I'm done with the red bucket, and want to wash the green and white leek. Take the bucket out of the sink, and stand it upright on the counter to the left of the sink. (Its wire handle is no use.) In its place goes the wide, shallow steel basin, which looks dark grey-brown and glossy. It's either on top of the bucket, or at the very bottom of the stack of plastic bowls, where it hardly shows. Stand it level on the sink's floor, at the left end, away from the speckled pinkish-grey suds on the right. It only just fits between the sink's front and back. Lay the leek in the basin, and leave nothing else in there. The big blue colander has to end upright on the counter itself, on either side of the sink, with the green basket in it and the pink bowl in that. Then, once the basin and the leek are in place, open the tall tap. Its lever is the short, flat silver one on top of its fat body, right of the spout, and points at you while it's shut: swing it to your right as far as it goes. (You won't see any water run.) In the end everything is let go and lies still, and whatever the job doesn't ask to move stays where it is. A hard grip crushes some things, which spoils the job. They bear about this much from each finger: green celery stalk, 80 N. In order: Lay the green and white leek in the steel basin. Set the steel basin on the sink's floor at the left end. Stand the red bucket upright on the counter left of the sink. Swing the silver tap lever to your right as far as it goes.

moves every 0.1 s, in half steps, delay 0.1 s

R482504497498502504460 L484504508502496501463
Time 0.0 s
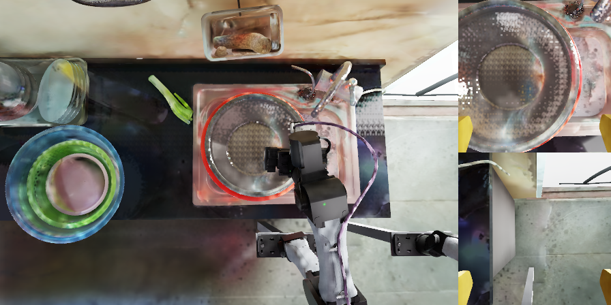C581 R683702285500588548600500500093 L546702283500588548600500499093

R466508494495504507460 L470508516502492501463
R423516488490510513460 L433518537506482500480
R391522481487516521474 L402530554509476499500
R363530471482524527483 L374538573511470500500
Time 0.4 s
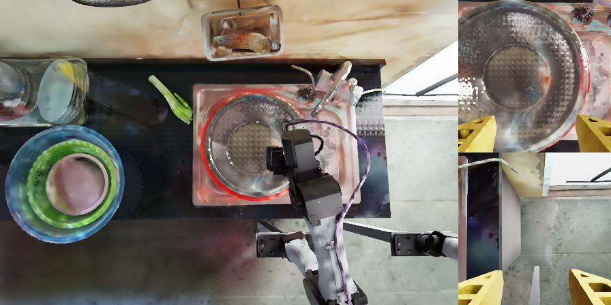C581 R675704286495589546600504502039 L540703285496588548600500507056

R355532464481534531500 L365538585514470502500
R351532462483540532500 L360534593520470504500
R351532467482542534500 L355530594522468505500
R352532475484544534500 L352526595523464507500
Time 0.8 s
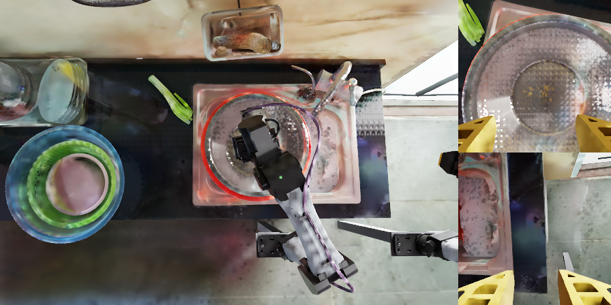C581 R648709280484592536598518497029 L518712296487587548597500526056

R350532486485544535500 L348522595525462508500
R344538490487542536500 L344514600526460511500
R342536491489540537500 L340512598526458515500
R338532494490538539500 L342524599524458516500
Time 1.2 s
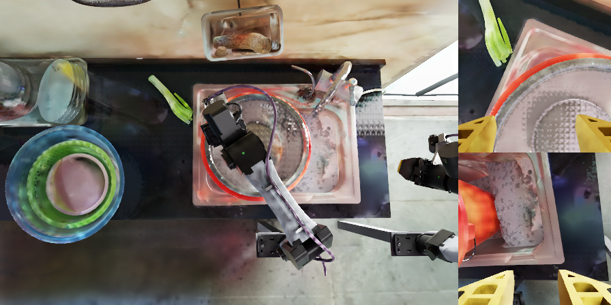C581 R626714275475592531594531485029 L500721307480585549591498540056

R335530496492536540500 L349538598522460515500
R330530497494534541500 L358554597520462515500
R328530496497532540500 L364564597518464514500
R332540502499528539500 L377574594515468515500
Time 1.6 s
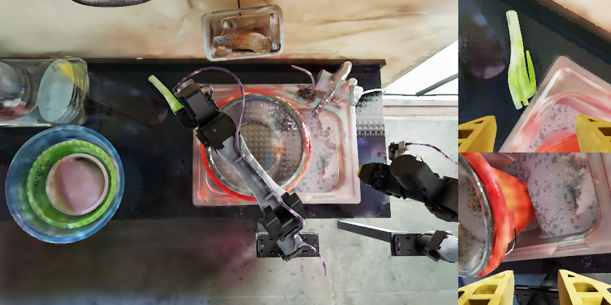C581 R600720271463588528585545472029 L479731322468581549583499556056

R339552511502526538500 L383580590515470515500
R368564525503522529500 L404580569514476514500
R393570534503518523500 L421576554512482512500
R427556535506514516500 L442554536511488511500
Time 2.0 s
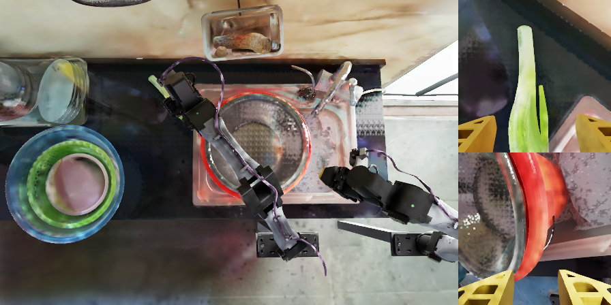C581 R575730269452583529575556464029 L464749335460579547576500565056

R448542531506510511500 L451530529512490512500
R468520519507506509500 L459504520511492511500
R480508511506504507500 L463488515511492511500
R489506506506504502500 L468488509508492508500
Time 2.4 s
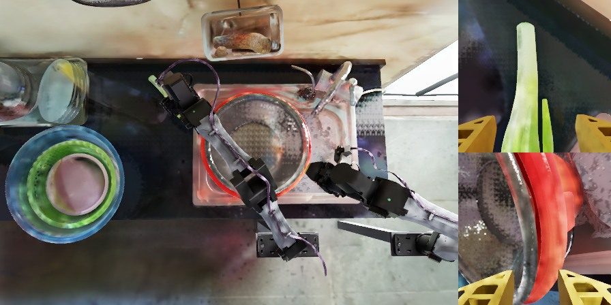C581 R567738273449580532570560461029 L460759339458578547574500567056

R491506505 L471492507506494507500
R494506504 L474496505506494507500
R495508502 L475498503504494506500
R497508501 L480500502503494503500
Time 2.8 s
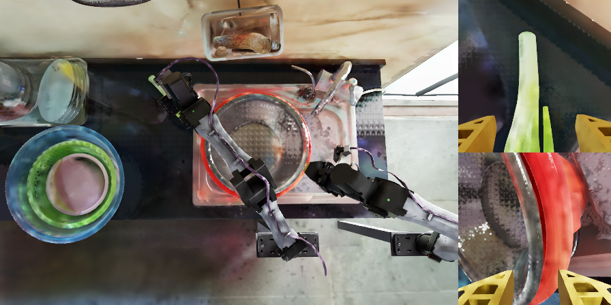C581 R566738274448578534568562462029 L459757340456576548574499568056

R497506501 L487500501
L493498501
hold
L501496503
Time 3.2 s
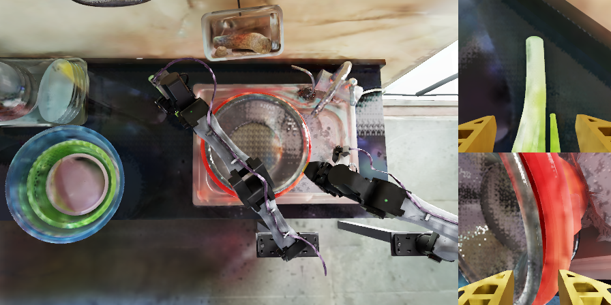C581 R565739274449578535568562461029 L456758340454575548572500569056

hold
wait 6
R491510507 L496512505
R479520513 L491524511
R473528517 L483546521
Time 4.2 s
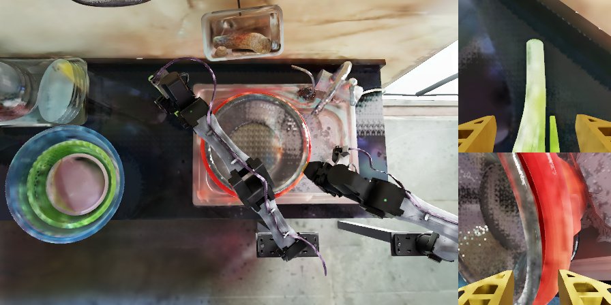C581 R565740274449579535569561461029 L456757340454574548572500569056

R470524520 L477568523
R469510522501500507500 L478574521
R500500500500500500500 L500500500500500500500
R500500500 L500500500
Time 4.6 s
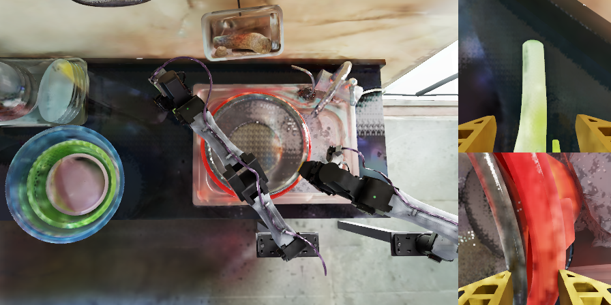C581 R564746275452581534571558460029 L453765344454574548572500569056

L501482498
L500478500
L501480498
L502482496
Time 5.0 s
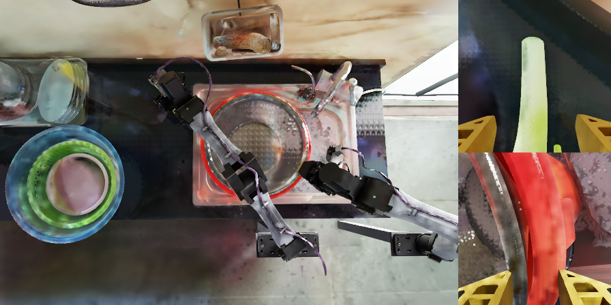C581 R564746275452581534571559460029 L453767345454575548572500569056

L503482497
L503482497
L503484497
L502482496
L501474498
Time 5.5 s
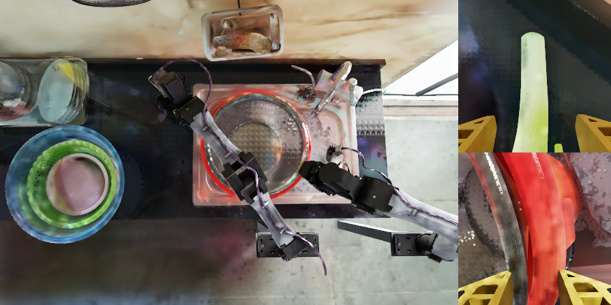C581 R564746275452581534571559460029 L453769344454575547572500569056

L497470501
L497474501
L499486502
hold
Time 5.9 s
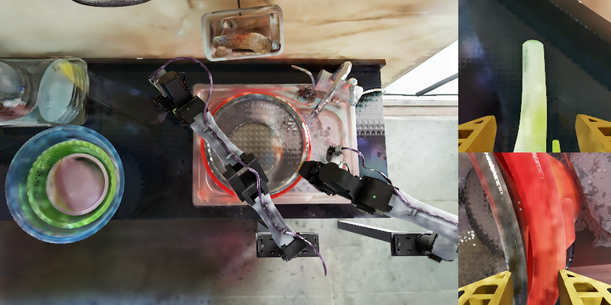C581 R564746275452581534571559460029 L453765344453574549572500569056

L501512498
L501512498
L501512498
R494494504501500503500 L497520501495500496500
R491488507500500504500 L494528504
R485484509501500507500 L490536509
R482478512502500510500 L489558506492500494500
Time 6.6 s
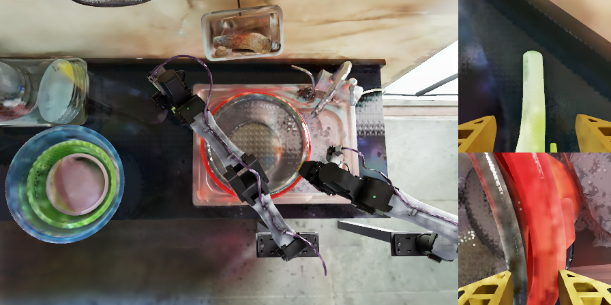C581 R564746275452581534571559460029 L452760346452571551572499569056

R482480512502500510500 L493588501487500490500
R482480512502500510500 L496602494483500489500
R482480512502500510500 L499598491485500489500
R482480512502500510500 L499584491487500490500
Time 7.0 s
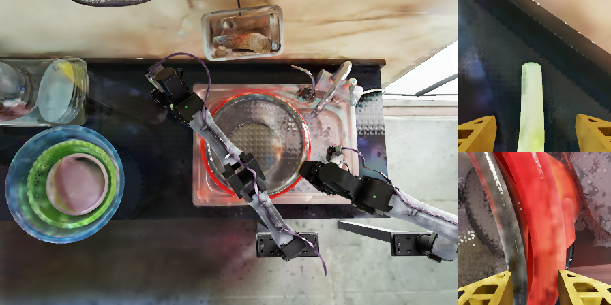C581 R564746275452581534571559460029 L450763348451571551572499569056

R479484513502500510500 L499574493488500493500
R477488514502500510500 L498572495490500494500
R475492513501500507500 L499572491490500494500
R473498513501500507500 L500566489490500494500
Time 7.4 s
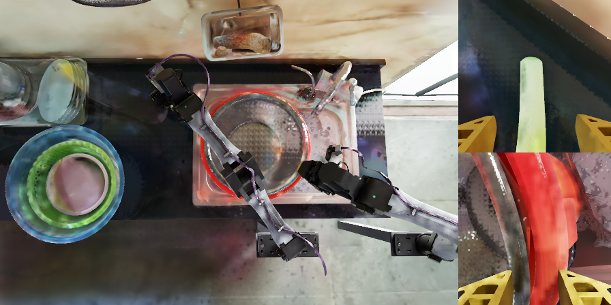C581 R563746275451580534570559460029 L450766348452571551572499570056

R476504512501500507500 L500562489490500494500
R481510509 L499562491490500494500
R494510504 L499562491490500494500
R501510498 L499562491490500494500
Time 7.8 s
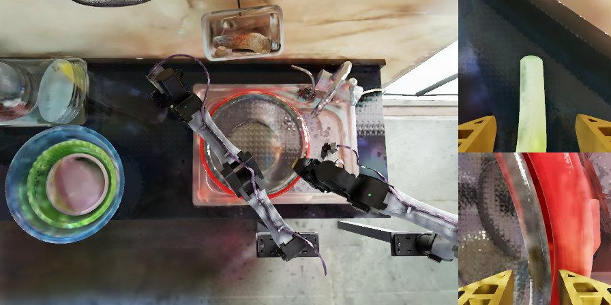C581 R559745277448577536567563462028 L449767348452572551572499570056

R505510498 L502556490490500494500
R506510496495500496500 L504536491493500495500
R506510496495498496500 L502508494
R506510496495498496500 L500494500
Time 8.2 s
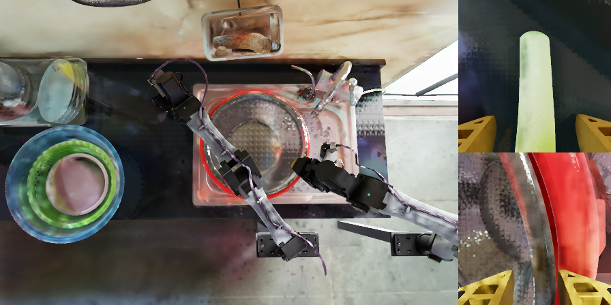C581 R558745278447577536567564462028 L450775347454575547572500570056

R506510496495498496500 L500494500
R508510497495500496500 L500494500
R508510497496500494500 L500494500
R508510497496500494500 L500494500
R509510495498500495500 L500494500
R509510495 L500494500
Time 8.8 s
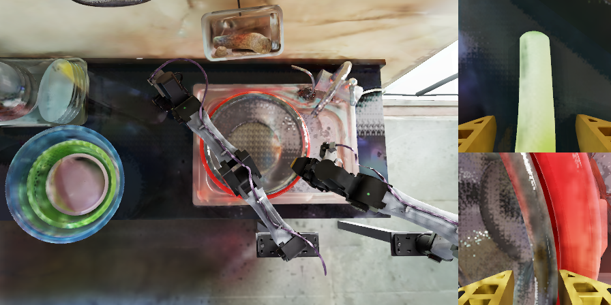C581 R558745278447577535567564462028 L450775347454575547572500570056

R508510497 L500494500
R509510495 L500494500
R509510495 L500494500
R508510497497500497495 L500494500500500500495
R508512497497500497495 L500494500500500500495
R505512498497500497490 L502494501500500500490
R503512499499500497491 L501494503502500501490
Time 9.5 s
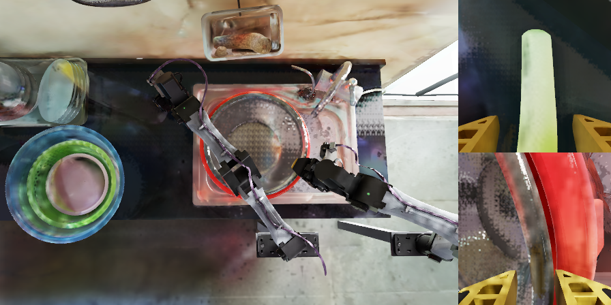C581 R558746277448578535568562461022 L450775346454576547571500570050

R500512500500500500494 L500494504502500501490
R497510501 L500494504502500501490
R497510503 L500494504502502501490
R497510503 L500496504502502501490
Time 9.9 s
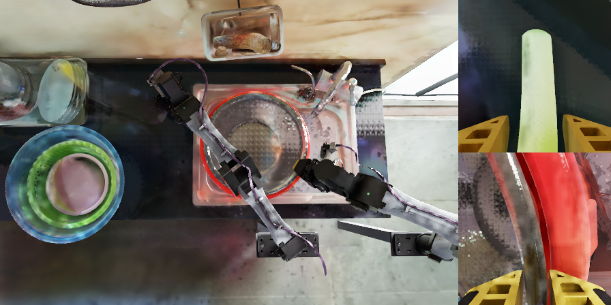C581 R559746277449579534569561461015 L450775346454576547571500570036

R497510503 L501498503502502501490
R497510503 L501498503502500501490
R497510503 L501498503502500501490
R497510501 L501498503502500501490
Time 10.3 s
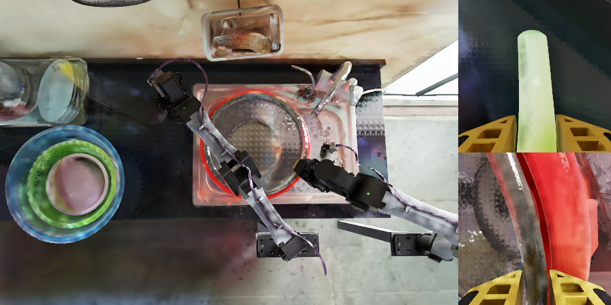C581 R559746277449579534568562461015 L450775346454576547571500570025

R497510501 L501498503502500501490
R497510501 L501498503502500501495
R497510501 L501498503502500501495
R497510501 L501498503500500500495
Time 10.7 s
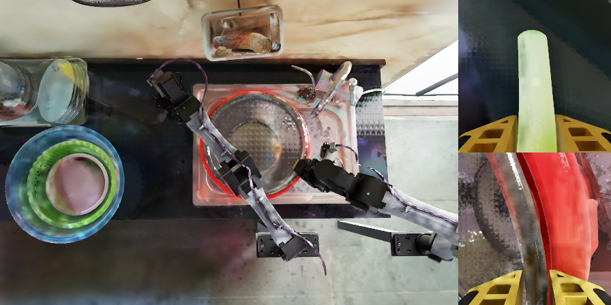C581 R559746277449579534568562461015 L450775346454575547571500570024

R497510501 L501498503500502500505
R497510501
R497510501
R497510501
R497510501
R497510501500500500495 L502480501
R497510501500500500495 L503462499
R497508503502500501494 L507426494
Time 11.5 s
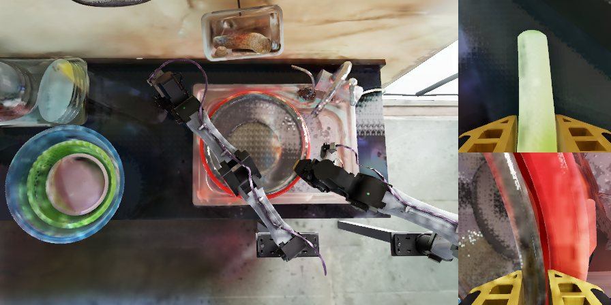C581 R559747277449579534569561461011 L450774346454575547571500570024

R494506504501500503495 L508394490
R493504506503500503495 L517364481
R491504505502500505495 L524338473501504503500
R493504506 L546336452500510500500
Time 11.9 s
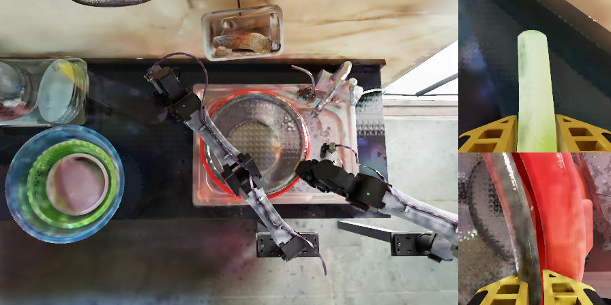C581 R559747277449579533570561463004 L450762346453575548571500570024

R500504506497506503500 L558332438499514502500
R505506504498506499500 L583348424500522500500
R505506504496506498500 L596366419499526502500
R505506504496506498505 L619416417498532499500
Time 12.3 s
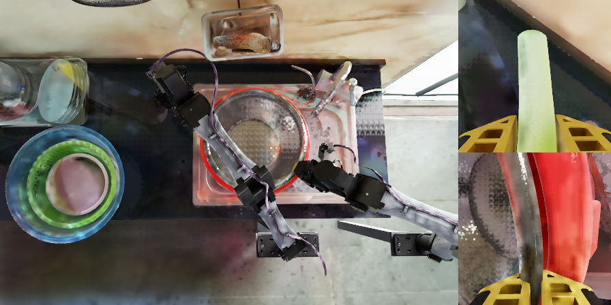C581 R558747277447578534569563464003 L459737337456574550575500566024

R505506504498506499500 L630448422500536500500
R505504504 L641474426500540500500
R506506502 L646478435502542501500
R506506502 L650472441504544502500
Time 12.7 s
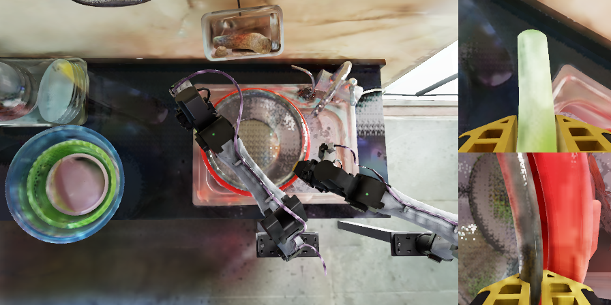C581 R558747277447578534568563463003 L479730320466578553584500555024

R506506502 L652470442506544502500
R506506502 L649478438504542502500
R506506502 L648492436502540501500
R506506502 L636528448500534500500
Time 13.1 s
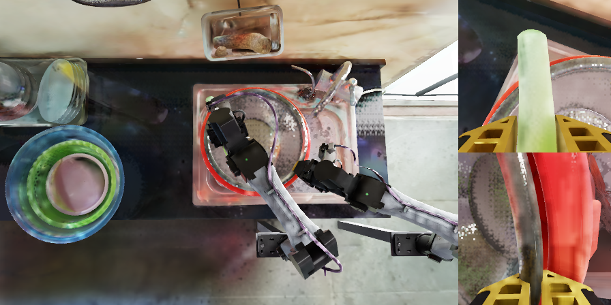C581 R558747277447577534567563462003 L502725308476577559593500538024

R506506502 L624562456498530499500
R506506500 L591600479498520499500
R506506500 L560616501500514500500
R506506502 L532606517504506502500
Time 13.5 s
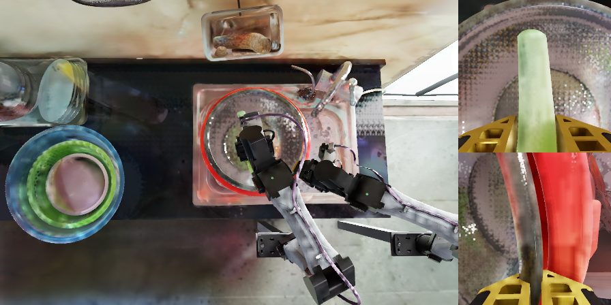C581 R558747277447577534567563462003 L520733300485579560597499525024

R506506500 L518590525509502504500
R506506500 L504570528509498504500
R506506502 L500562522507496503500
R506504500 L495552517506496502500
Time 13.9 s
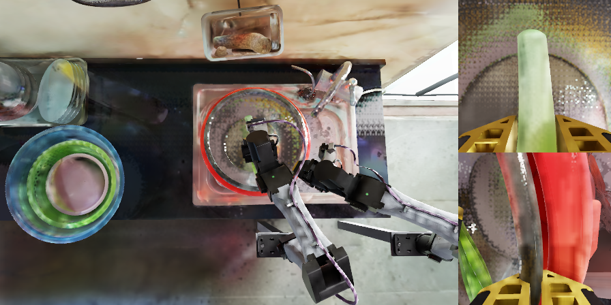C581 R558747277447577534567563462003 L526750301489579560598499520024

R506504502 L495548513504496502500
R506506500 L496536509
R506504502 L498528506
R506504502 L499520502
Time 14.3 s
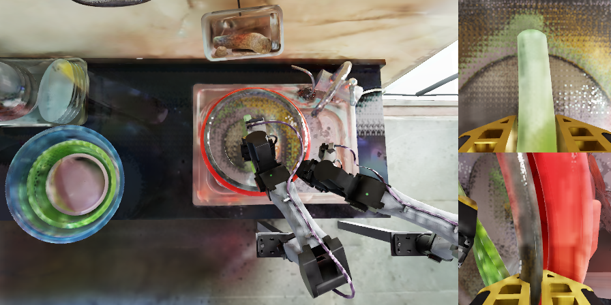C581 R558747277447577534567563462003 L526754302488577562598499520024

R504504502 L501520498
R506506502 L502524496
R506504502 L502524494
R504504502 L502522496
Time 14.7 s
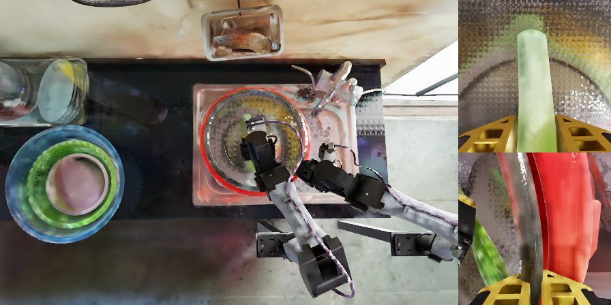C581 R558747277447577534567563462003 L526754303487577563598499521024

R506504502 L501514498
R506504502 L498506499
R504504502
R504504502
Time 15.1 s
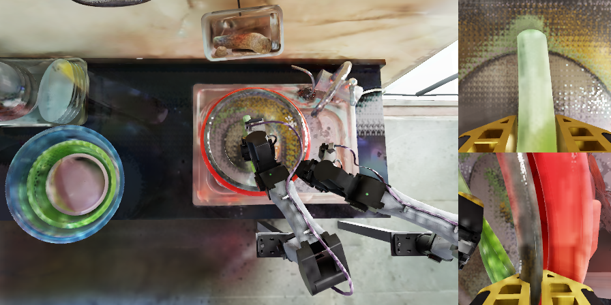C581 R558747277447577534567563462003 L526756303487578562598499522024

R506504502
R506504502
R506504502500500496490 L501500498500500500540
R504504502 L501500498500500500540
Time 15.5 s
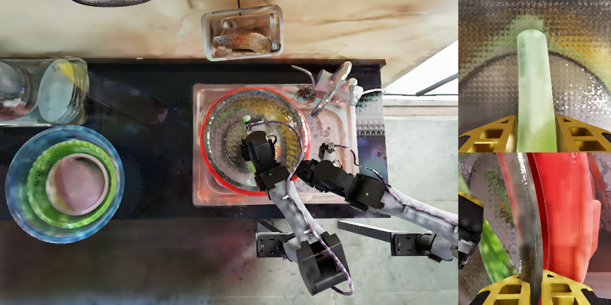C581 R558747277447577534567563462003 L526757303487578562598499522032

R504504502 L501500498500500500525
R504502502
R503502503
R504504502
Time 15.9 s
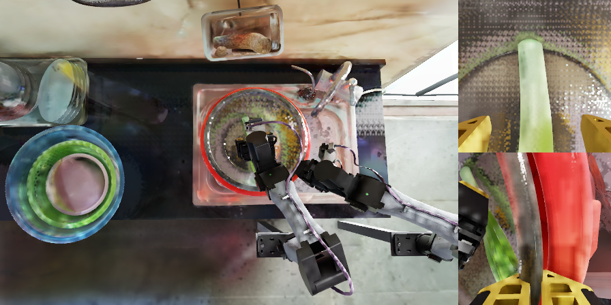C581 R558747277447577534567563462003 L526757303487578562598499522064

R503504503
R503502503
R504502502
R503502503 L500480496
R503504503 L499462491
R504504502 L500416480
R504502502 L501372472
R504502502 L497330464504498502500
R503502503 L495320448502494501500
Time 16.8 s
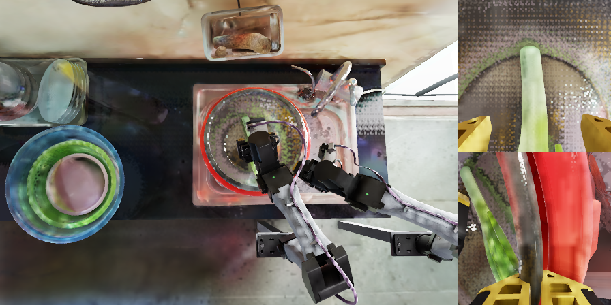C581 R558747277447577534567563462003 L526750301487578562598499522064

R504502502 L494338415497482497500
R504502502 L493358391495470491500
R503504503 L487378365496454490500
R504504502 L480388351500438489500
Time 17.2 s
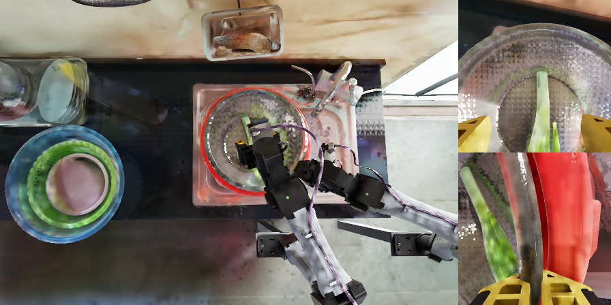C581 R558747277447577534567563462003 L524720296480571567596500528064

R503490499 L473398341506428492500
R502478496 L470402338509422493500
R498462488 L471414351509424495500
R496448483501498498498 L475424366508430497500
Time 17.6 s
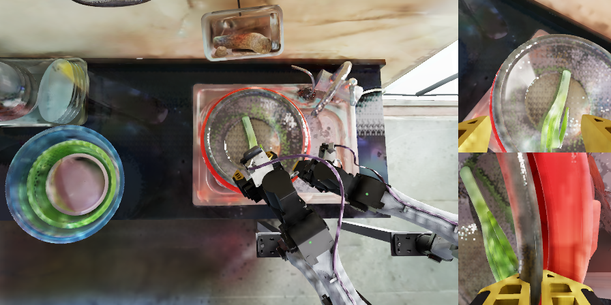C581 R558747277447578534568563462003 L518699273458566562579495561064

R492434473 L483448395504446495500
R489420465502494501498 L486464414502458496500
R485414463503492503498 L494480441499472497500
R481410468506490507498 L501486461499484497500
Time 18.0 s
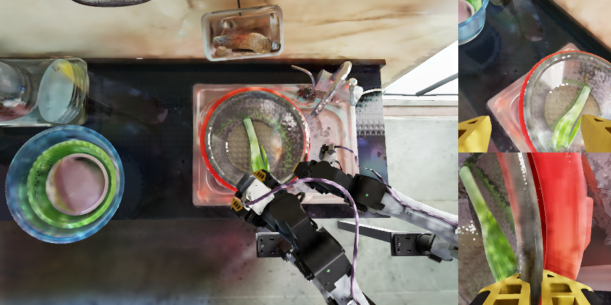C581 R558745276451580533570559460003 L515691260444564552562491578064

R480416474507490509498 L506488474498492499500
R480420481508490512498 L507486479
R479424487509492515498 L504486480
R477422488509490515498 L505486483
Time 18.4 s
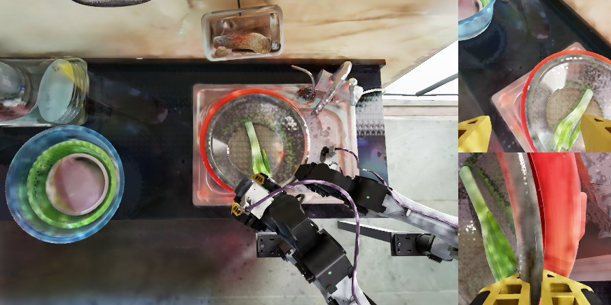C581 R559744273454583531572556458003 L514691258442565549558491581064

R477422488509490515498 L504488484
R476422486509490515498 L503492488
R479428489511492515498 L501496492
R477434493510492517498
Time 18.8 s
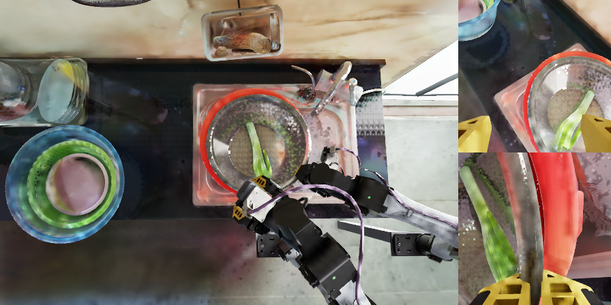C581 R559743273455584530573554458003 L515689256441565548557491582064

R477438497512492518498
R478438500510492517498
R478440500510494517498
R480442502510494517498
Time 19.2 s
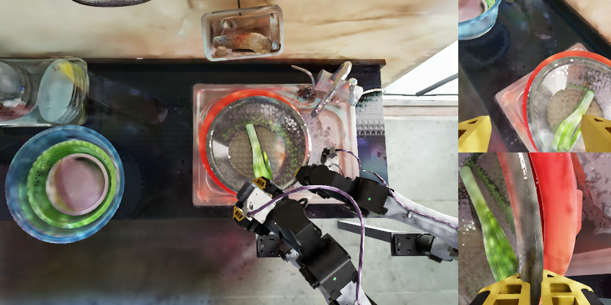C581 R559742272455584530573554458003 L515689255441565548557491582064

R481450505510494517498
R482462506507496514498
R482478508506498511498
R482490508503500508498
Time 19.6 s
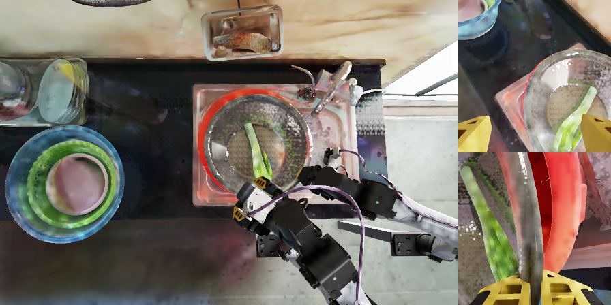C581 R559736271451582531572558462003 L515689255441565548557491582064

R484496508503500508498
R484496508503500508498
R486498507501500507498
R491500507
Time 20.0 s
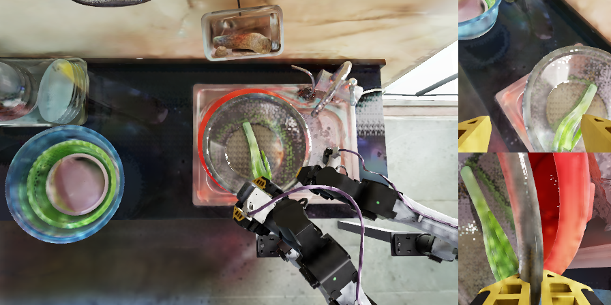C581 R557735271449580532571560463003 L515689255441565548557491582064

R497506503
R499508502
R501510503
R504510502
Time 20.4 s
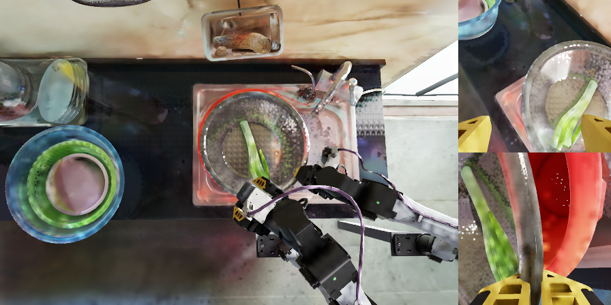C581 R556734272447578532569562463003 L515689255441565548557491582064

R502510501
R502510501
R504510502
R502510501
R502510501
R502508501
R503498493499498497498 L499500502500500500511
R503488482499494497498 L499500502500500500511
R507470468499490497498 L499500502500500500506
R508452454499484497498
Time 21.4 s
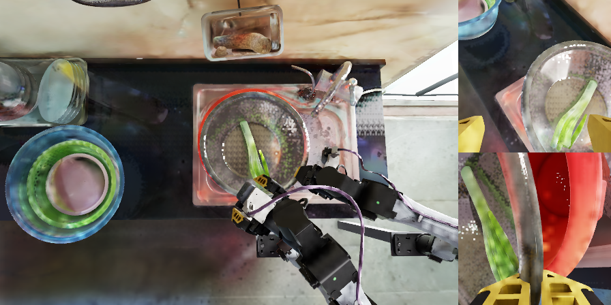C581 R556734271447579532570562463003 L515689255441565548557491582075

R514434441501480498498
R518418432501476498498
R535410432502474501498
R553402435501472503498
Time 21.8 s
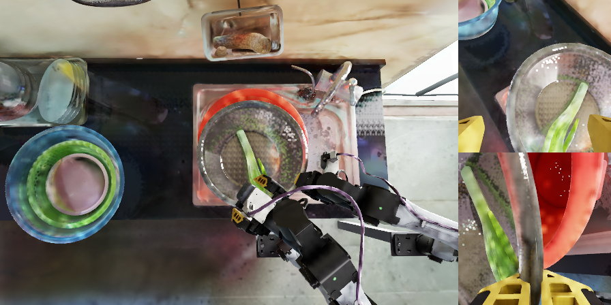C581 R556730266447580528573560468003 L515689255441565548557491582075

R579410440502470501498
R594426441500466500498
R609452450499466497498
R621478459497468492498
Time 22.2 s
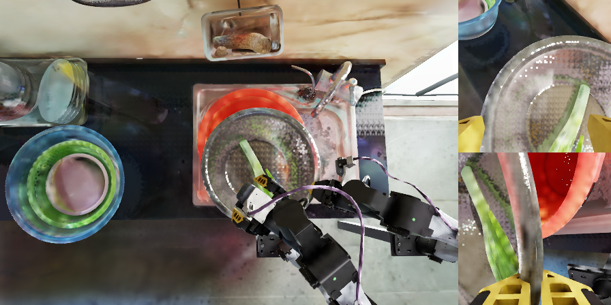C581 R563716259439576523573565479003 L515689255441565548557491582075

R628496469496470490498
R628502473496470488498
R626502472495470491498
R623500469494468493498
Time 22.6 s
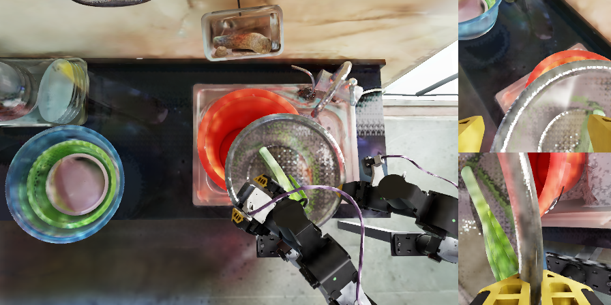C581 R581713259439577518576563487003 L515689255441565548557491582075

R623504469493468495498
R625510470491468496498
R624520471489468495498
R621526468487468495498
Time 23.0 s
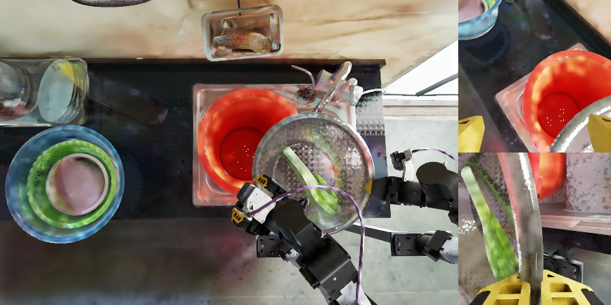C581 R600711262439577516577563494003 L515689255441565548557491582075

R617534464484468496498
R612540460481466499498
R606550458480466502498 L495514502501500498500
R601556455477466503498 L491530505500500496500
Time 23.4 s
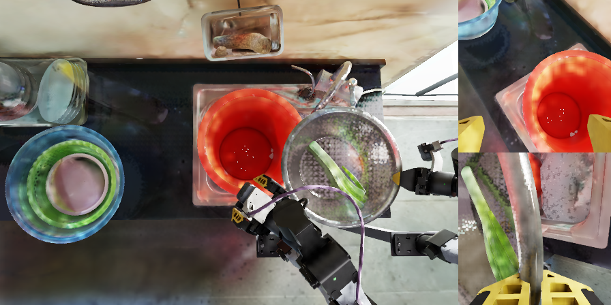C581 R617713267441579517580560498003 L515689255441565548557491582075

R593564454475466507498 L482568512496500488500
R581566451474466511498 L477604519493504480500
R567572452470468516498 L474626526494508474500
R560578455466470519498 L474628532498512473500
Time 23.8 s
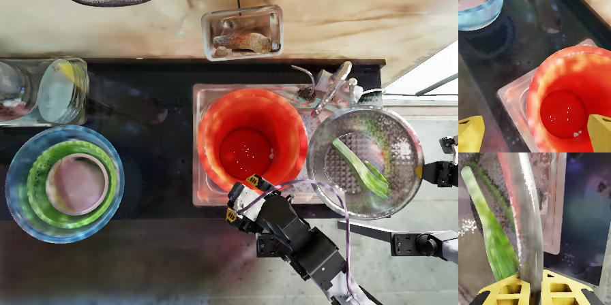C581 R638721273446582518584554504003 L511696255441568544553492584075

R553582457464472524498 L473626539500514474500
R551578456463476526498 L474626541500514474500
R537566453464478530498 L476622542500514478500
R524556452465480533498 L478620538501514481500
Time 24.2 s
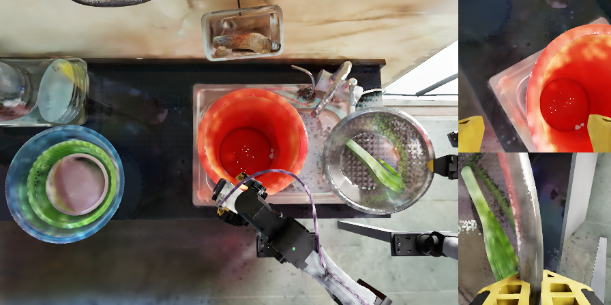C581 R657735279450586513587549510003 L506718258452578541551487585075

R505540446467484534498 L484610534504512486500
R491530442466488536498 L485596531506512492500
R471514434466492536498 L490578528507510494500
R458506429461494536498 L495566524504508495500
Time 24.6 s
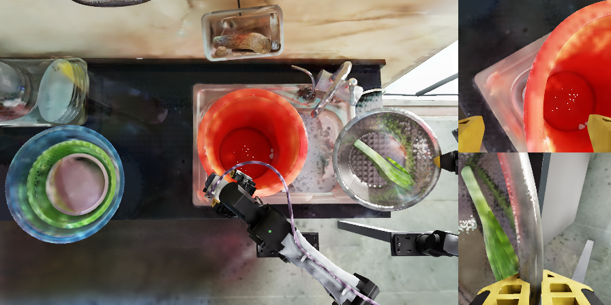C581 R667742283451586512587547516003 L502734262458581540552485584075

R449500425459498535498 L499542517503508497500
R448500422457500536498 L504530510504508495500
R448500422457502536498 L510524506502508494500
R448500422456502538498 L514526504501508492500
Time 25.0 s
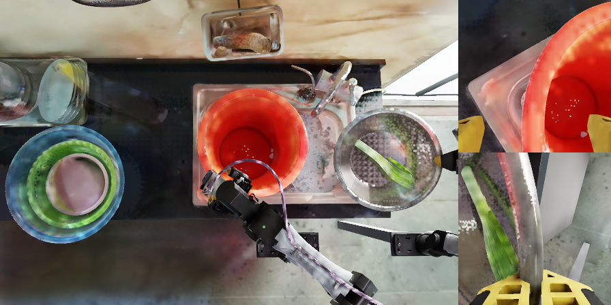C581 R667743283451586512587546519003 L500737264457580542553484583075

R449496425457502536498 L517530501499508491500
R452486433462502534498 L517530501498508490500
R454476438465504531498 L515526500498506490500
R459474442469504528498 L509514499498504495500
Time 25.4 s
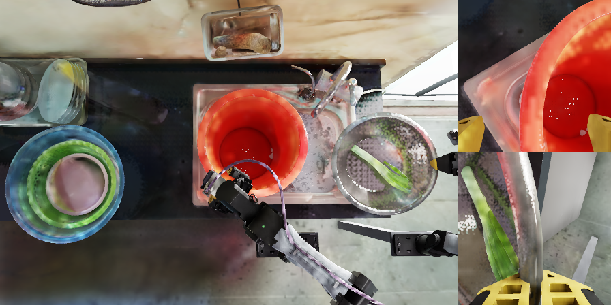C581 R665746281447585507584551517003 L501739264459580543554483582075

R466478447471502523498 L507508499
R473482450475502518498 L505506498
R479486457478502512498 L503502499
R486490462479500509498
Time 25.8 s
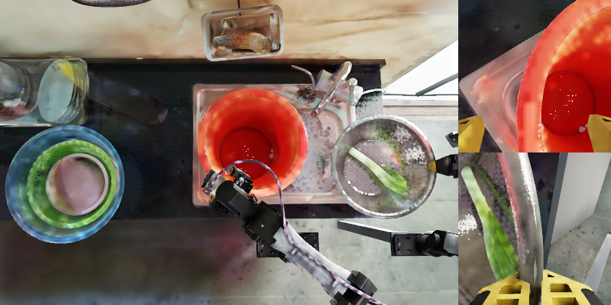C581 R663744279441581504580558514003 L501741265461581544555483582075

R491490468482500506498
R495494476486500503498
R496494483491500501498
R499496491
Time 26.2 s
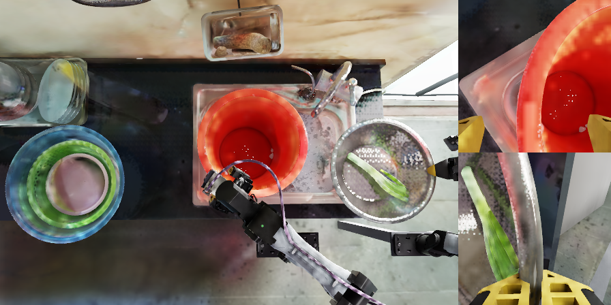C581 R661743275438579498578562509003 L501741265461581544555483582075

R500498496
hold
hold
hold
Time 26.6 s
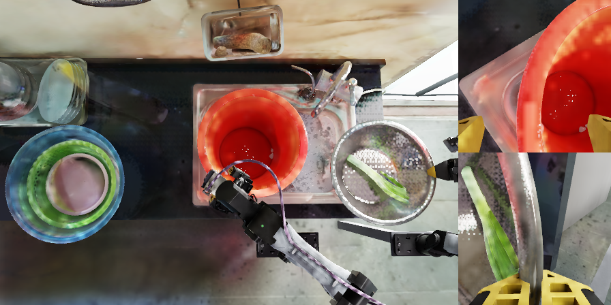C581 R661743274438578497578562508003 L501741265461581544555483582075

hold
L497518501
L496534505
L491554511
L483560521
L476548527508498508500
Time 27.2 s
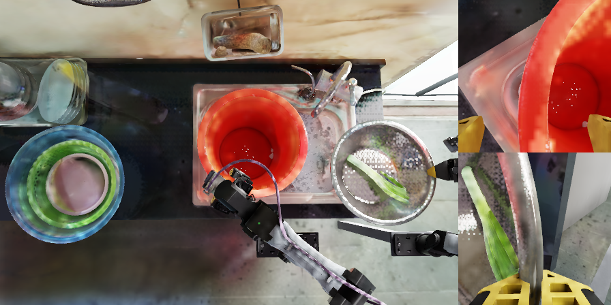C581 R661743274438578497578562508003 L503748264465584541555483582075

L473534528511498511500
L471520527512498512500
L474514526512498512500
L477504523511498511500
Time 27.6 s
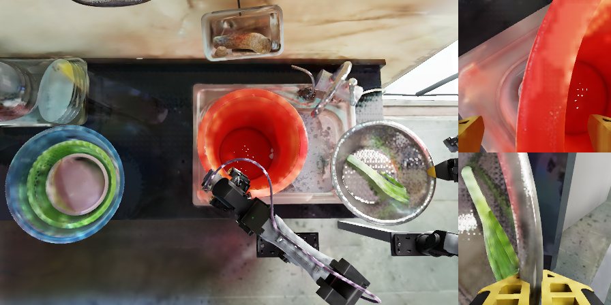C581 R661743274438578497578562508003 L501757265465585540555483582075

L482494518509498510500
L484488517510498508500
L488488514508498508500
L490490513507498505500
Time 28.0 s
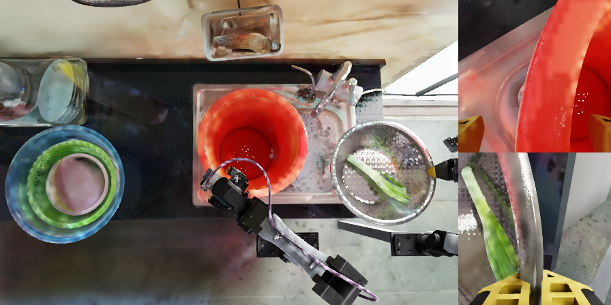C581 R661743274438578497578562508003 L500758266464583542555483582075

L491490511507498505500
L492492510505498504500
L493496506
L497498503
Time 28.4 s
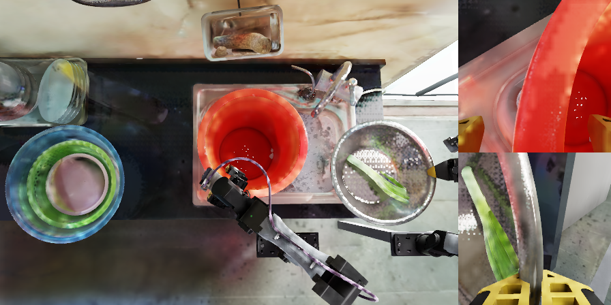C581 R661743274438578497578562508003 L499757267462582543555482581075

hold
hold
hold
L501502498500500500460
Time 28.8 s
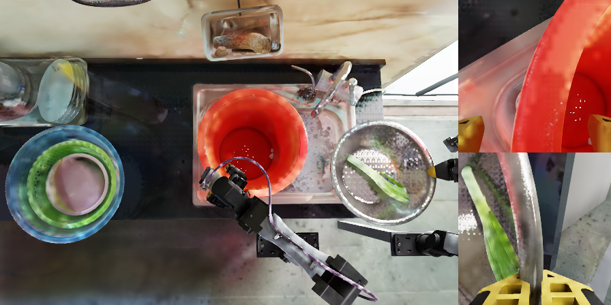C581 R661743274438578497578562508003 L499757268462581544555482581075

L501502498500500500460
L501502498500500500460
L501500498500500500464
L499500497498498499470
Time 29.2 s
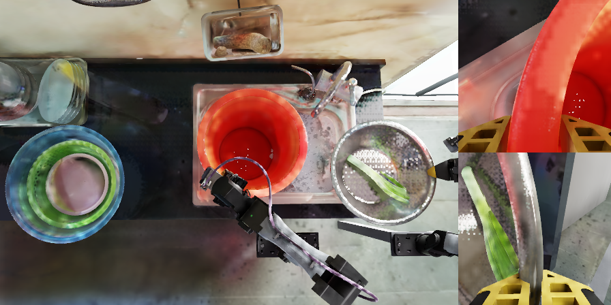C581 R661743274438578497578562508003 L499757268462581544555482581031

L499500497498498499470
L499500497498498499470
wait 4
L495488496501498498490
L492478492
L485452489505500493490
L480426485508500490490
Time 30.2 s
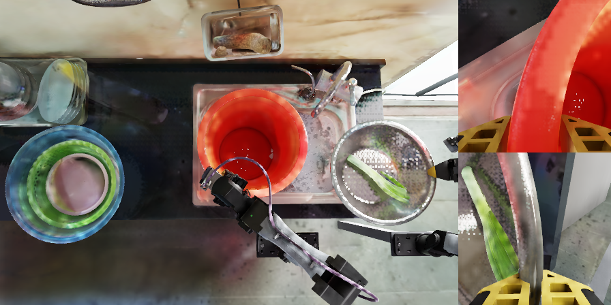C581 R661743274438579497578562508003 L499757268462582544555482582031

L473398482512500488490
L473376491520504489490
L479354504525508491490
L478342506529506493490
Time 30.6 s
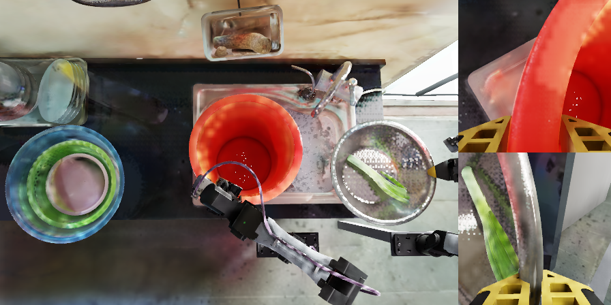C581 R661743274438579497578562508003 L496750261466586537549483585031

L487328505527504498490
L497324503525502502490
L508320501522500505490
L514322502522500505490
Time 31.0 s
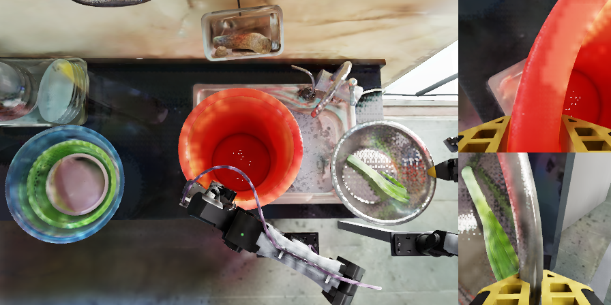C581 R661743274438579497578562508003 L491727257467586538546479586030

L508342497520494504490
L502366490519488501490
L482406482517478501490
L468434478515470500490
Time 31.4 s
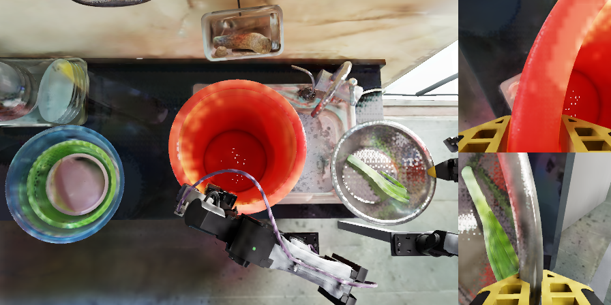C581 R661743274438579497578562508003 L490708254461584538543480588030

L453460478517462501490
L440466482517458505490
L433464494521456513490
L426458506523456518490
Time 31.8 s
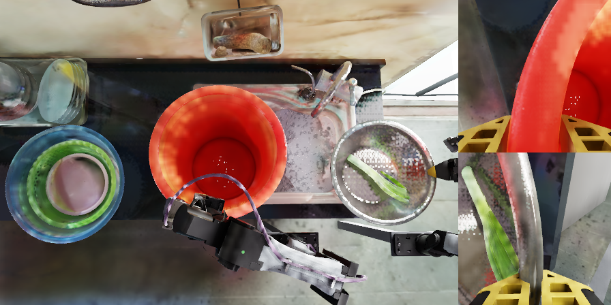C581 R661743274438579497578562508003 L482707247458588524523485596030

L420452525525458523490
L409452538522456526490
L405454556521458528490
L410456566520460530490
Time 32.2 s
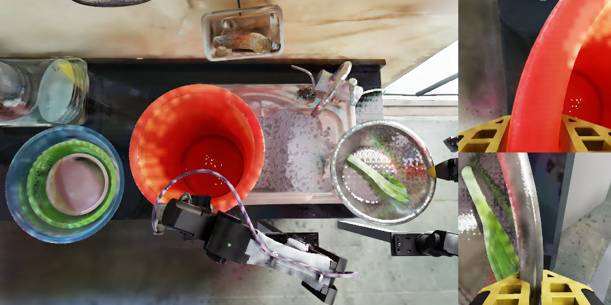C581 R661743274438579497578562508003 L476709247455588515504485599031

L414460572519464527490
L418462577520466526490
L423466581521468524490
L431470582519472521490
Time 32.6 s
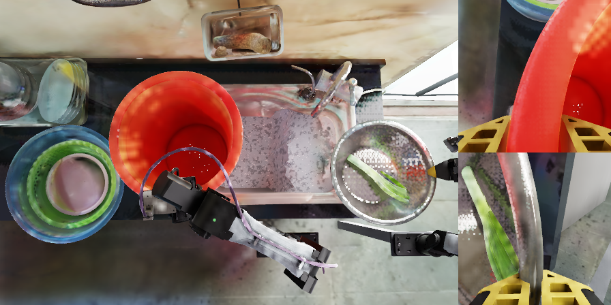C581 R661743274438579497578562508003 L467709255449586507490486599030

L438472582520474519490
L441472584519476517490
R485502500500502500498 L447476582520476515490
R470502499 L454476580518478514490
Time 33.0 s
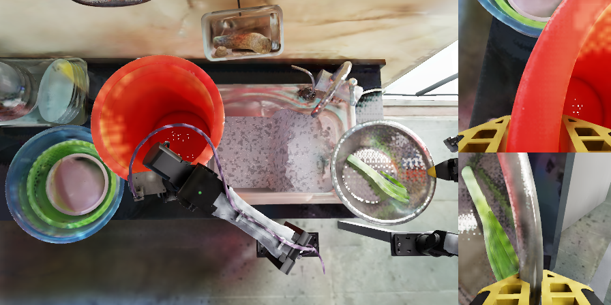C581 R661743274438579497578562508003 L460709265446584503482485597030

R436504497502508501498 L463482569517480511490
R406510491501510503498 L467490560515482511490
R384516489498516506498 L475498544516488509490
R378516497500522506498 L480502533514490508490
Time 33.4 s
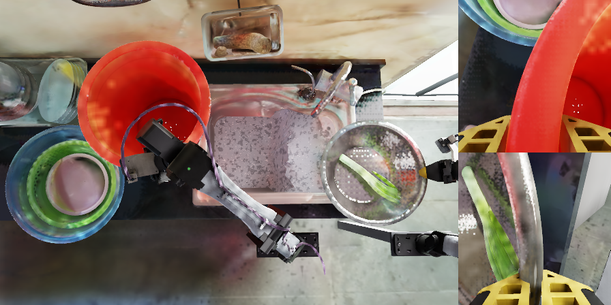C581 R651742272441580499580559510003 L453711276443582499474483595030

R375516513501526507498 L480508526514494508490
R375512524505530509498 L478516528512496507490
R376512537508530508498 L477514525512496507490
R377512551513532505498 L481510525510498506490
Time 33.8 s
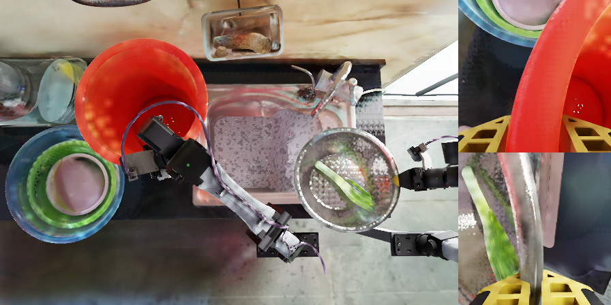C581 R634744267440580498580560505003 L453712277442582498472482594030

R376510563517532505498 L485506522509500504490
R372510575519532506498 L485506520509500504490
R367514586519530506498 L485506520509500504490
R365512596523530507498 L485506520509500504490
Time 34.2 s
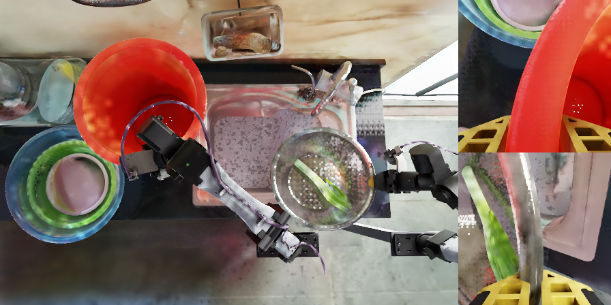C581 R614748265442582499582557495003 L452712278442581499471481594030

R360496609528528510498 L485506520509500504490
R351482618534528516498 L488504519509500504490
R345476622538526518498 L491504516507500503490
R343482617537524520498 L495502513506500500490
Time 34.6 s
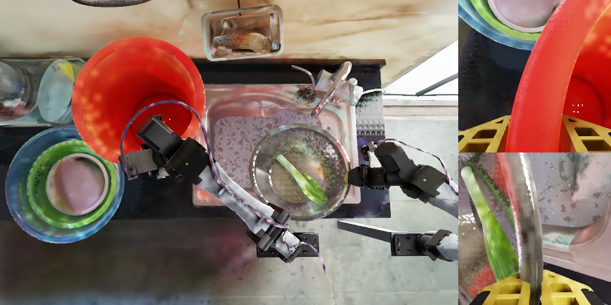C581 R598753269447585500584552487003 L451713278441581499471480594030

R351494609535524519498 L496500509
R357504605535524519498 L499498508
R375520598535522519498 L499498508
R388530592535522519498 L497498507
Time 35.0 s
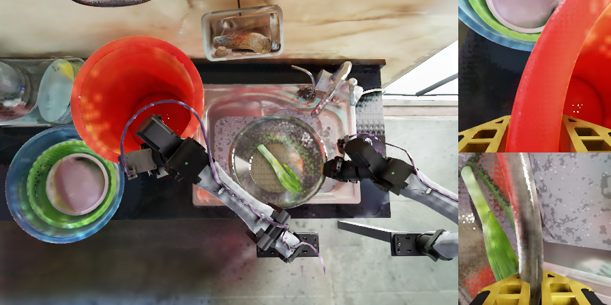C581 R583757275448585503584552483003 L451713279440580500471479593030

R406538586537520520498 L497498507
R414538583538518522498 L498498506
R421528576538514522498 L500496504
R426518569538512522498 L501496503
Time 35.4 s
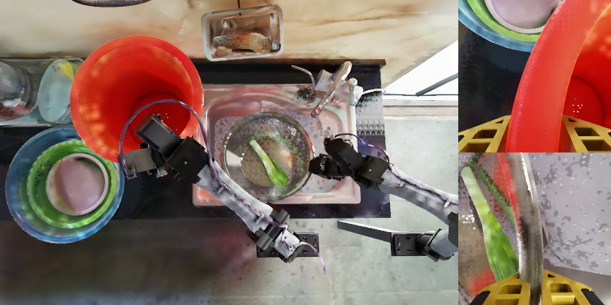C581 R575769278450587506584550477003 L450714279440580500471479593030

R435500562537508522498 L501496503
R443490559537506522498 L501496503
R449482555535506519498 L501496503
R451480555535506519498 L502496501
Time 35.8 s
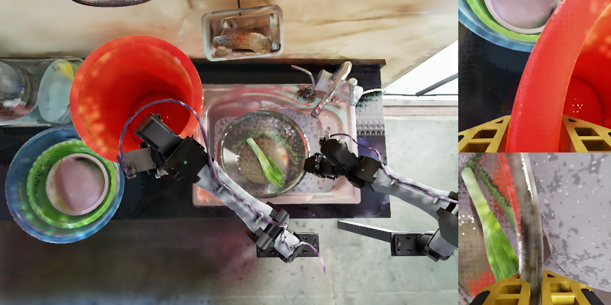C581 R572774280449586508583551476003 L450714279440580500471478593030

R454482554534506518498 L504496502
R454482554534506518498 L502496501
R456480553534506518498 L502496501
R460476550531506519498 L502496501
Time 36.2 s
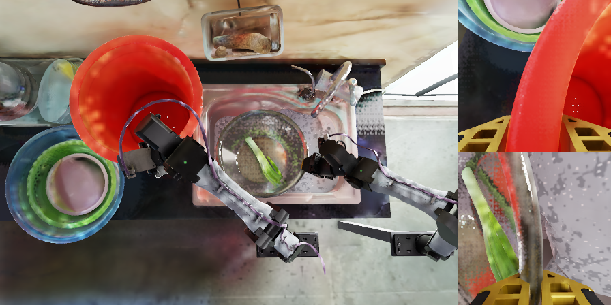C581 R571774281449586510582552477003 L450714280440580500471478593030

R463470547526504520498 L502496501
R465468542523504518498 L502496501
R470470535519502517498 L502498501
R473474528515500515498 L503498499
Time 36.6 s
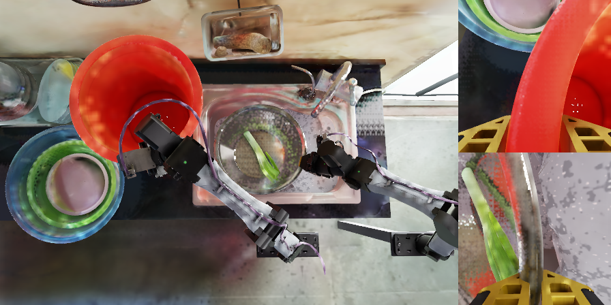C581 R569774284448584517581554479003 L450714280440580500471478593030

R476478522512500514498 L503496499
R480480516510500513498 L503498499
R486484514507500509498 L503496499
R490490509504500506498
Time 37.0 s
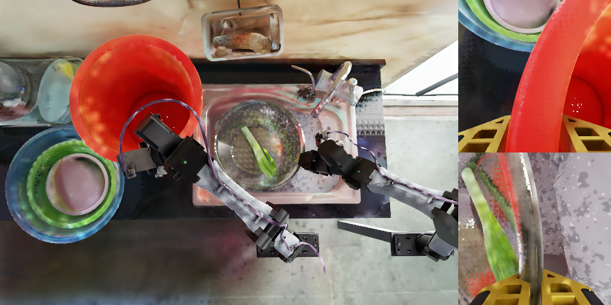C581 R567772286445581521579559482003 L450714280440580500471478593030

R497494503
hold
hold
hold
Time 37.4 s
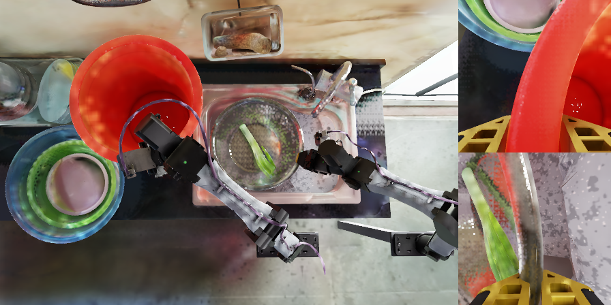C581 R566771287443579522578561483003 L450714280440580500471478593030

R499508502 L503498499502500501540
R498518504 L502498501502500501540
R496528505 L502498496497500501540
R497536503 L505500478487498501511
R499538502 L511486474483496504506
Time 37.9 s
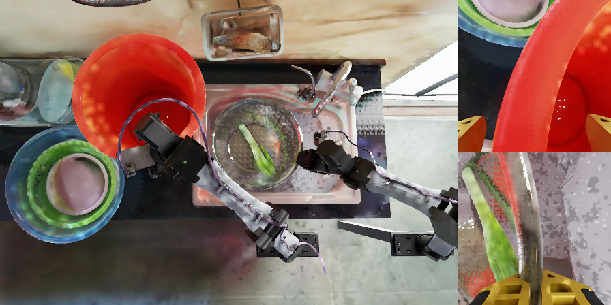C581 R565774287443579522578560483003 L450713283441580508472471591074

R499538502 L517470475482496508500
R499536502 L524450473482494512500
R499536502 L532432474480494516500
R499536502 L538422470480494516500
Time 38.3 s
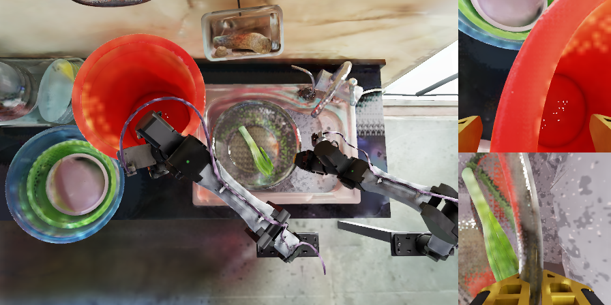C581 R565780287444580522578560483003 L450710284438578506473471592078

R499536502 L543418464480494518500
R499540502 L554424449471502518500
R500546500 L563432437464510520500
R500550500 L577434424459522520500
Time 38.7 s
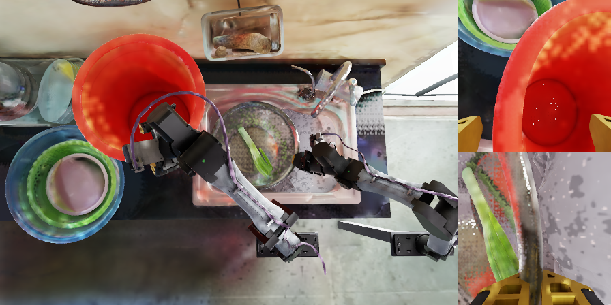C581 R565785287444580522578560483003 L454700284432573506475470592078

R502552501 L579432418459532522500
R502552501 L578444416464544520500
R500550500 L578458417470554516500
R499542502 L577478424473558508500
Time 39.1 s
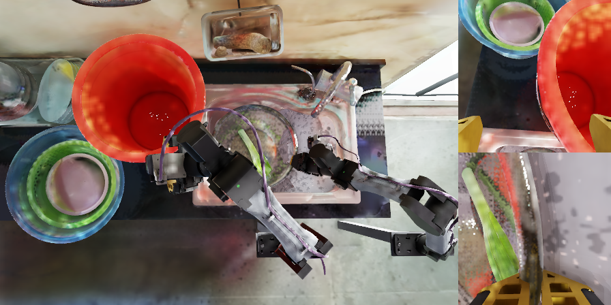C581 R566794287444580522578560482003 L470690272428569508494482598078

R499536502 L574488431475562503500
R499528502 L556498448478554500500
R499526502 L545508465481546499500
R500520500 L526514485484532498500
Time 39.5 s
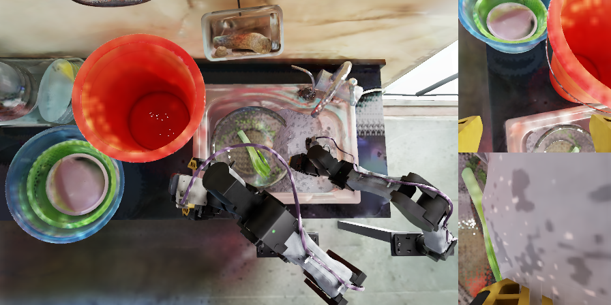C581 R566799287444580522578560483003 L481686261429568520516488598078

R503516499 L515518495484522498500
R505512498 L505518498486514498500
R506510496 L502518494488508497500
R506510496 L503516493490506498500
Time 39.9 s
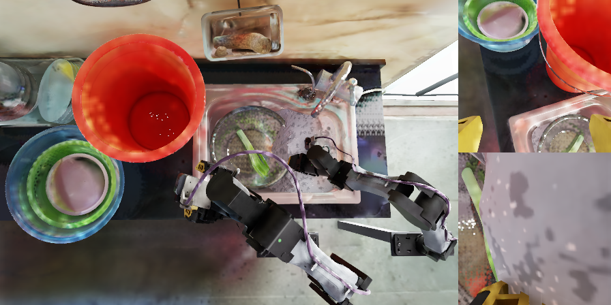C581 R565800288443579523577561483003 L484685260432568527528490596078

R506510496 L501516492490504498500
R506510496 L501514492492502499500
R506508496 L501506492494500500500
R505508493 L500502494
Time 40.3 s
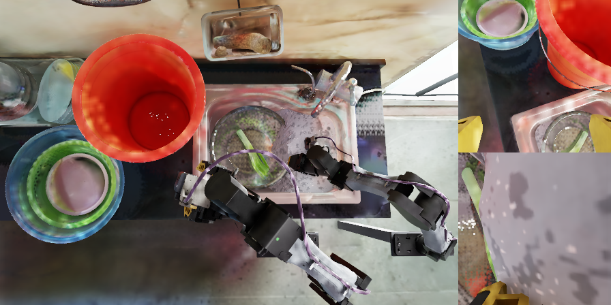C581 R565800288442578523577562484003 L484687260433570526530493595078

R505508493 L500500494
R505508493 L500500494
R506508496 L500500494
R506508496 L502500494
R504508495 L502500494
R505508493 L500498496
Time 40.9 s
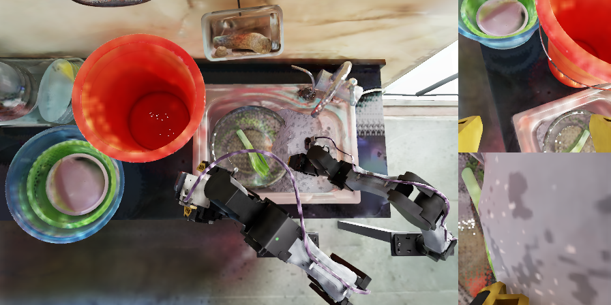C581 R565800288442578523577562484003 L484688260434570526530494595078

R504506495 L500498496
R506506496
R506506496
R504506495
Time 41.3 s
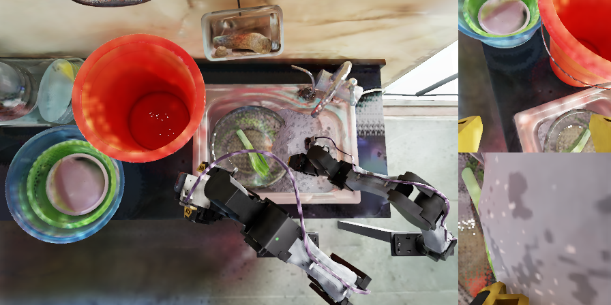C581 R565800288442578523577562484003 L484688259434571525530495595078

R504506495
R504506495
R504506495
R504506495
R504506495
R504506495498500499540
R504506495498500499540
R508508497497500497530
R513512495497502492505
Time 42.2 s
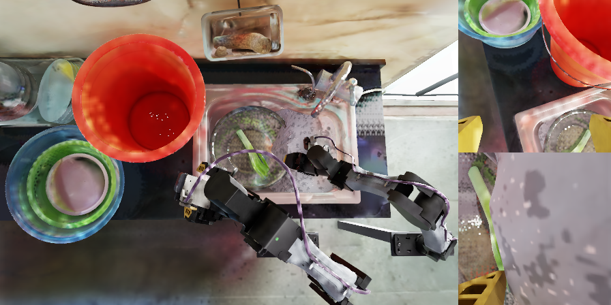C581 R563799288440577523576564485042 L484688259434571524530495595078

R515514495497502492500
R513514495497502492500
R514514497497502492500
R512512496497502492500
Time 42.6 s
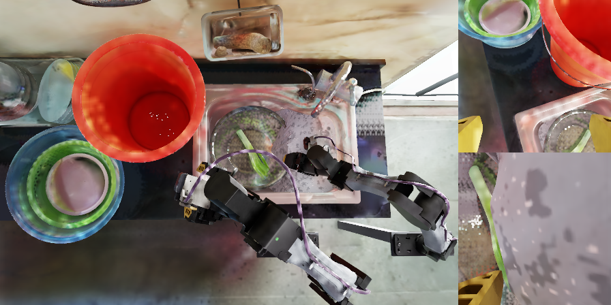C581 R564799288440577523576564485045 L484688259434571524530495595078

R512512496498502495500
R508508497
R512490496
R517472496
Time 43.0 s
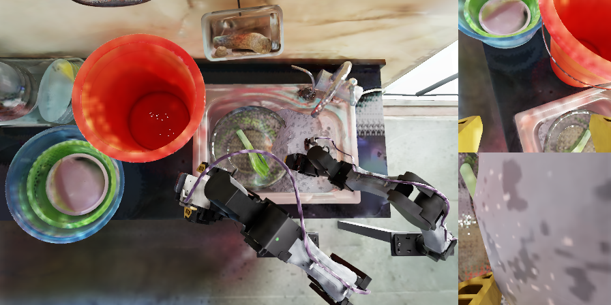C581 R565801286442578521577562484045 L484688259433571524530495595078

R526446494
R528412496
R543370511509502495500
R558354522512504486500
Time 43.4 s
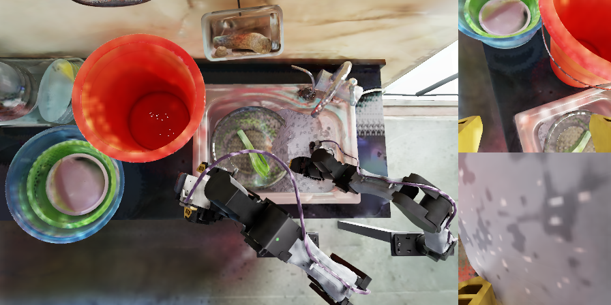C581 R571799283445582519579558481046 L484688259433570525530495595078

R575346533517504475500
R597352534517504464500
R606360537517502455500
R605360544517502453500
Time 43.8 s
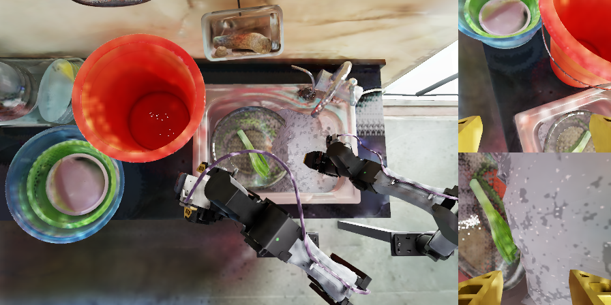C581 R581779287455586524584550480046 L484687259433570525530495595078

R593350558522500457500
R587346562522498462500
R576344573523496466500
R567342580523496471500
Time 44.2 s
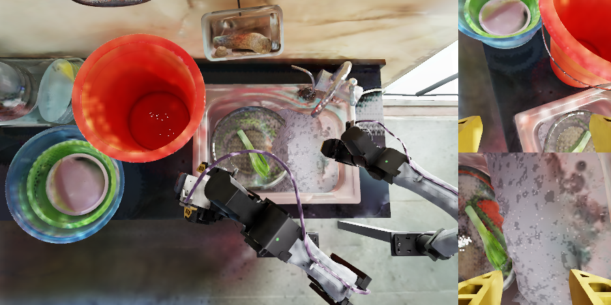C581 R592764295470591530591536481046 L484687259433570525530495595078

R561342584523494475500
R557350582521494474500
R553380576517494475500
R549410570513494473500
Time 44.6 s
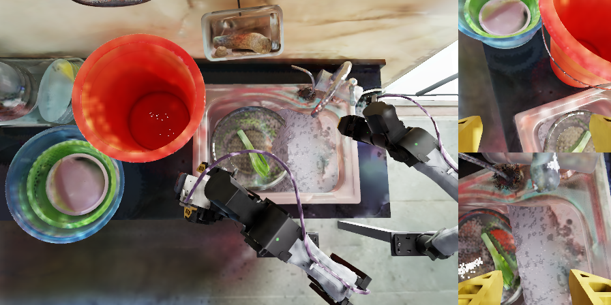C581 R598736312478587543594531486046 L484687259433570525530495595078

R541462558507494473500
R534492553505494476500
R523516538505494483500
R516524530505496487500
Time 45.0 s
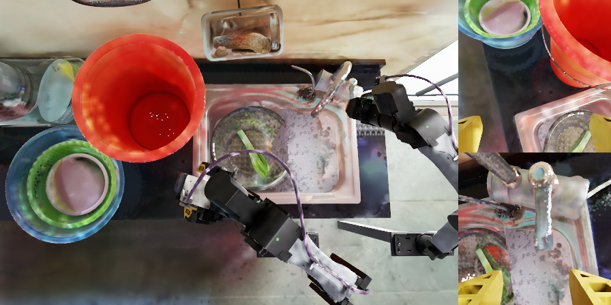C581 R602731322485588545597523488046 L484687259433570525530495595078

R509506521508496492500
R506498518509498495500
R504492517510498498500
R504492517510500498500
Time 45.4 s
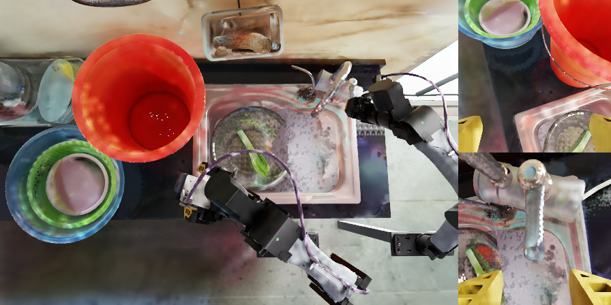C581 R603734323487589544597520489046 L484687259433570525530495595078

R504490517510500498500
R503486519511500500500
R502488516509500499500
R502490512506500500500
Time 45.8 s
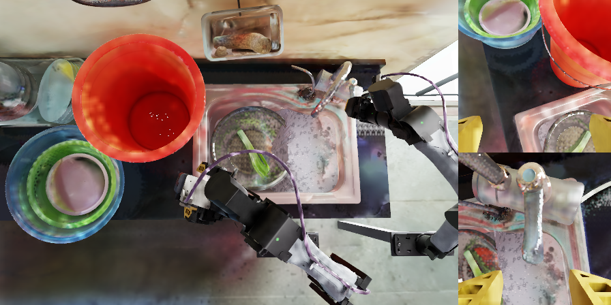C581 R604734323488589545598519489046 L484687259433570525530495595078

R501492507
R501494503
R499494502
R500496500
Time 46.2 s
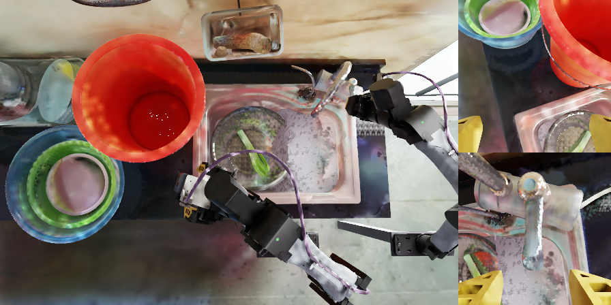C581 R604733325488587547598519490046 L484687259433570525530495595078

R500496500
R500496500
R498496499
R498496499
R498496499
R498496499
R498496499
R498496499
R497508507
R496522516
R495538528
R494556536
R497566538499494497500
R503566536499488497500
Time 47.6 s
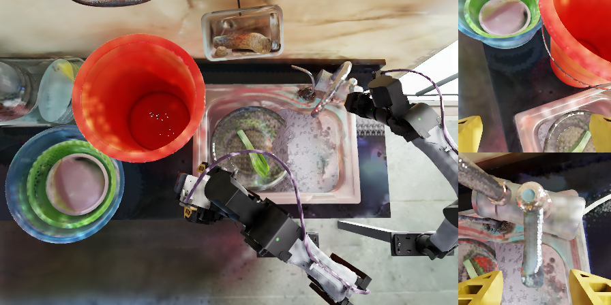C581 R604735328488587548597519489046 L484687259433570525530495595078

R520548526502470494500
R536536517504456495500
R540522514508436492500
R544500514512424492500
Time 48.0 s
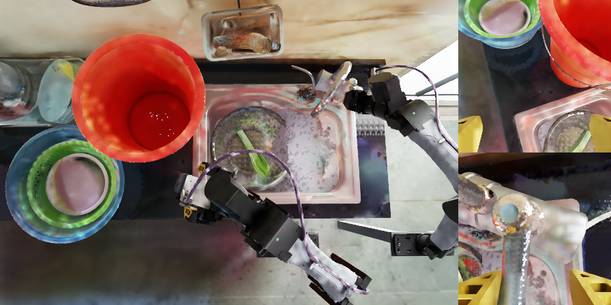C581 R607745333484587547599517502046 L484687259433570525530495595078

R544480518519418491500
R545478523524414490500
R539478531527414492500
R535478536529412493500
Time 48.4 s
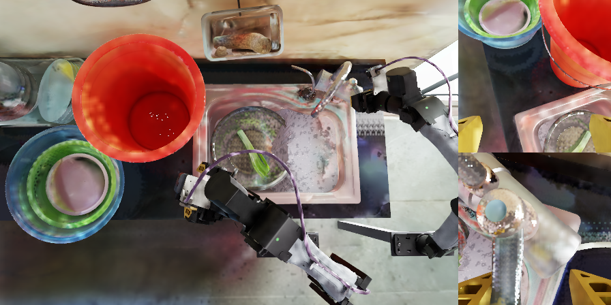C581 R611747336471586543592514536046 L484687259433570525530495595078

R526478541528418496500
R515482547525422497500
R507490540520436500500
R504494532516448502500
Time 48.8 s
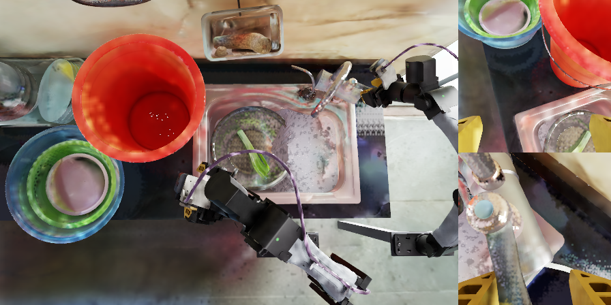C581 R617745341458582538572505569046 L484687259433570525530495595078

R500494520512464503500
R502494516509480504500
R505496515507490505500
R505496515505496504500
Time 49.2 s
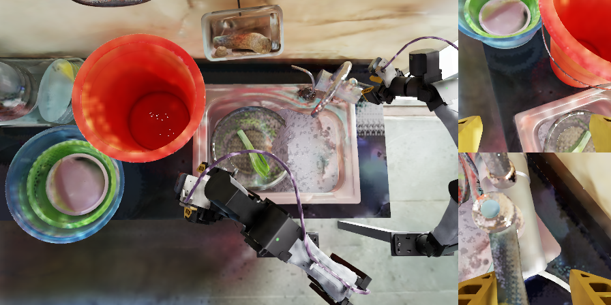C581 R617744343451581532555501583046 L484687259433570525530495595078

R505496515504498506500
R505496515504500506500
R505496515
R505496515
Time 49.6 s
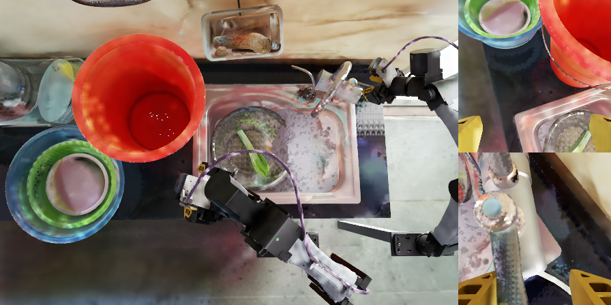C581 R617744343450581531554501584046 L484687259433570525530495595078

R505496515
R505496513
R505496513
R504496512
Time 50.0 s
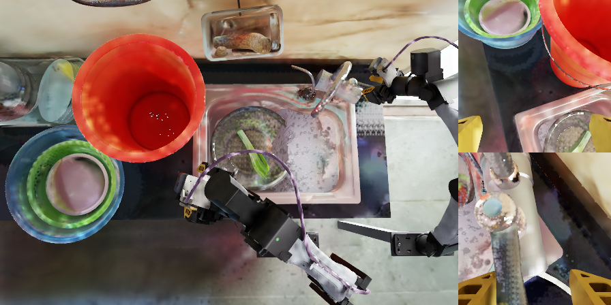C581 R617744343448580530553503584046 L484687259433570525530495595078

R504496512
R504496512
R502496512
R502496512
R502496512
R502494512
R502496512
R502496512
R502496512
R502496512
R499496502504500500524
R495496491504500500524
R487498475502500501513
R478500454
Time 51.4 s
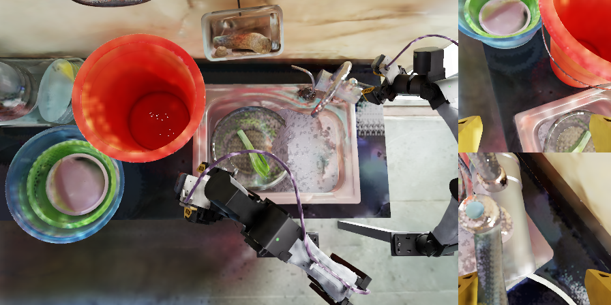C581 R618744346449579534555500584070 L484687259433570525530495595078

R481492453
R479478452494498498500
R477474451492496499500
R476474449491496501500
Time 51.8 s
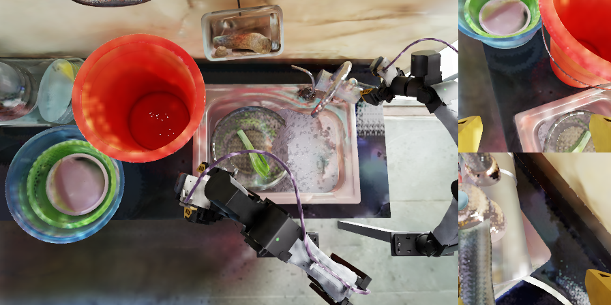C581 R618747347449578537556497583070 L484687259433570525530495595078

R487460443489496500500
R496444438489496500500
R520414430491498501500
R532386418490498502500
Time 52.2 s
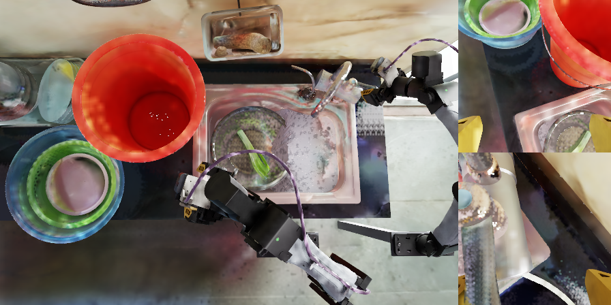C581 R619747346450578537556496582070 L484687259433570525530495595078

R542378415490506504500
R542388415487512505500
R523422419481510503500
R508452423477508503500
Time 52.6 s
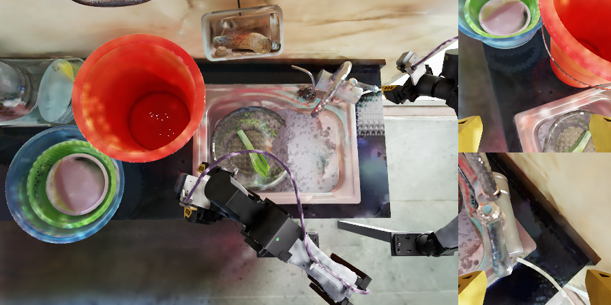C581 R627727344451574546561491579071 L484687259433570525530495595078

R498482432475504503500
R492498436474500500500
R489502439476498501500
R489500439478496500500
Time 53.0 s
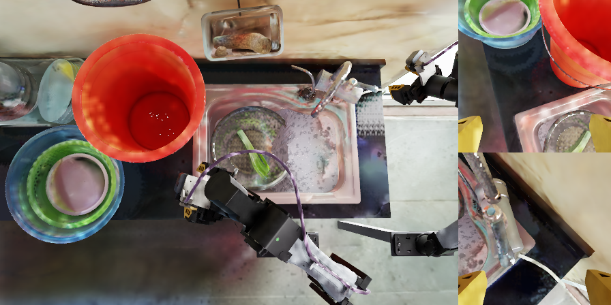C581 R629721341452573549565493575071 L484687259433570525530495595078

R488498441480494500500
R486498440480494500500
R490500446480494500500
R491504453482496501500
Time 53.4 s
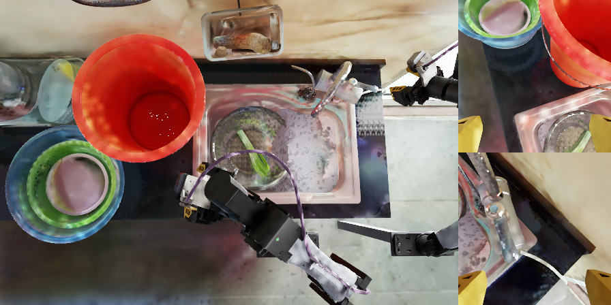C581 R629720339453574548566494575071 L484687259433570525530495595078

R489512463483496499500
R488516471485496500500
R491512479488496502500
R496506490495498502500
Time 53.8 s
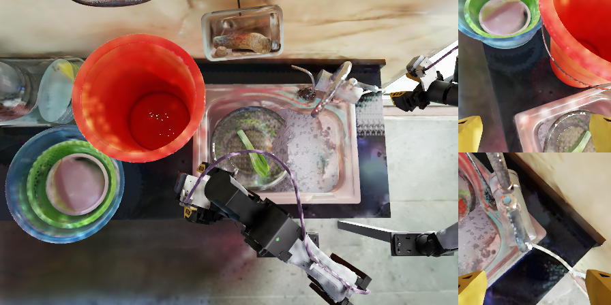C581 R628720335453577543565498576071 L484687259433570525530495595078

hold
hold
hold
hold
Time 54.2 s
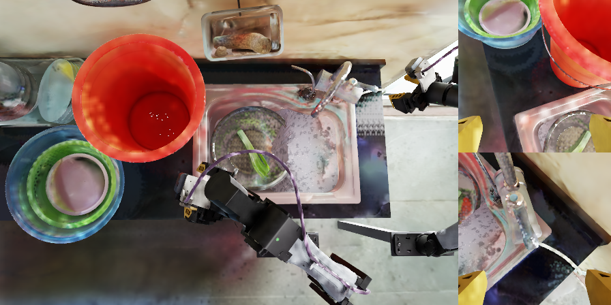C581 R628721334452577541565500576071 L484687259433570525530495595078

R501502503
R501502503
R501502503
hold
R501502503
R501502503
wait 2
R500498504
R500498504
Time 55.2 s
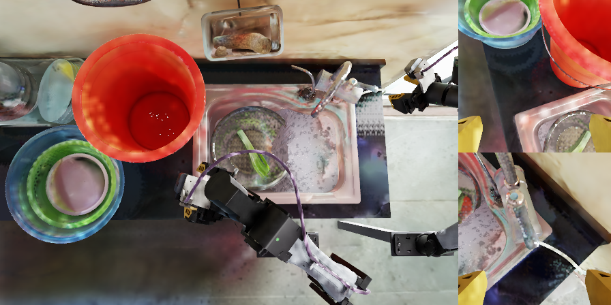C581 R628721334452577541565500576071 L484687259433570525530495595078

hold
hold
hold
hold
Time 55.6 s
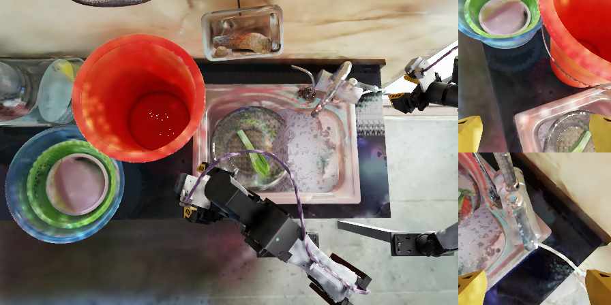C581 R628721334451577541565500576071 L484687259433570525530495595078

hold
hold
hold
hold
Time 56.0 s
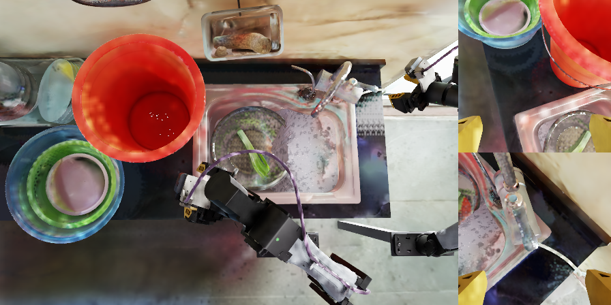C581 R628721334451577541565500576071 L484687259433570525530495595078

hold
hold
hold
hold
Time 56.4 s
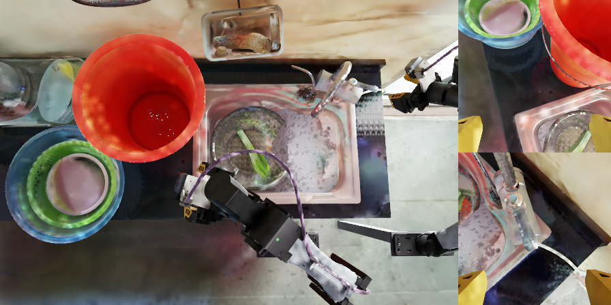C581 R628721334451577541565500576071 L484687259433570525530495595078

hold
hold
hold
hold
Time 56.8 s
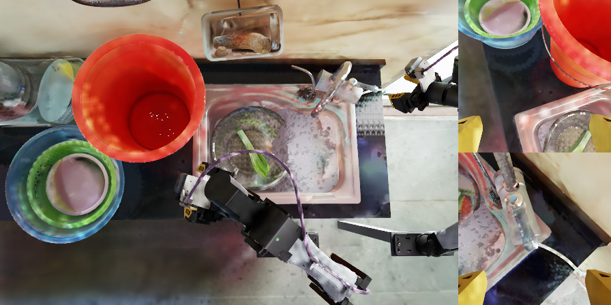C581 R628721334451577541565500576071 L484687259433570525530495595078

done
